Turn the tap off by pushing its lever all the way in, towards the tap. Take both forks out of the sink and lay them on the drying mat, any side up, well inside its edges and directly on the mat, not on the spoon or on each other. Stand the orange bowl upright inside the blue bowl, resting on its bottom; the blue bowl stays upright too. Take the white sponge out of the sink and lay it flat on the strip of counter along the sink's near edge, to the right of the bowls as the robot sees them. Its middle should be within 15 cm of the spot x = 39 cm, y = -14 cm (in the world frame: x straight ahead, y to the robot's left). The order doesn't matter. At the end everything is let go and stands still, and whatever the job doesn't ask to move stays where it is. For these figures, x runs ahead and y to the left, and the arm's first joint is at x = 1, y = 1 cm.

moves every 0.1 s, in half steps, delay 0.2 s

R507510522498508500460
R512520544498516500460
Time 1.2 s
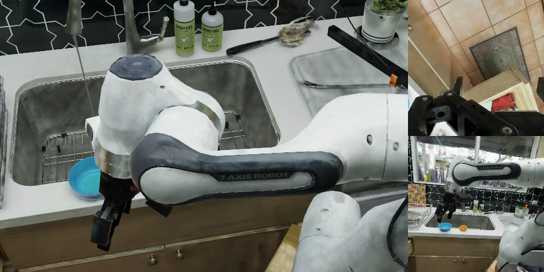C546 R456694372480597489472484405088e587635353

R523538588497532497460
R535556622495546497461
R541566647495554497471
R544572653495556497481
R544572651495558495490
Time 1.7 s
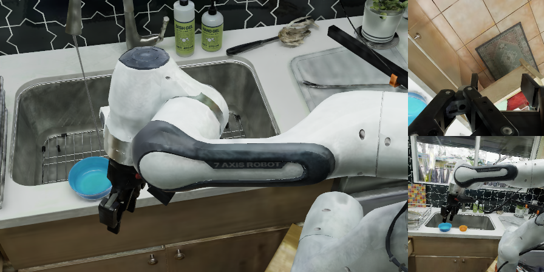C546 R460700386480597489455481413047e585634352

R545572649495558495500
R543572649495558495500
R543572649495558495500
R542572651496558493500
R542572651496558493500
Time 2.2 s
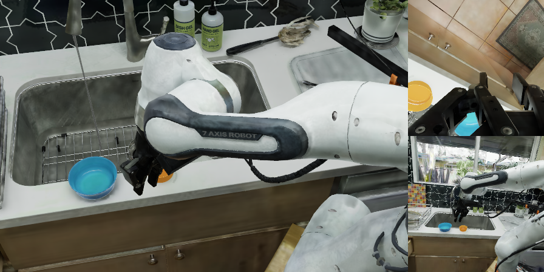C546 R467712414478597492427478435036e578632351

R542570651496558493500
R542570651494558492500
R537562641496552493500
R531554630496546493500
R522542602496536493500
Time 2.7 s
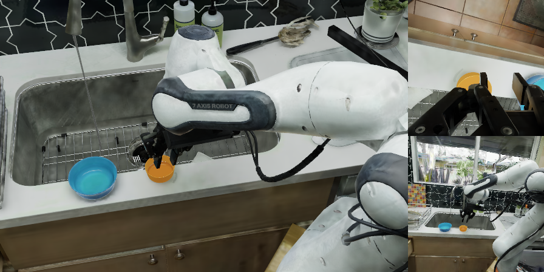C546 R476725441478598495409478466036e567628358

R515530580498528493500
R508516551500518494500
R505506530501512496500
R504500516503506497500
R505498512
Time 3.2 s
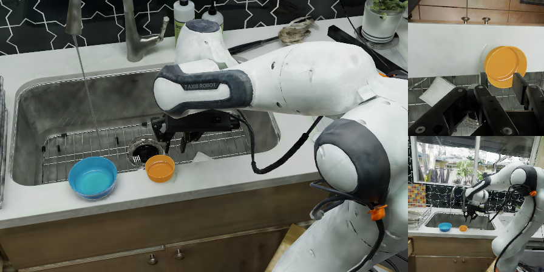C546 R478731454480598495404480482036e558626366

R506498510
R506498508
R507500506
R505500503
hold
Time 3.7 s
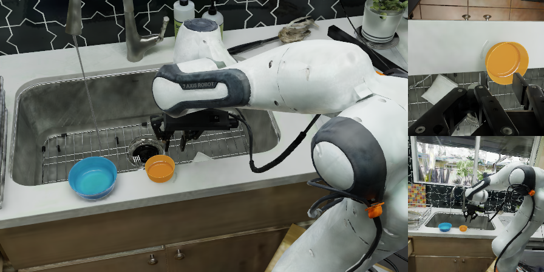C546 R478731455481598497403481483036e557625367

hold
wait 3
R499518498
R497538495
R495556495
R492568492
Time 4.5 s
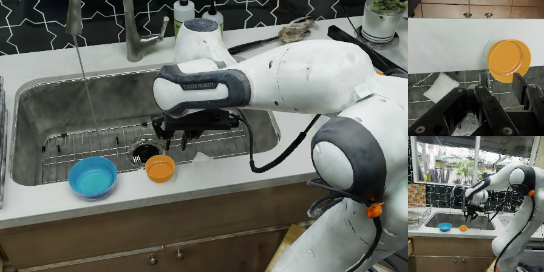C546 R479731456481598498403481483036e557625367

R488568491
R486562490
R484552490
R483542487497498505500
R483532487497498505500
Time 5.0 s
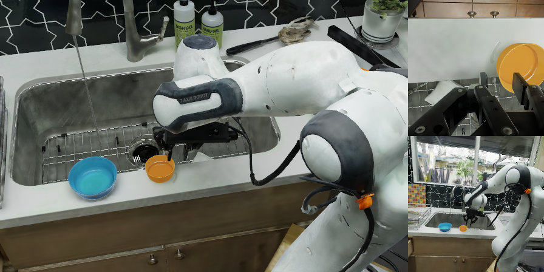C546 R479742456483599499403483484036e554625370

R484526488497498505500
R484520488497496505500
R484516488497496505500
R486510488497496505500
R486508490497496505500
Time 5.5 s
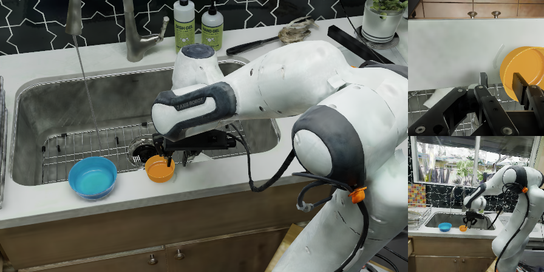C546 R479746456483599499403483485036e552625372

R486506490497496505500
R486506490497496505500
R490506491
R495504495
R499502498
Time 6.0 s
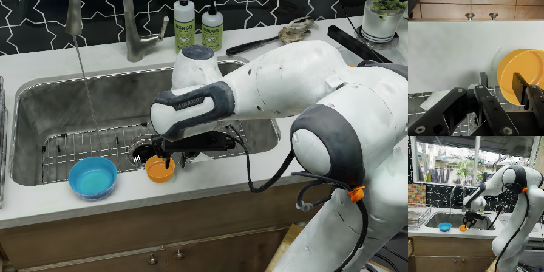C546 R477747455482598497403482484036e551625373

hold
hold
hold
R502500500500502500463
R502500500500502500463
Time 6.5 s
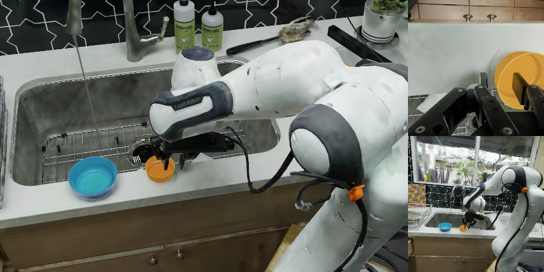C546 R477747454481598497403481483036e551625373

R500500500500502500465
R500500500500500500475
R500500500500500500485
R500500500500500500495
hold
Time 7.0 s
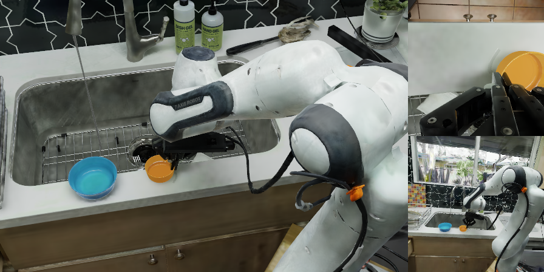C546 R477747455481598497403481483004e551625373

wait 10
R500478500
R500458500
R494418499
R491382496
R456390485
R423414477
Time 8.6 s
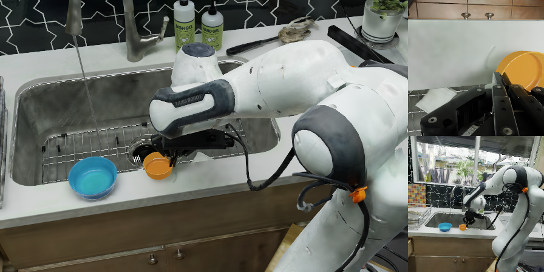C546 R475741455479598497404479483004e552625372

R395454467500502494496
R379486465498502491496
R372504470498502491496
R367510479498502491496
R375512487498502491496
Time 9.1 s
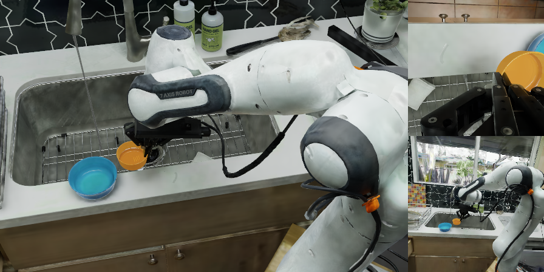C546 R458730449478597497404478483004e551626371

R384510494500502494496
R409508502
R429506505
R456504510
R476502513
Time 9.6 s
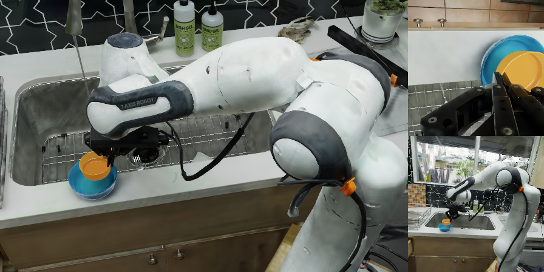C546 R438732444479598496404479483004e541627377

R489500512
R493498511
R496498509
R496498507503502495496
R499500506
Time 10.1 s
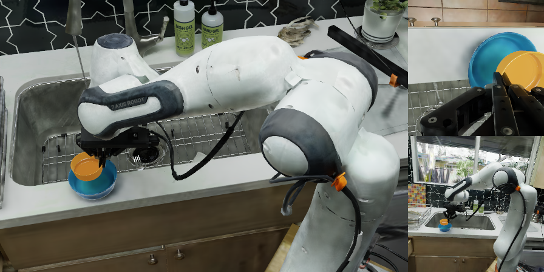C546 R436732445479598496404479483004e538627379

hold
hold
R503500503
R506500501
R504498499
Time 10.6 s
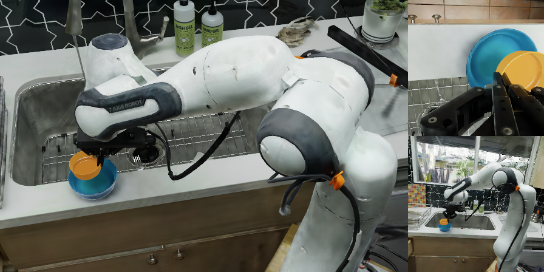C546 R435732446481598498403481483004e537627379

R505498497
R503498497
hold
hold
hold
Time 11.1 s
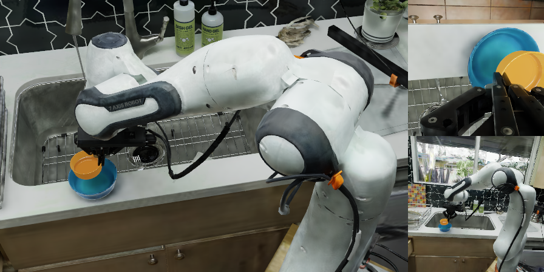C546 R435732446481598497403481484004e537628379

R500520498
R500542498
R500558498
R500568500
R496564501
R496554501
R494540500503500505496
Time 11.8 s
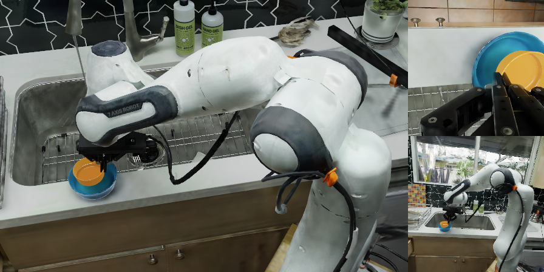C546 R436740445484599496403483484004e535628381

R496530501502498507496
R496522501502498507496
R496516501502498507496
R494512500502498507496
R494510499502498507496
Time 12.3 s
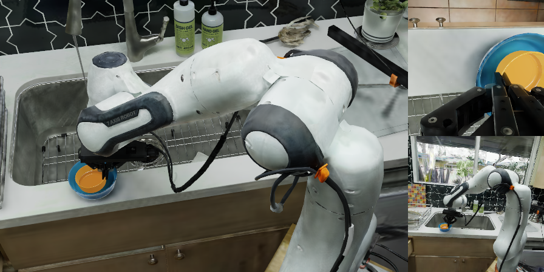C546 R436745445484599496403484484004e532629383

R494508499502498507496
R496508499502498507496
R496508499502498507496
R497508497
R497504497
R497500497
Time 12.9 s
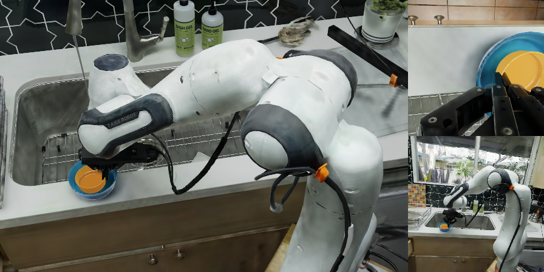C546 R436746446482598497403482483004e532629383

hold
hold
hold
hold
R500498498500500500514
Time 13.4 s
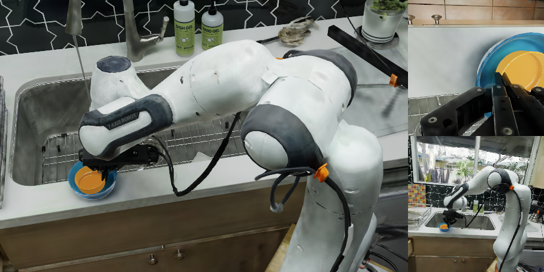C546 R435746445481598497403481483004e532629383

R502498499498500500508
R502498500498502500508
hold
R504500501
hold
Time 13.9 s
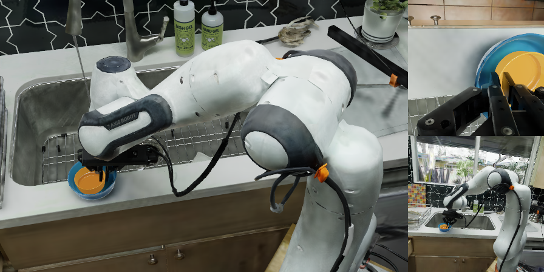C546 R435746445481598497403480483012e532629383

hold
hold
hold
hold
hold
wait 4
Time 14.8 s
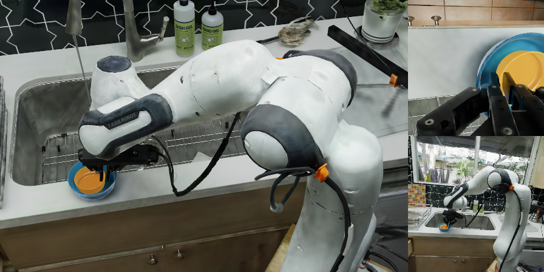C546 R435746445481598497403481484012e532629383

hold
R504474501
R508448502
R525408517
R542378529500502500500
R570400565499508498500
R593436598499512498500
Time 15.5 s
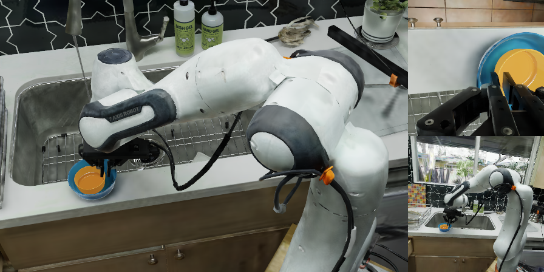C546 R437738446481598495403480485012e536628381

R609476622497512495500
R613504634496512493500
R608512635494512492540
R602514635494514492540
R595516637494514492540
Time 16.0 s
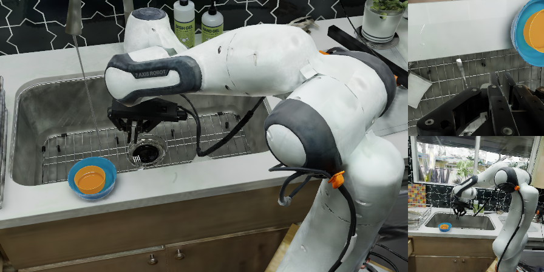C546 R457729465482598494402481495014e542627381

R595516639493514494540
R594516641493512494540
R594516643493512494540
R594522643491514494536
R593528645491516494528
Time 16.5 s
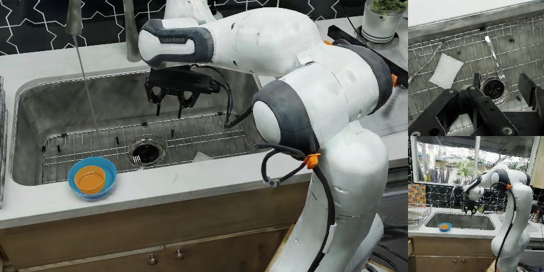C546 R478729487484598492401484507060e540630390

R585562631489518493519
R577594618487522493510
R552634581486524490500
R529662550486524490500
R509676523486524490500
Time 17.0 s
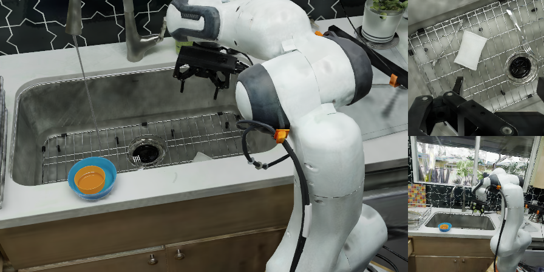C546 R496738507485598487403488522088e535636404

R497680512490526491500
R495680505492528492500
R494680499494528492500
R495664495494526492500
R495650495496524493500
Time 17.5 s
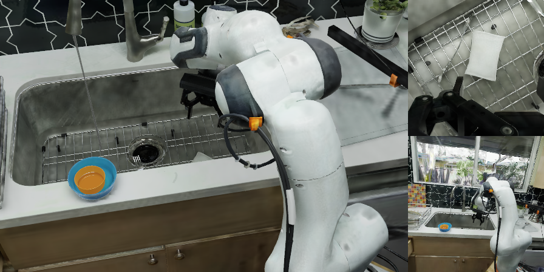C546 R497769506487597479407495537088e528646417

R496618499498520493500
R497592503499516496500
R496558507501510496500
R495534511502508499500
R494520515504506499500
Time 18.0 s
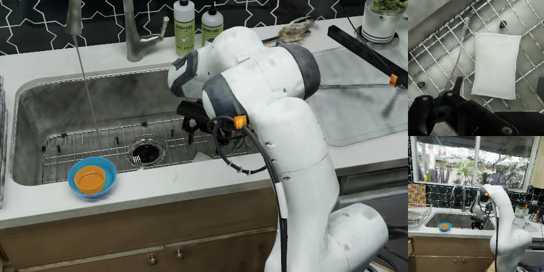C546 R497789503488596475411501546088e523654423

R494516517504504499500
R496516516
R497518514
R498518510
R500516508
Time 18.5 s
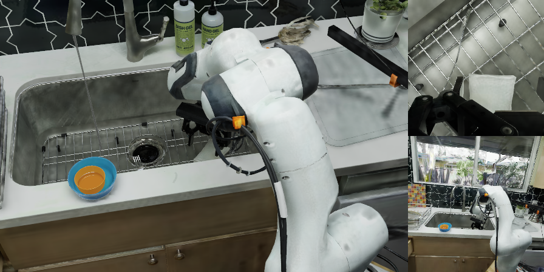C546 R496790504488596477412501548088e522655424

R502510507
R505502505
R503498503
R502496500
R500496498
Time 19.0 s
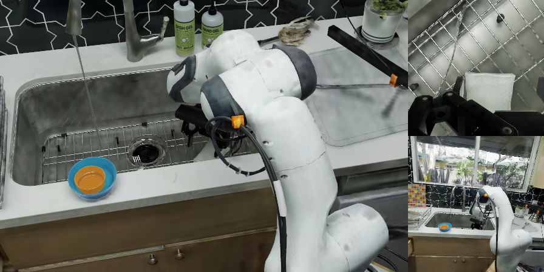C546 R496792505488597477413500549088e522657425

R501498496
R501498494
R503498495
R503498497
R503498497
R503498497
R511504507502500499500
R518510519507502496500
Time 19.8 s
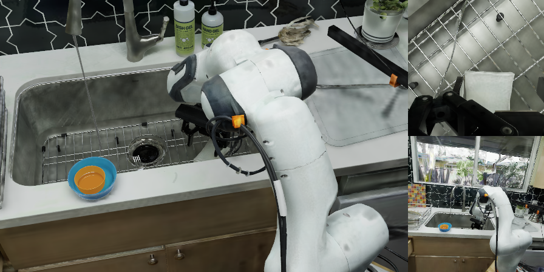C546 R496792505488597478412500548088e522657426

R535522542514504493500
R546534561521506489500
R547550557519504488500
R540564547515504489500
R524566529510502492500
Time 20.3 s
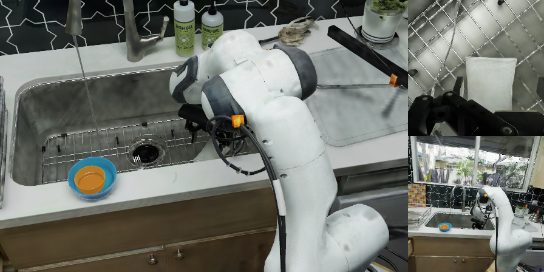C546 R501794512491598485413499550088e522659427

R512562519508502494500
R504550516
R497540512
R493530511
R491524510
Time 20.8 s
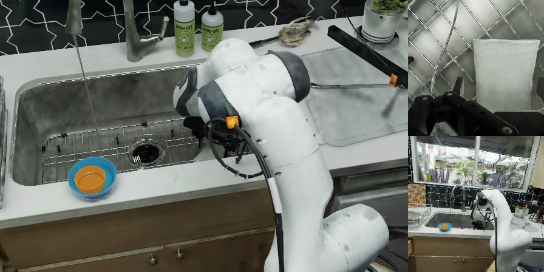C546 R505804513495599489413501550088e521663430

R493518511
R493516511
R493512511
R494510509
R494510509
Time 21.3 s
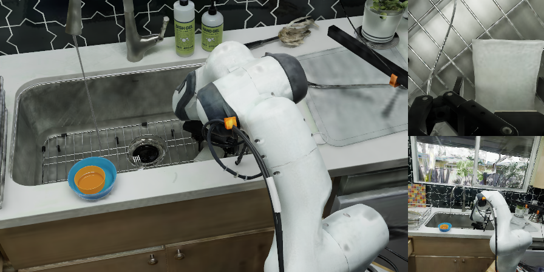C546 R504806513495599489413501550088e520665431

R494508509
R494508509
R495506505
R495504503
hold
hold
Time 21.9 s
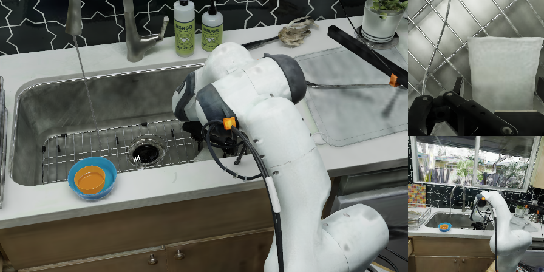C546 R504808515494599490414500551088e520666431

hold
R504498499
R504498499
R504498499
R504498499
R504498499
hold
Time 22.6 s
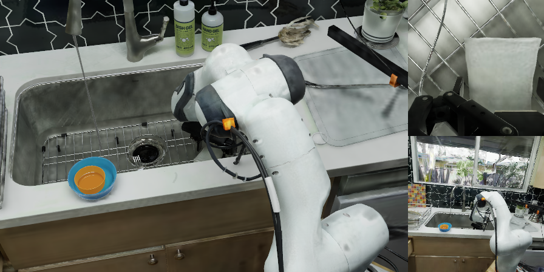C546 R503808515494599490414500551088e519667431

hold
R500498498498498501460
R499500498498498501460
R499500498498498501460
R499500496498500501460
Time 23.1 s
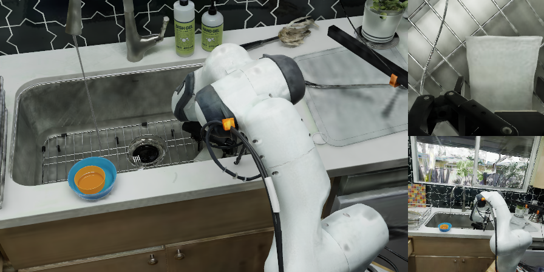C546 R504808515494599490414500551076e519667431

R501500496498500500460
R501500496498500500460
R501500496498500500460
R501500496
hold
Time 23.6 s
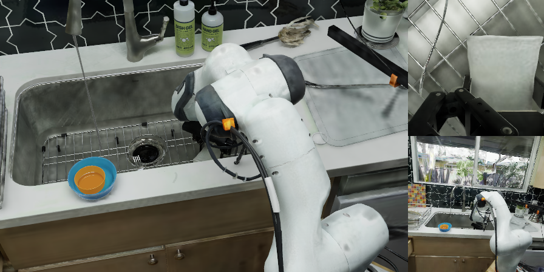C546 R503808515494599490414500550070e519666431

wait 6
R498474493500504500490
R493448486500508500490
R486398472500514500490
R480352458502522500490
R475318444502526500490
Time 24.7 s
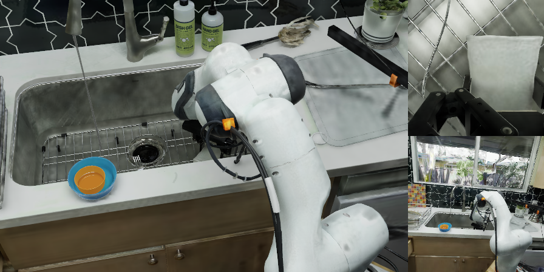C546 R503805514494599489415501552070e520663428

R476304432502528500490
R482302425500528500490
R485308422500528498490
R487316420500528498490
R488322418502530499490
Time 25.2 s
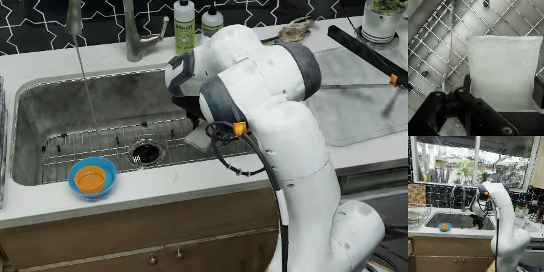C546 R497772508492599490424500564070e524646413

R489338398502538499490
R491354378502546500490
R495392346502554500490
R499424322504560501490
R505458307504562501490
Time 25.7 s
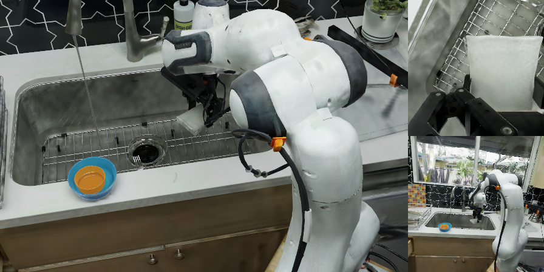C546 R494744492492599491441502581070e538632394

R505476301507564504490
R502504329511556505490
R501524356513550505490
R503544408513536505490
R506554450514524503490
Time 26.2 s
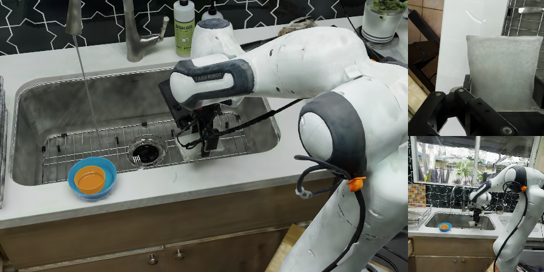C546 R494742459491599491473506596070e557626374

R506550485512514503490
R505540505512510503490
R500524516512506503490
R497516520510506502490
R495506521510506502490
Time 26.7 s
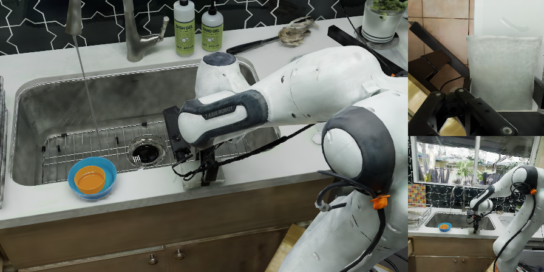C546 R496752450490599494481504598070e562626369

R493500521510506502490
R493498521510506502490
R493496521510504502490
R493496519510504502490
R493496519510504502490
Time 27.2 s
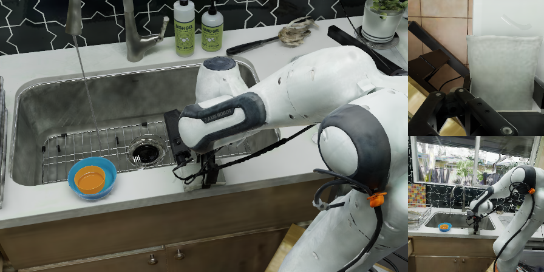C546 R496753450490599494481504598070e561626370

R496496516508504502490
R498498510
R500498506
hold
hold
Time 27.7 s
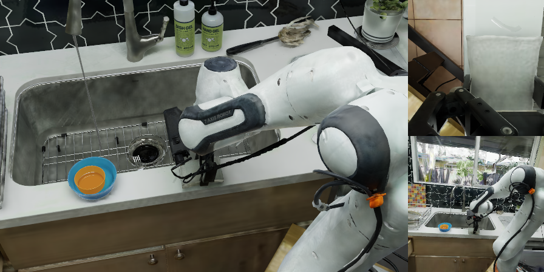C546 R495752453488599498483500599070e560626370

hold
R500500498500500500517
R500500498500500500517
R500500498500500500517
R500500500500500500512
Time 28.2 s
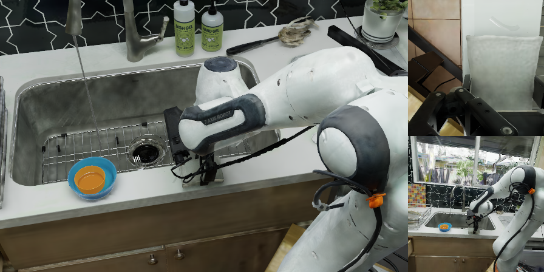C546 R495752453489599498483500599075e560626369

hold
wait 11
R500474500
R500448500
R494408525505490495500
R490374547511478490500
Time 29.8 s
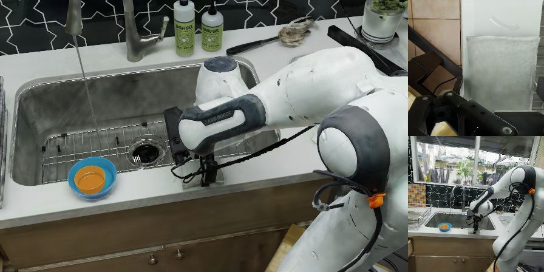C546 R495751453488599499484499599087e561626369

R483380591521462483500
R477400622527450476500
R475430642530440470500
R469452655531436467500
R465464664532434463460
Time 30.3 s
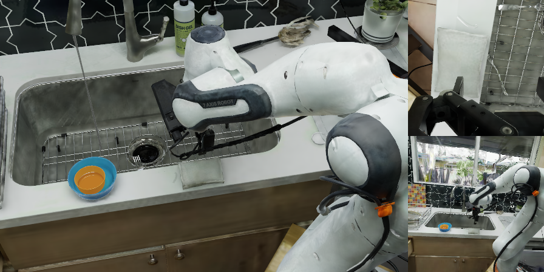C546 R491731469495599515462484591087e560626368

R460466674534432463460
R457466679536432464460
R457464679535432466462
R457462679537432466471
R459462679538432464481
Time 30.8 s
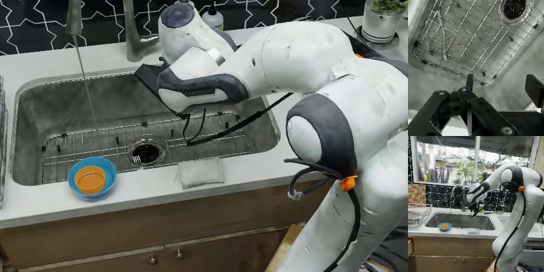C546 R485722498503592539427476563056e549626379

R461462680538434464490
R461462680538434464500
R460462682538434464500
R460462684540434463500
R463466670538438464500
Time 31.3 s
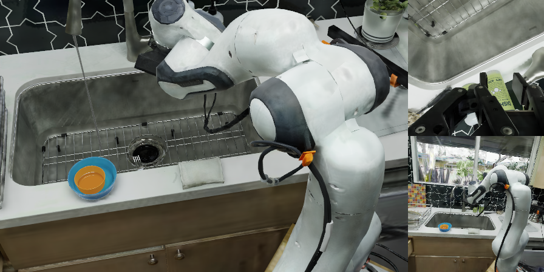C546 R477713527498579562405480522036e538630392

R465470656535444466500
R471480625526456471500
R473486598520466478500
R476496562512478484500
R482500539506486491500
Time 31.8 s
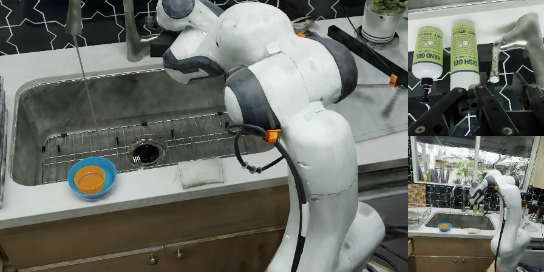C546 R473706551488565575401495488036e531637404

R486504521501492494500
R488506514500494494500
R491506512499496496500
R493508511
R496510509
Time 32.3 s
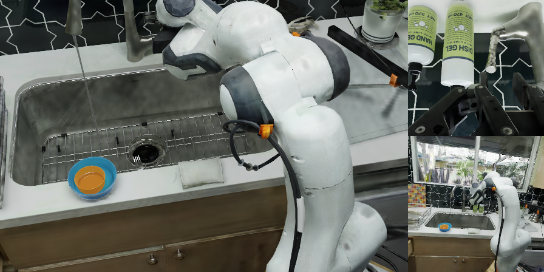C546 R471705554486563576401498484036e530639408

R498508508
R501504504
hold
hold
R503498497
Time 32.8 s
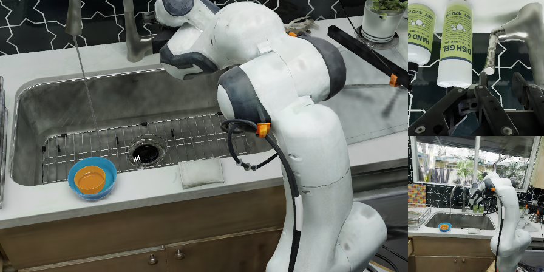C546 R470706556486564576402499482036e529640409

R501500496
R501500496
R501500496
R501500496
R501500496
R501498496
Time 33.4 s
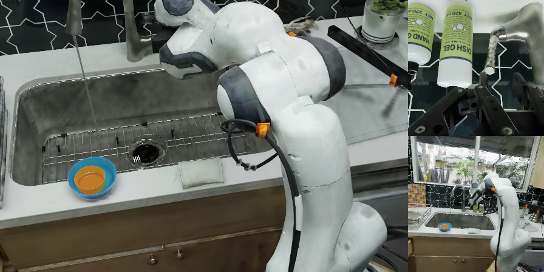C546 R470706556486564576402499482036e529641410

R501498496
R500508508
R499516518
R496532542
R492548564
R489554576
R488556580
R487544567
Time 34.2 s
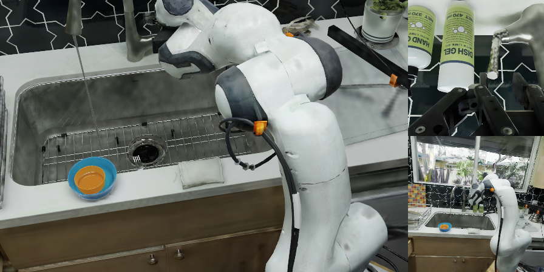C546 R471711560487565575401499483036e528643413

R488532557
R478516538
R467506523
R460502513
R457502506
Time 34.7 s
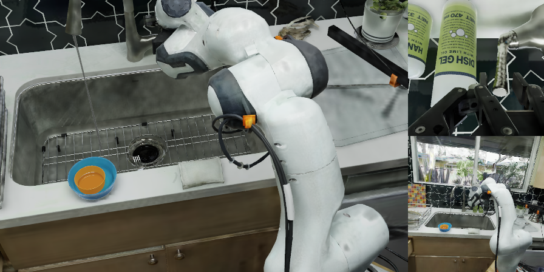C546 R469717568487565575401499483036e525650420

R458506502
R460506502
R460508502
R461510500
R467512502
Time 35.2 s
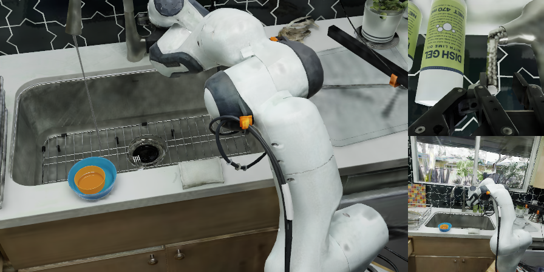C546 R464716568486565575402500482037e523651421

R473514501
R479514503
R479514503
R479514503
R479514503
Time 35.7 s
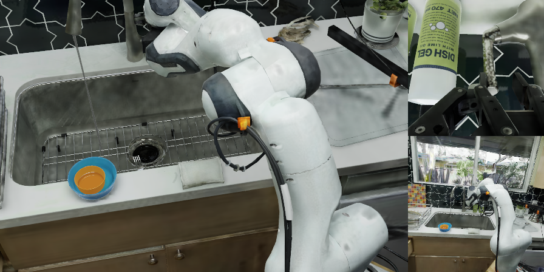C546 R463715568487565575402500482037e522652421

R491512504
R501510504
R511506505
R519502505
R519496505
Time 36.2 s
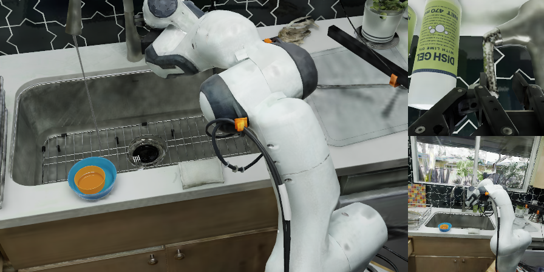C546 R463718568488565575401500484037e522653421

R521494505
R524484494
R525474484
R530456462
R534440440
R535432428
R537432421
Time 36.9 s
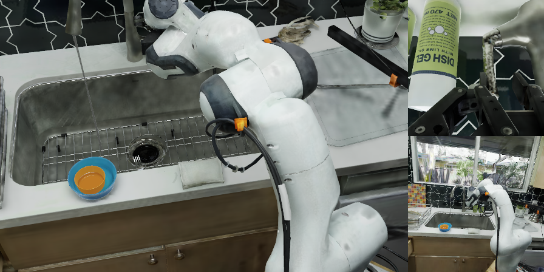C546 R463716567487564575401499483037e522651420

R535446426
R535460435
R537478452
R538490464
R537494474
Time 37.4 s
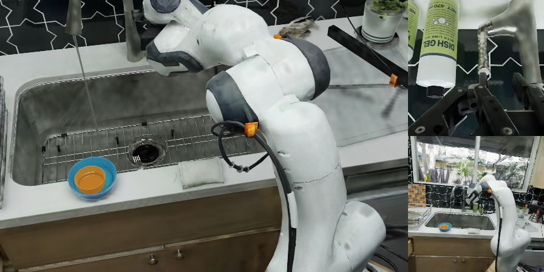C546 R463707559485564576402498482037e524644413

R534494480
R532492481
R529488483
R527490484
R518494486
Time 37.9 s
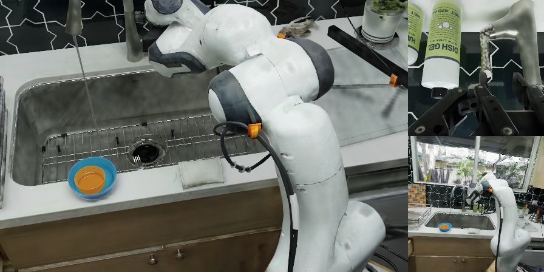C546 R465707557486564575401499483037e526642411

R509500490
R501502496
R498504501
R497502505
R496502507
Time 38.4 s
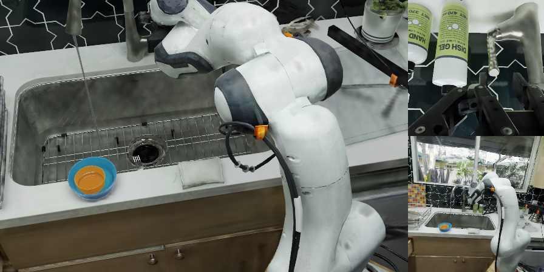C546 R468706555486564575401499483037e528640409

R496500507
R496500507
R496500507
R496500507
R496500507
R496500507
R499506510500502500500e494506507
R509520515495504497500e489510512
R524544518489510493500e483518518
R542572523480516489500e473526524
R554600522471520482500e462536530
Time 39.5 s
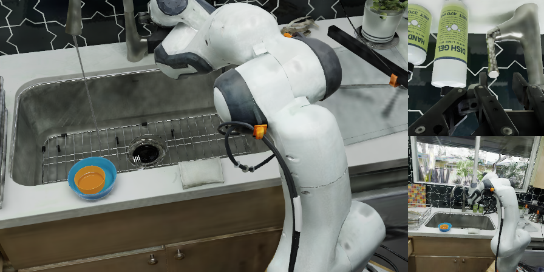C546 R469708556487565575401499484037e526642410

R558620517464522479500e450546533
R556638506458524477500e440556534
R552648490453522476500e431566536
R542654473448520477500e425576535
R528654455446514478500e420584531
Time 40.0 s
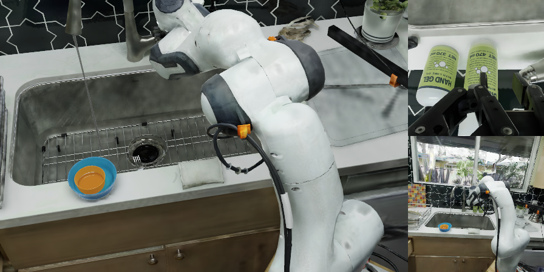C546 R481730558506580559400508499037e520649415

R507650438443510481500e417590527
R485644422440504485500e417596520
R461634408438498491500e418602514
R438624396439492495500e419606509
R417612386440484499500e423606501
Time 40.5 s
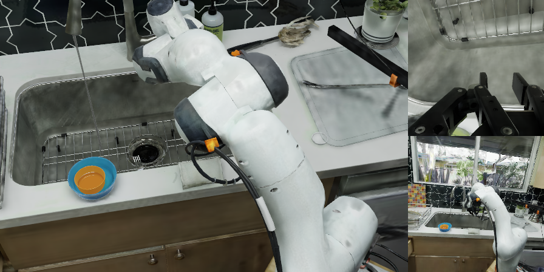C546 R485759545519595525402519504037e507663419

R400600380444478502500e427606496
R389588375447474507500e434604492
R383578374450470510500e441600487
R383568376452466511500e450592485
R390558380456466512500e458586485
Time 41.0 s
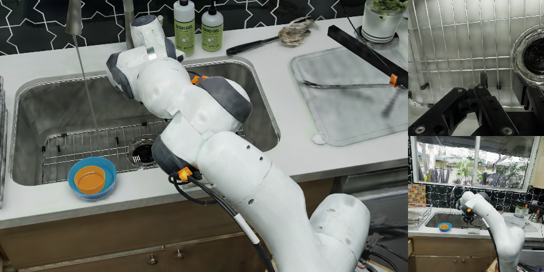C546 R469779522516598492402515489037e494679418

R400548388462466513500e466576487
R415536402468470513500e472564487
R433526421473474510500e480550489
R453514443479480509500e489534495
R471504466486486507500e496520499
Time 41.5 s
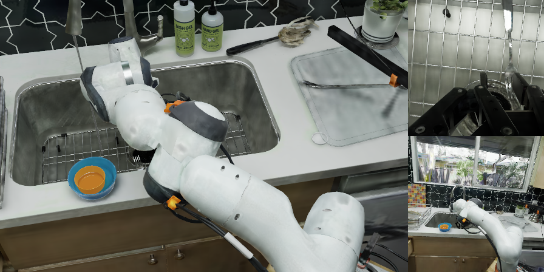C546 R452789503513595473405505470037e487691415

R485498480490492506500
R489494485492494506500
R489492485492496506500
R488494483492496506500
R488494483492496506500
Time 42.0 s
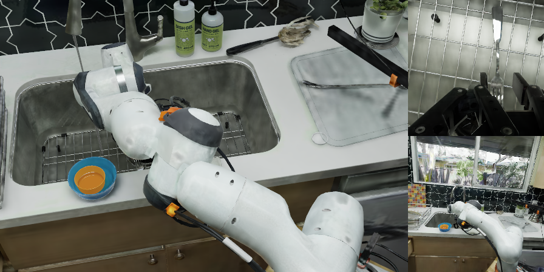C546 R450790501514595471406504467037e486694414

R491496485495496505500
R494498490
R497500495
hold
hold
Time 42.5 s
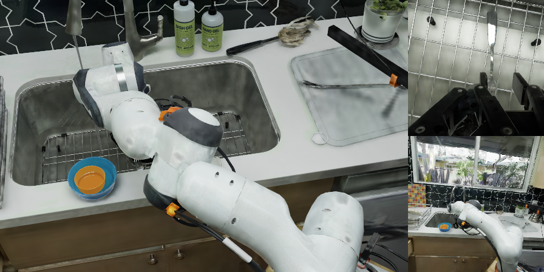C546 R448789498512594468406500465037e486695414

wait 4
R504524493
R508546485
R511562480
R511570480
R508564484502502500500
R505554487
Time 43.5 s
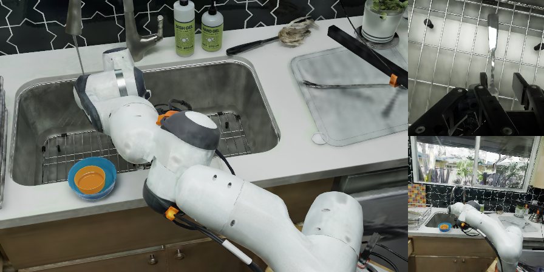C546 R450795496513594467407501464037e485697413

R501540490
R500530494
R497522497
R497518497503502505500
R497516497
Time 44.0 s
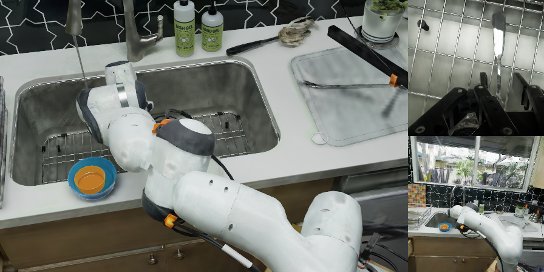C546 R451802494514593467406502465037e484700412

R497516497
R497516497
R495516497
R494516499
R496516499
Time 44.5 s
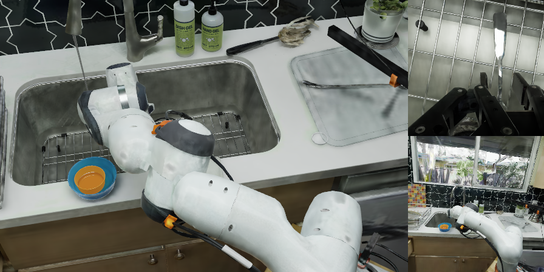C546 R451804493514593467406502465037e483700411

R496514499
R496512499
R494510499
R494510499
R494510500
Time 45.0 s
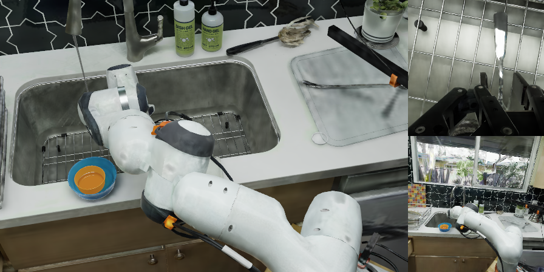C546 R451804493514593467406502465037e483700411

R496508499
R497502497
R497500497
hold
hold
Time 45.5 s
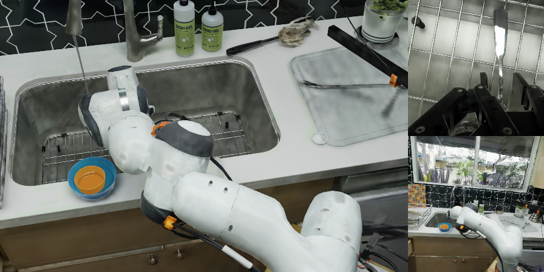C546 R451806493513594468406501465037e483700411

hold
hold
R500500498498500500463
R500500498498500500463
R502500499498500500465
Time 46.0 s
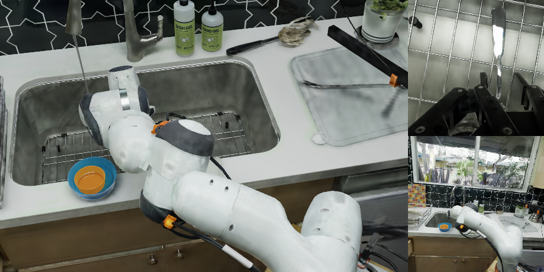C546 R450806493512594468406500466034e483699411

R502502499498500500476
R502502499498500500485
R502502499498500500486
R502502499498500500486
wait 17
R514478501498496500490
R526454502496492499490
R548404506494484500490
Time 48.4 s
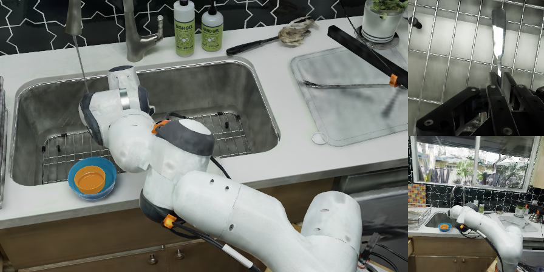C546 R450805493511594468406500465014e483698411

R565356510491478502490
R577318515491476502490
R579298514491476504490
R581298508491476504490
R581304504490476506490
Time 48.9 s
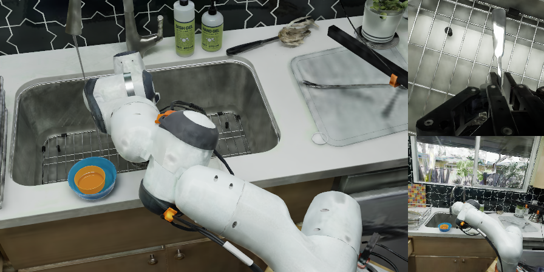C546 R461787495516592465412497453014e485689411

R587316505491474504490
R593322507491470504490
R610338513488466505490
R625352519488462505490
R645376524486458507490
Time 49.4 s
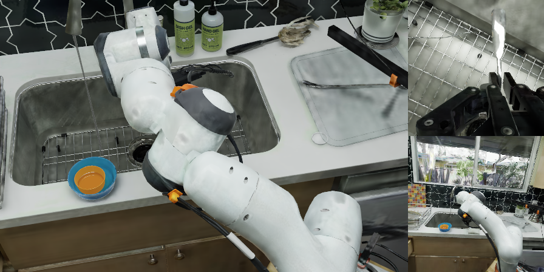C546 R477756497520590462422491438014e491675411

R658396529484456506490
R666422529484454506490
R669438532484452506490
R672450531484452506490
R671454533486452505490
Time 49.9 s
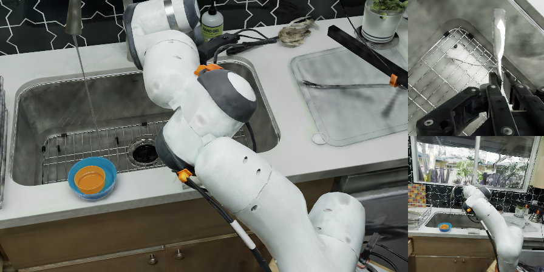C546 R506742503527587459444479420014e499667415

R673458535488456505490
R672462537493458504490
R675464536495462505490
R675466534495466505490
R676468530497470503490
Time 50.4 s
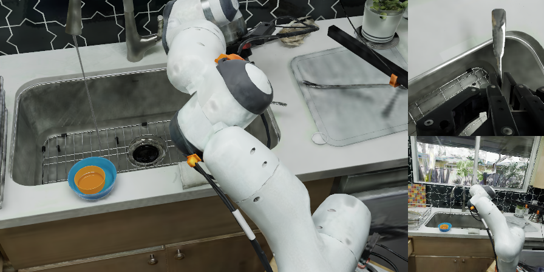C546 R539739508536583457470467410014e506666421

R677470528499474504490
R677472528500478502490
R677474526501480502490
R677474526501480502490
R678476528502480500490
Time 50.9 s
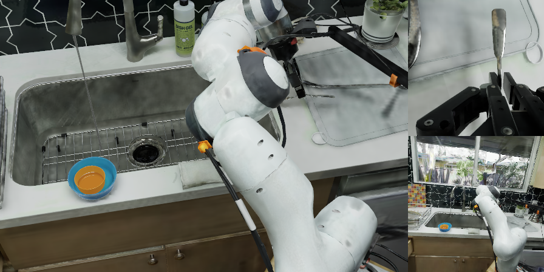C546 R572739512540582459487460409014e514665427

R660484528500482500490
R642492527500484498490
R600510527503488497490
R569522528504490493490
R539524526504494493490
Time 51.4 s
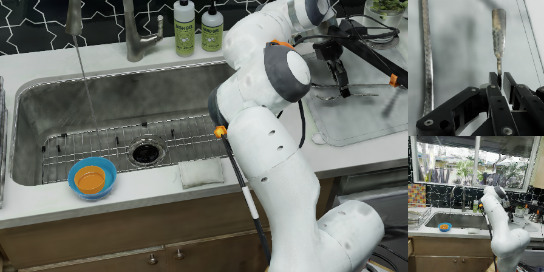C546 R601742513540583460498458409014e523666433

R521520522504496491490
R515508520504498491490
R515496520506498493490
R514488520508500494490
R514486520508500494490
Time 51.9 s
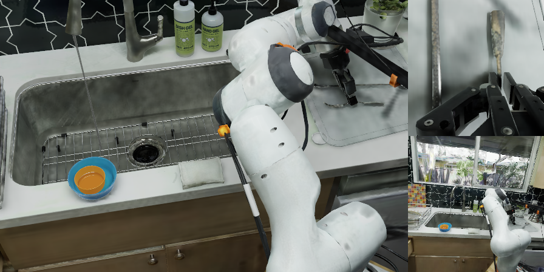C546 R604749514542582460500456410014e525669435

R514486520508500494490
R514486520508500494490
R514486520508500494490
R514486520508500494490
R513486516507500496490
R510486511505502495490
R507486506
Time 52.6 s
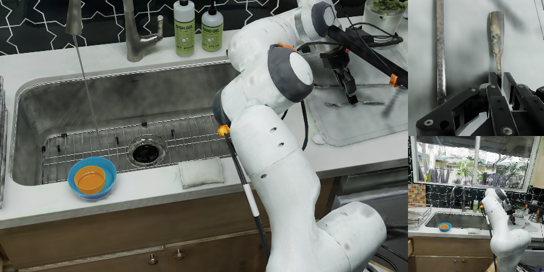C546 R605749515543582462501458409014e525669436

R503490503
R499494504
R495496503
R494500500
R494500499
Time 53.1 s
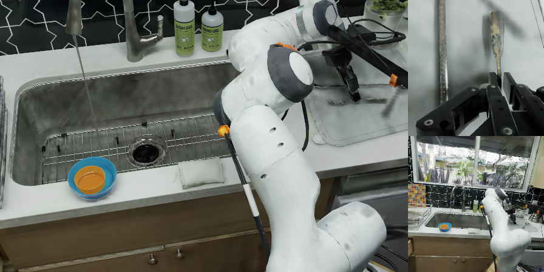C546 R607747516544582463499460408014e525669436

R497500497
R497500495
R499498496
R499498496
R499498496
R497500495
R497500497
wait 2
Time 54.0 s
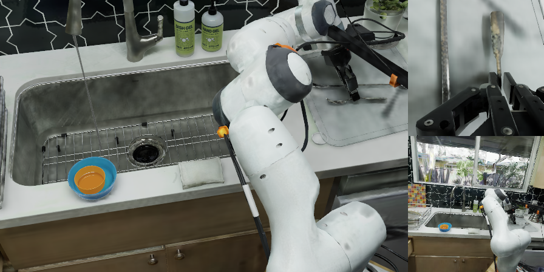C546 R606747516544582463499460409014e525669436

hold
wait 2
R500500500500500502514
R500500500500500502512
R500500500500500502512
R502500500500500500505
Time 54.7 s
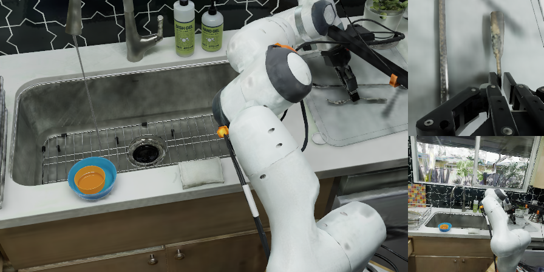C546 R606747516544582463498459409020e525669436

hold
hold
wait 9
R488476505
R478452507
R433434504501496502500
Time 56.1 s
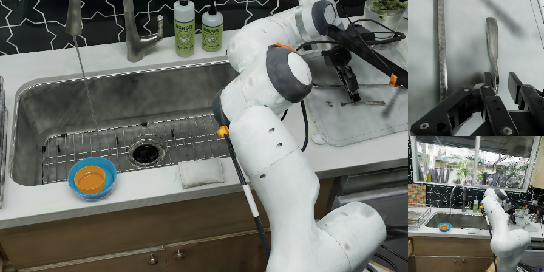C546 R606747516544582463498459409026e524669435

R394424496501494504500
R352438483500492506500
R327458473500492506500
R321476465501492504500
R327488457501492504500
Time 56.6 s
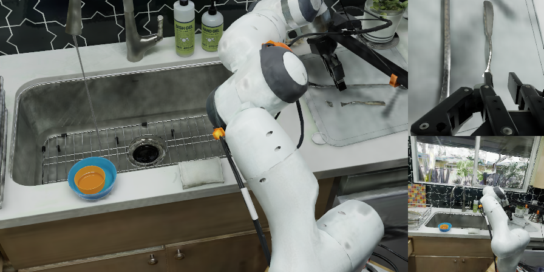C546 R588737518543584466504460408026e520665430

R333492452501492504500
R339492451501492504500
R340492449502490509500
R340496447501486511500
R341502443502480515500
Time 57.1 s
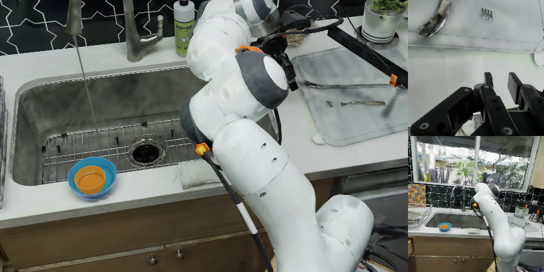C546 R554736515543585470512461409026e509660418

R338510439503476519500
R339526435506470526500
R339540435509466531500
R358574433508462533500
R375602431508460535500
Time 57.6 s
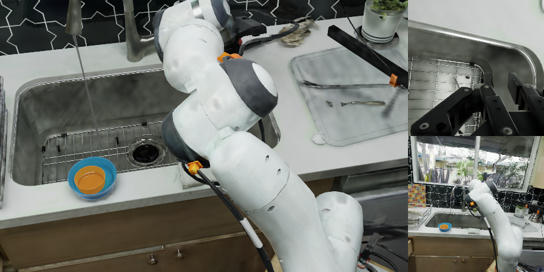C546 R523737507540589479531465412026e503654406

R415636435504464532500
R451660442503468528500
R482672450504474524500
R499676456505476522500
R507658465504478517500
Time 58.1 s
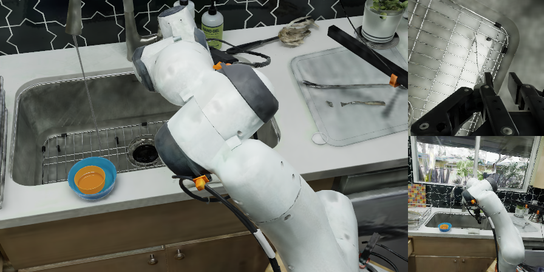C546 R506760498528595489555474420026e501650397

R510642476504480516500
R512608486503484511500
R512584493504488507500
R511548499505492505500
R508526502503494503500
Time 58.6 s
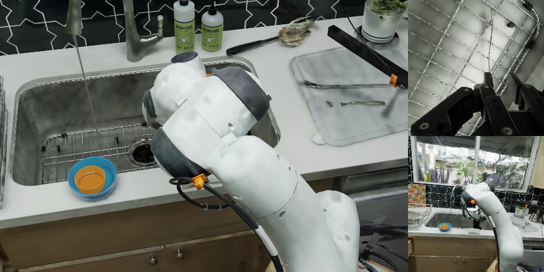C546 R506785492521597492564480426026e499654399

R506512501
R506506501
R506506501
R506506501
R506506500
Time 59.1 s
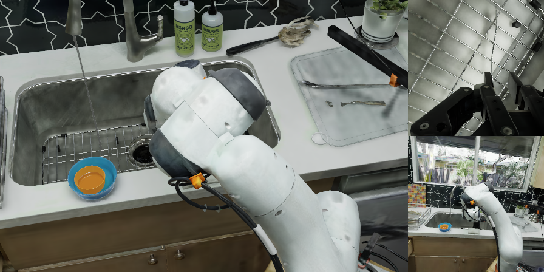C546 R506788492521598493566481427026e498655401

R507506498
R503504497
hold
hold
hold
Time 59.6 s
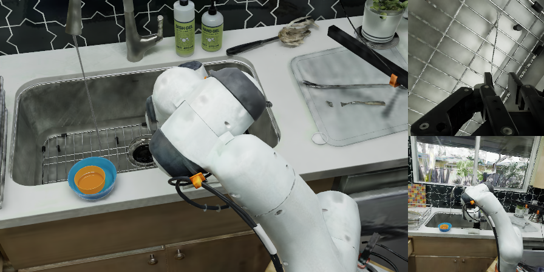C546 R507789493520598494567482428026e498655401

hold
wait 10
R507524498
R512548495
R516564496
R520572501
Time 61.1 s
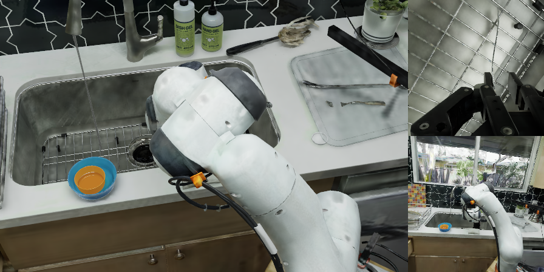C546 R506790492519598493566482427026e498656402

R521568505
R521562507
R518550511
R514540512
R511532513
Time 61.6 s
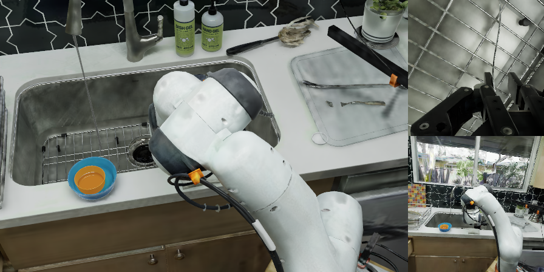C546 R508800490518598493566483427026e497659405

R509528513
R509524513
R509524513
R509524515
R509524515
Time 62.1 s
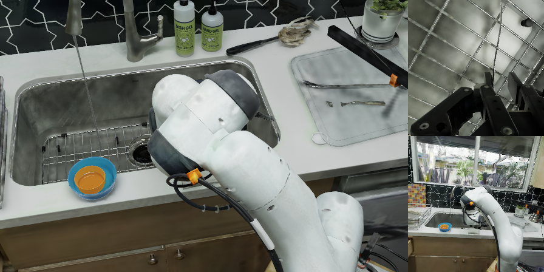C546 R509802490518598493566483427026e497661406

R509522515
R509522515
R509520515
R509520515
R507518514
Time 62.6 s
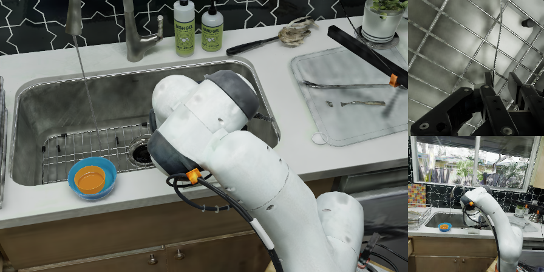C546 R509803489518598493566483427026e496661406

R507518514
R505516514
R503512511
R502506507
R501504502
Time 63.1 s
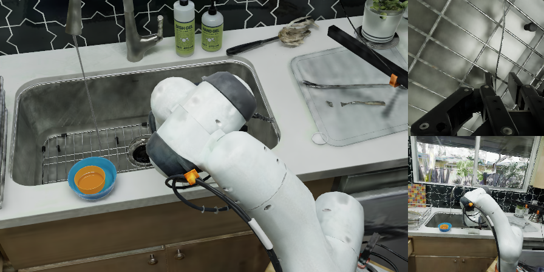C546 R510805491519598494567482428026e496663407

R502504499
R503504497
R503504497
R503504497
R503504497
R503504497
R503504497
R503504497
R503504497
R503504497500500500474
R503502497500500500474
R503502497500500500476
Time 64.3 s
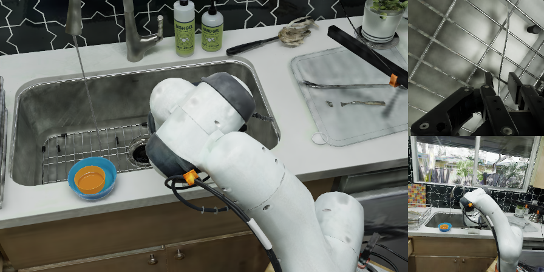C546 R510805492519598494567482428023e495664407

R503500495500500500486
R501500494500500500494
R501500494500500500494
R501500494500500500494
R501500494
R501500494
R501500494
R501500494
R501500494
R501500494
R501500494
R501500494
R501500494
R501500494
R500474498502504500494
R500450500502506500494
R499400506506512500494
R493352513508518500494
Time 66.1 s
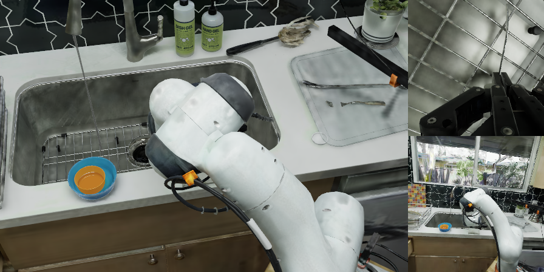C546 R510805492520598495567482427006e495662406

R485314509510522501494
R481298501508524502494
R483296496507526504494
R487302493505526503494
R498310500508530502494
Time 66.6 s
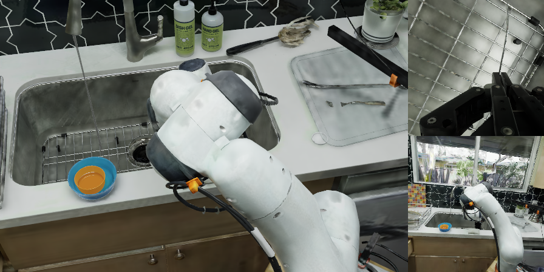C546 R509779498522598501559488420006e499654397

R506316510510532501494
R526332535515538500494
R545344559519544499494
R570372584521550497494
R586396600524552496494
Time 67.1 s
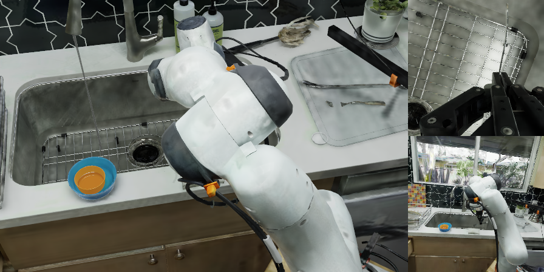C546 R512751504521597507543497410006e506644390

R602422612522552493494
R614438620523552491494
R619454617521550491494
R618466614521546491494
R622474605518540492494
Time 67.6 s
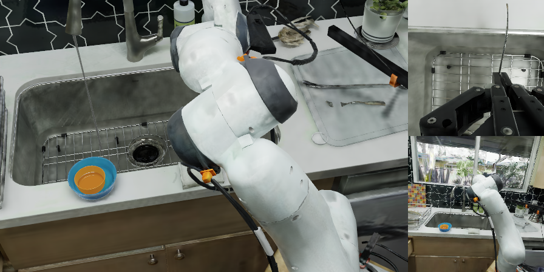C546 R532739522525596514515511402006e508646398

R627476600518534492494
R634480591516528494494
R637480586516524496494
R637482580513520497494
R637482578513516499494
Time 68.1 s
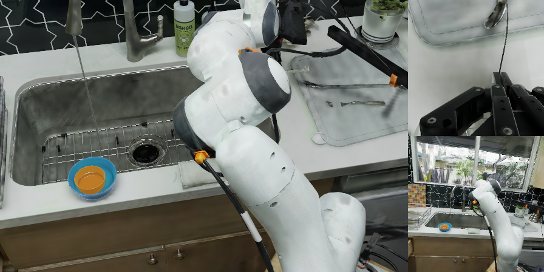C546 R559739537532593516495519402006e510654413

R638482576511514499494
R639482578511512497494
R622492572511510497494
R605502568509508496494
R566518556507504498494
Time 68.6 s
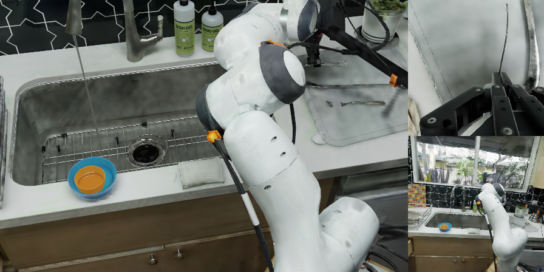C546 R588740547534592518484524404006e519660426

R536530546505502497494
R509528537
R494520532
R487508526
R488500524
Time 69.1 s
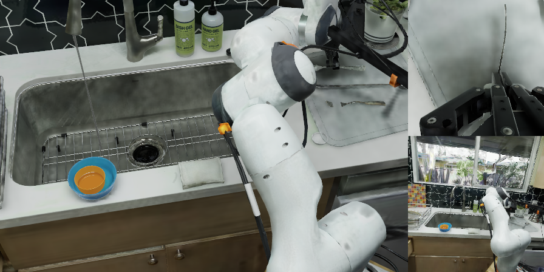C546 R599749551535592518482526405006e525666434

R489490520
R487488517
R487488517
R487488517
R487488517
R490488514
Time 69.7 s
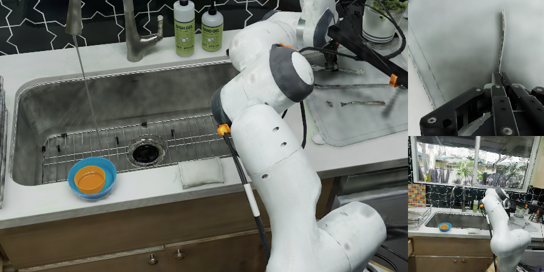C546 R598750552536591519482527405006e525668435

R496490509
R499490504
R502494500
R500496498
hold
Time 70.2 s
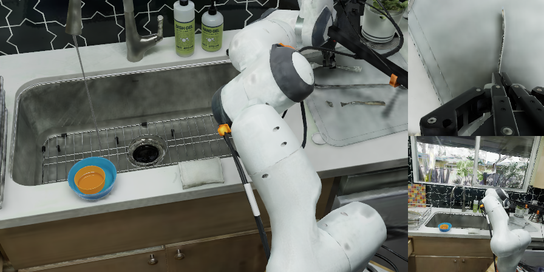C546 R597749554536591521483528405006e525668435

R499500496
R499500496
R499500496
R499500496
R499500496
R499500496
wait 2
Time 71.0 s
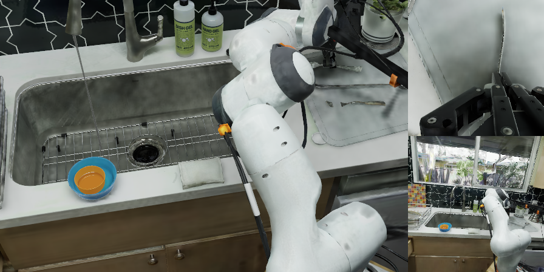C546 R597749554535591520482528406006e525668435

hold
R500498498500500500521
R500498498500500500521
R500498498500500500520
R500498498500500500511
R500498498
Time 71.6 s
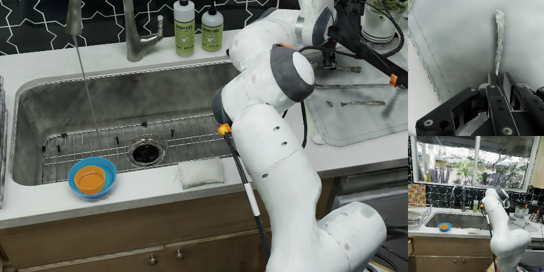C546 R597749554535591520482528406024e525668435

R500498498
R500498498
R500498498
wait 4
R489480501
R483462504
R455436507
R429418511
R400426512
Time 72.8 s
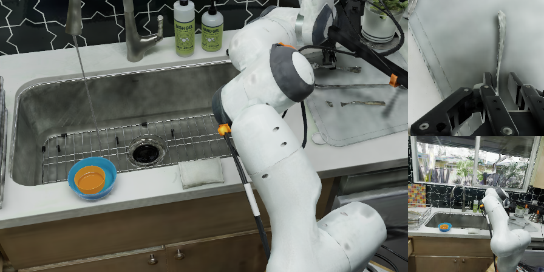C546 R596745555535591520482528406026e524667434

R381442513
R384462512
R397476509
R426484508
R449488506
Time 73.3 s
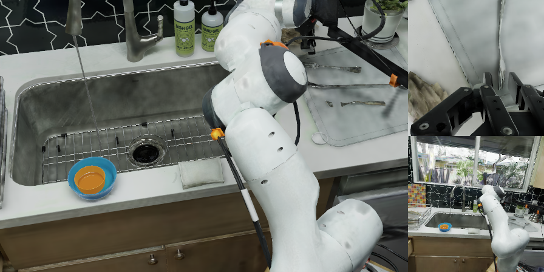C546 R575734557534592521483528406026e520664430

R476492504
R493496504
hold
hold
R501500504
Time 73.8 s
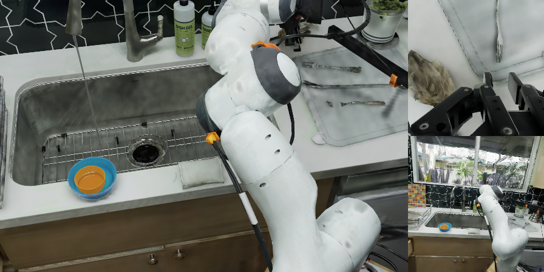C546 R568732557534592520482528406026e517664429

R501500504
R499502504
R501502504
R501504504
R501504504
R501504502
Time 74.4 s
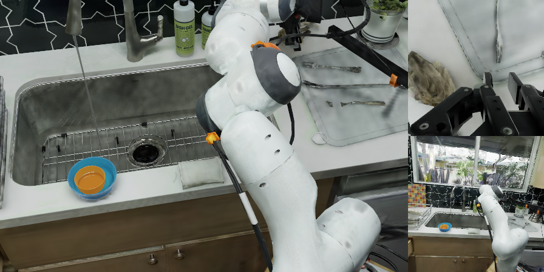C546 R568732557535592520482527406026e517664429

R503502503
hold
R504498501
hold
hold
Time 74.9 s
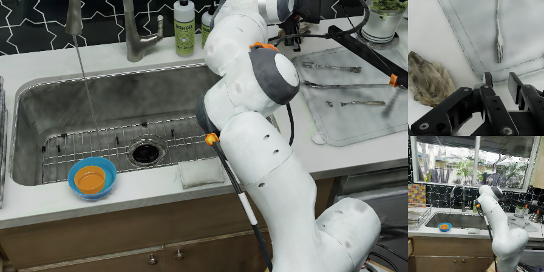C546 R568733558536591520482528405026e517665429

hold
hold
hold
hold
hold
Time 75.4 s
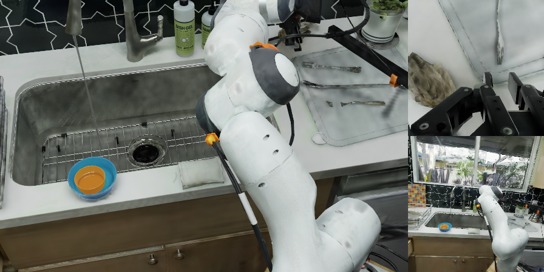C546 R569732558536591520482528406026e517665429

hold
hold
hold
hold
hold
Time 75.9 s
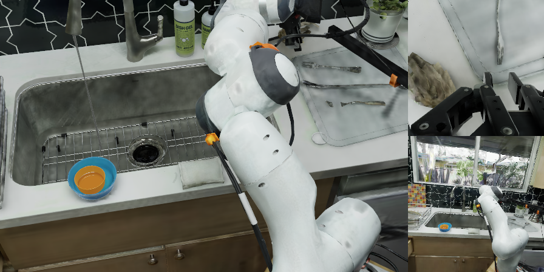C546 R569732558536591520482528406026e517665429

hold
hold
hold
hold
hold
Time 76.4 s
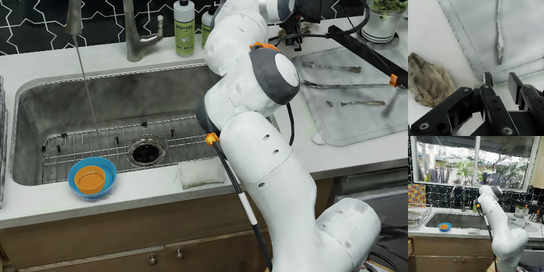C546 R569732558536591520482528406026e517665429

done
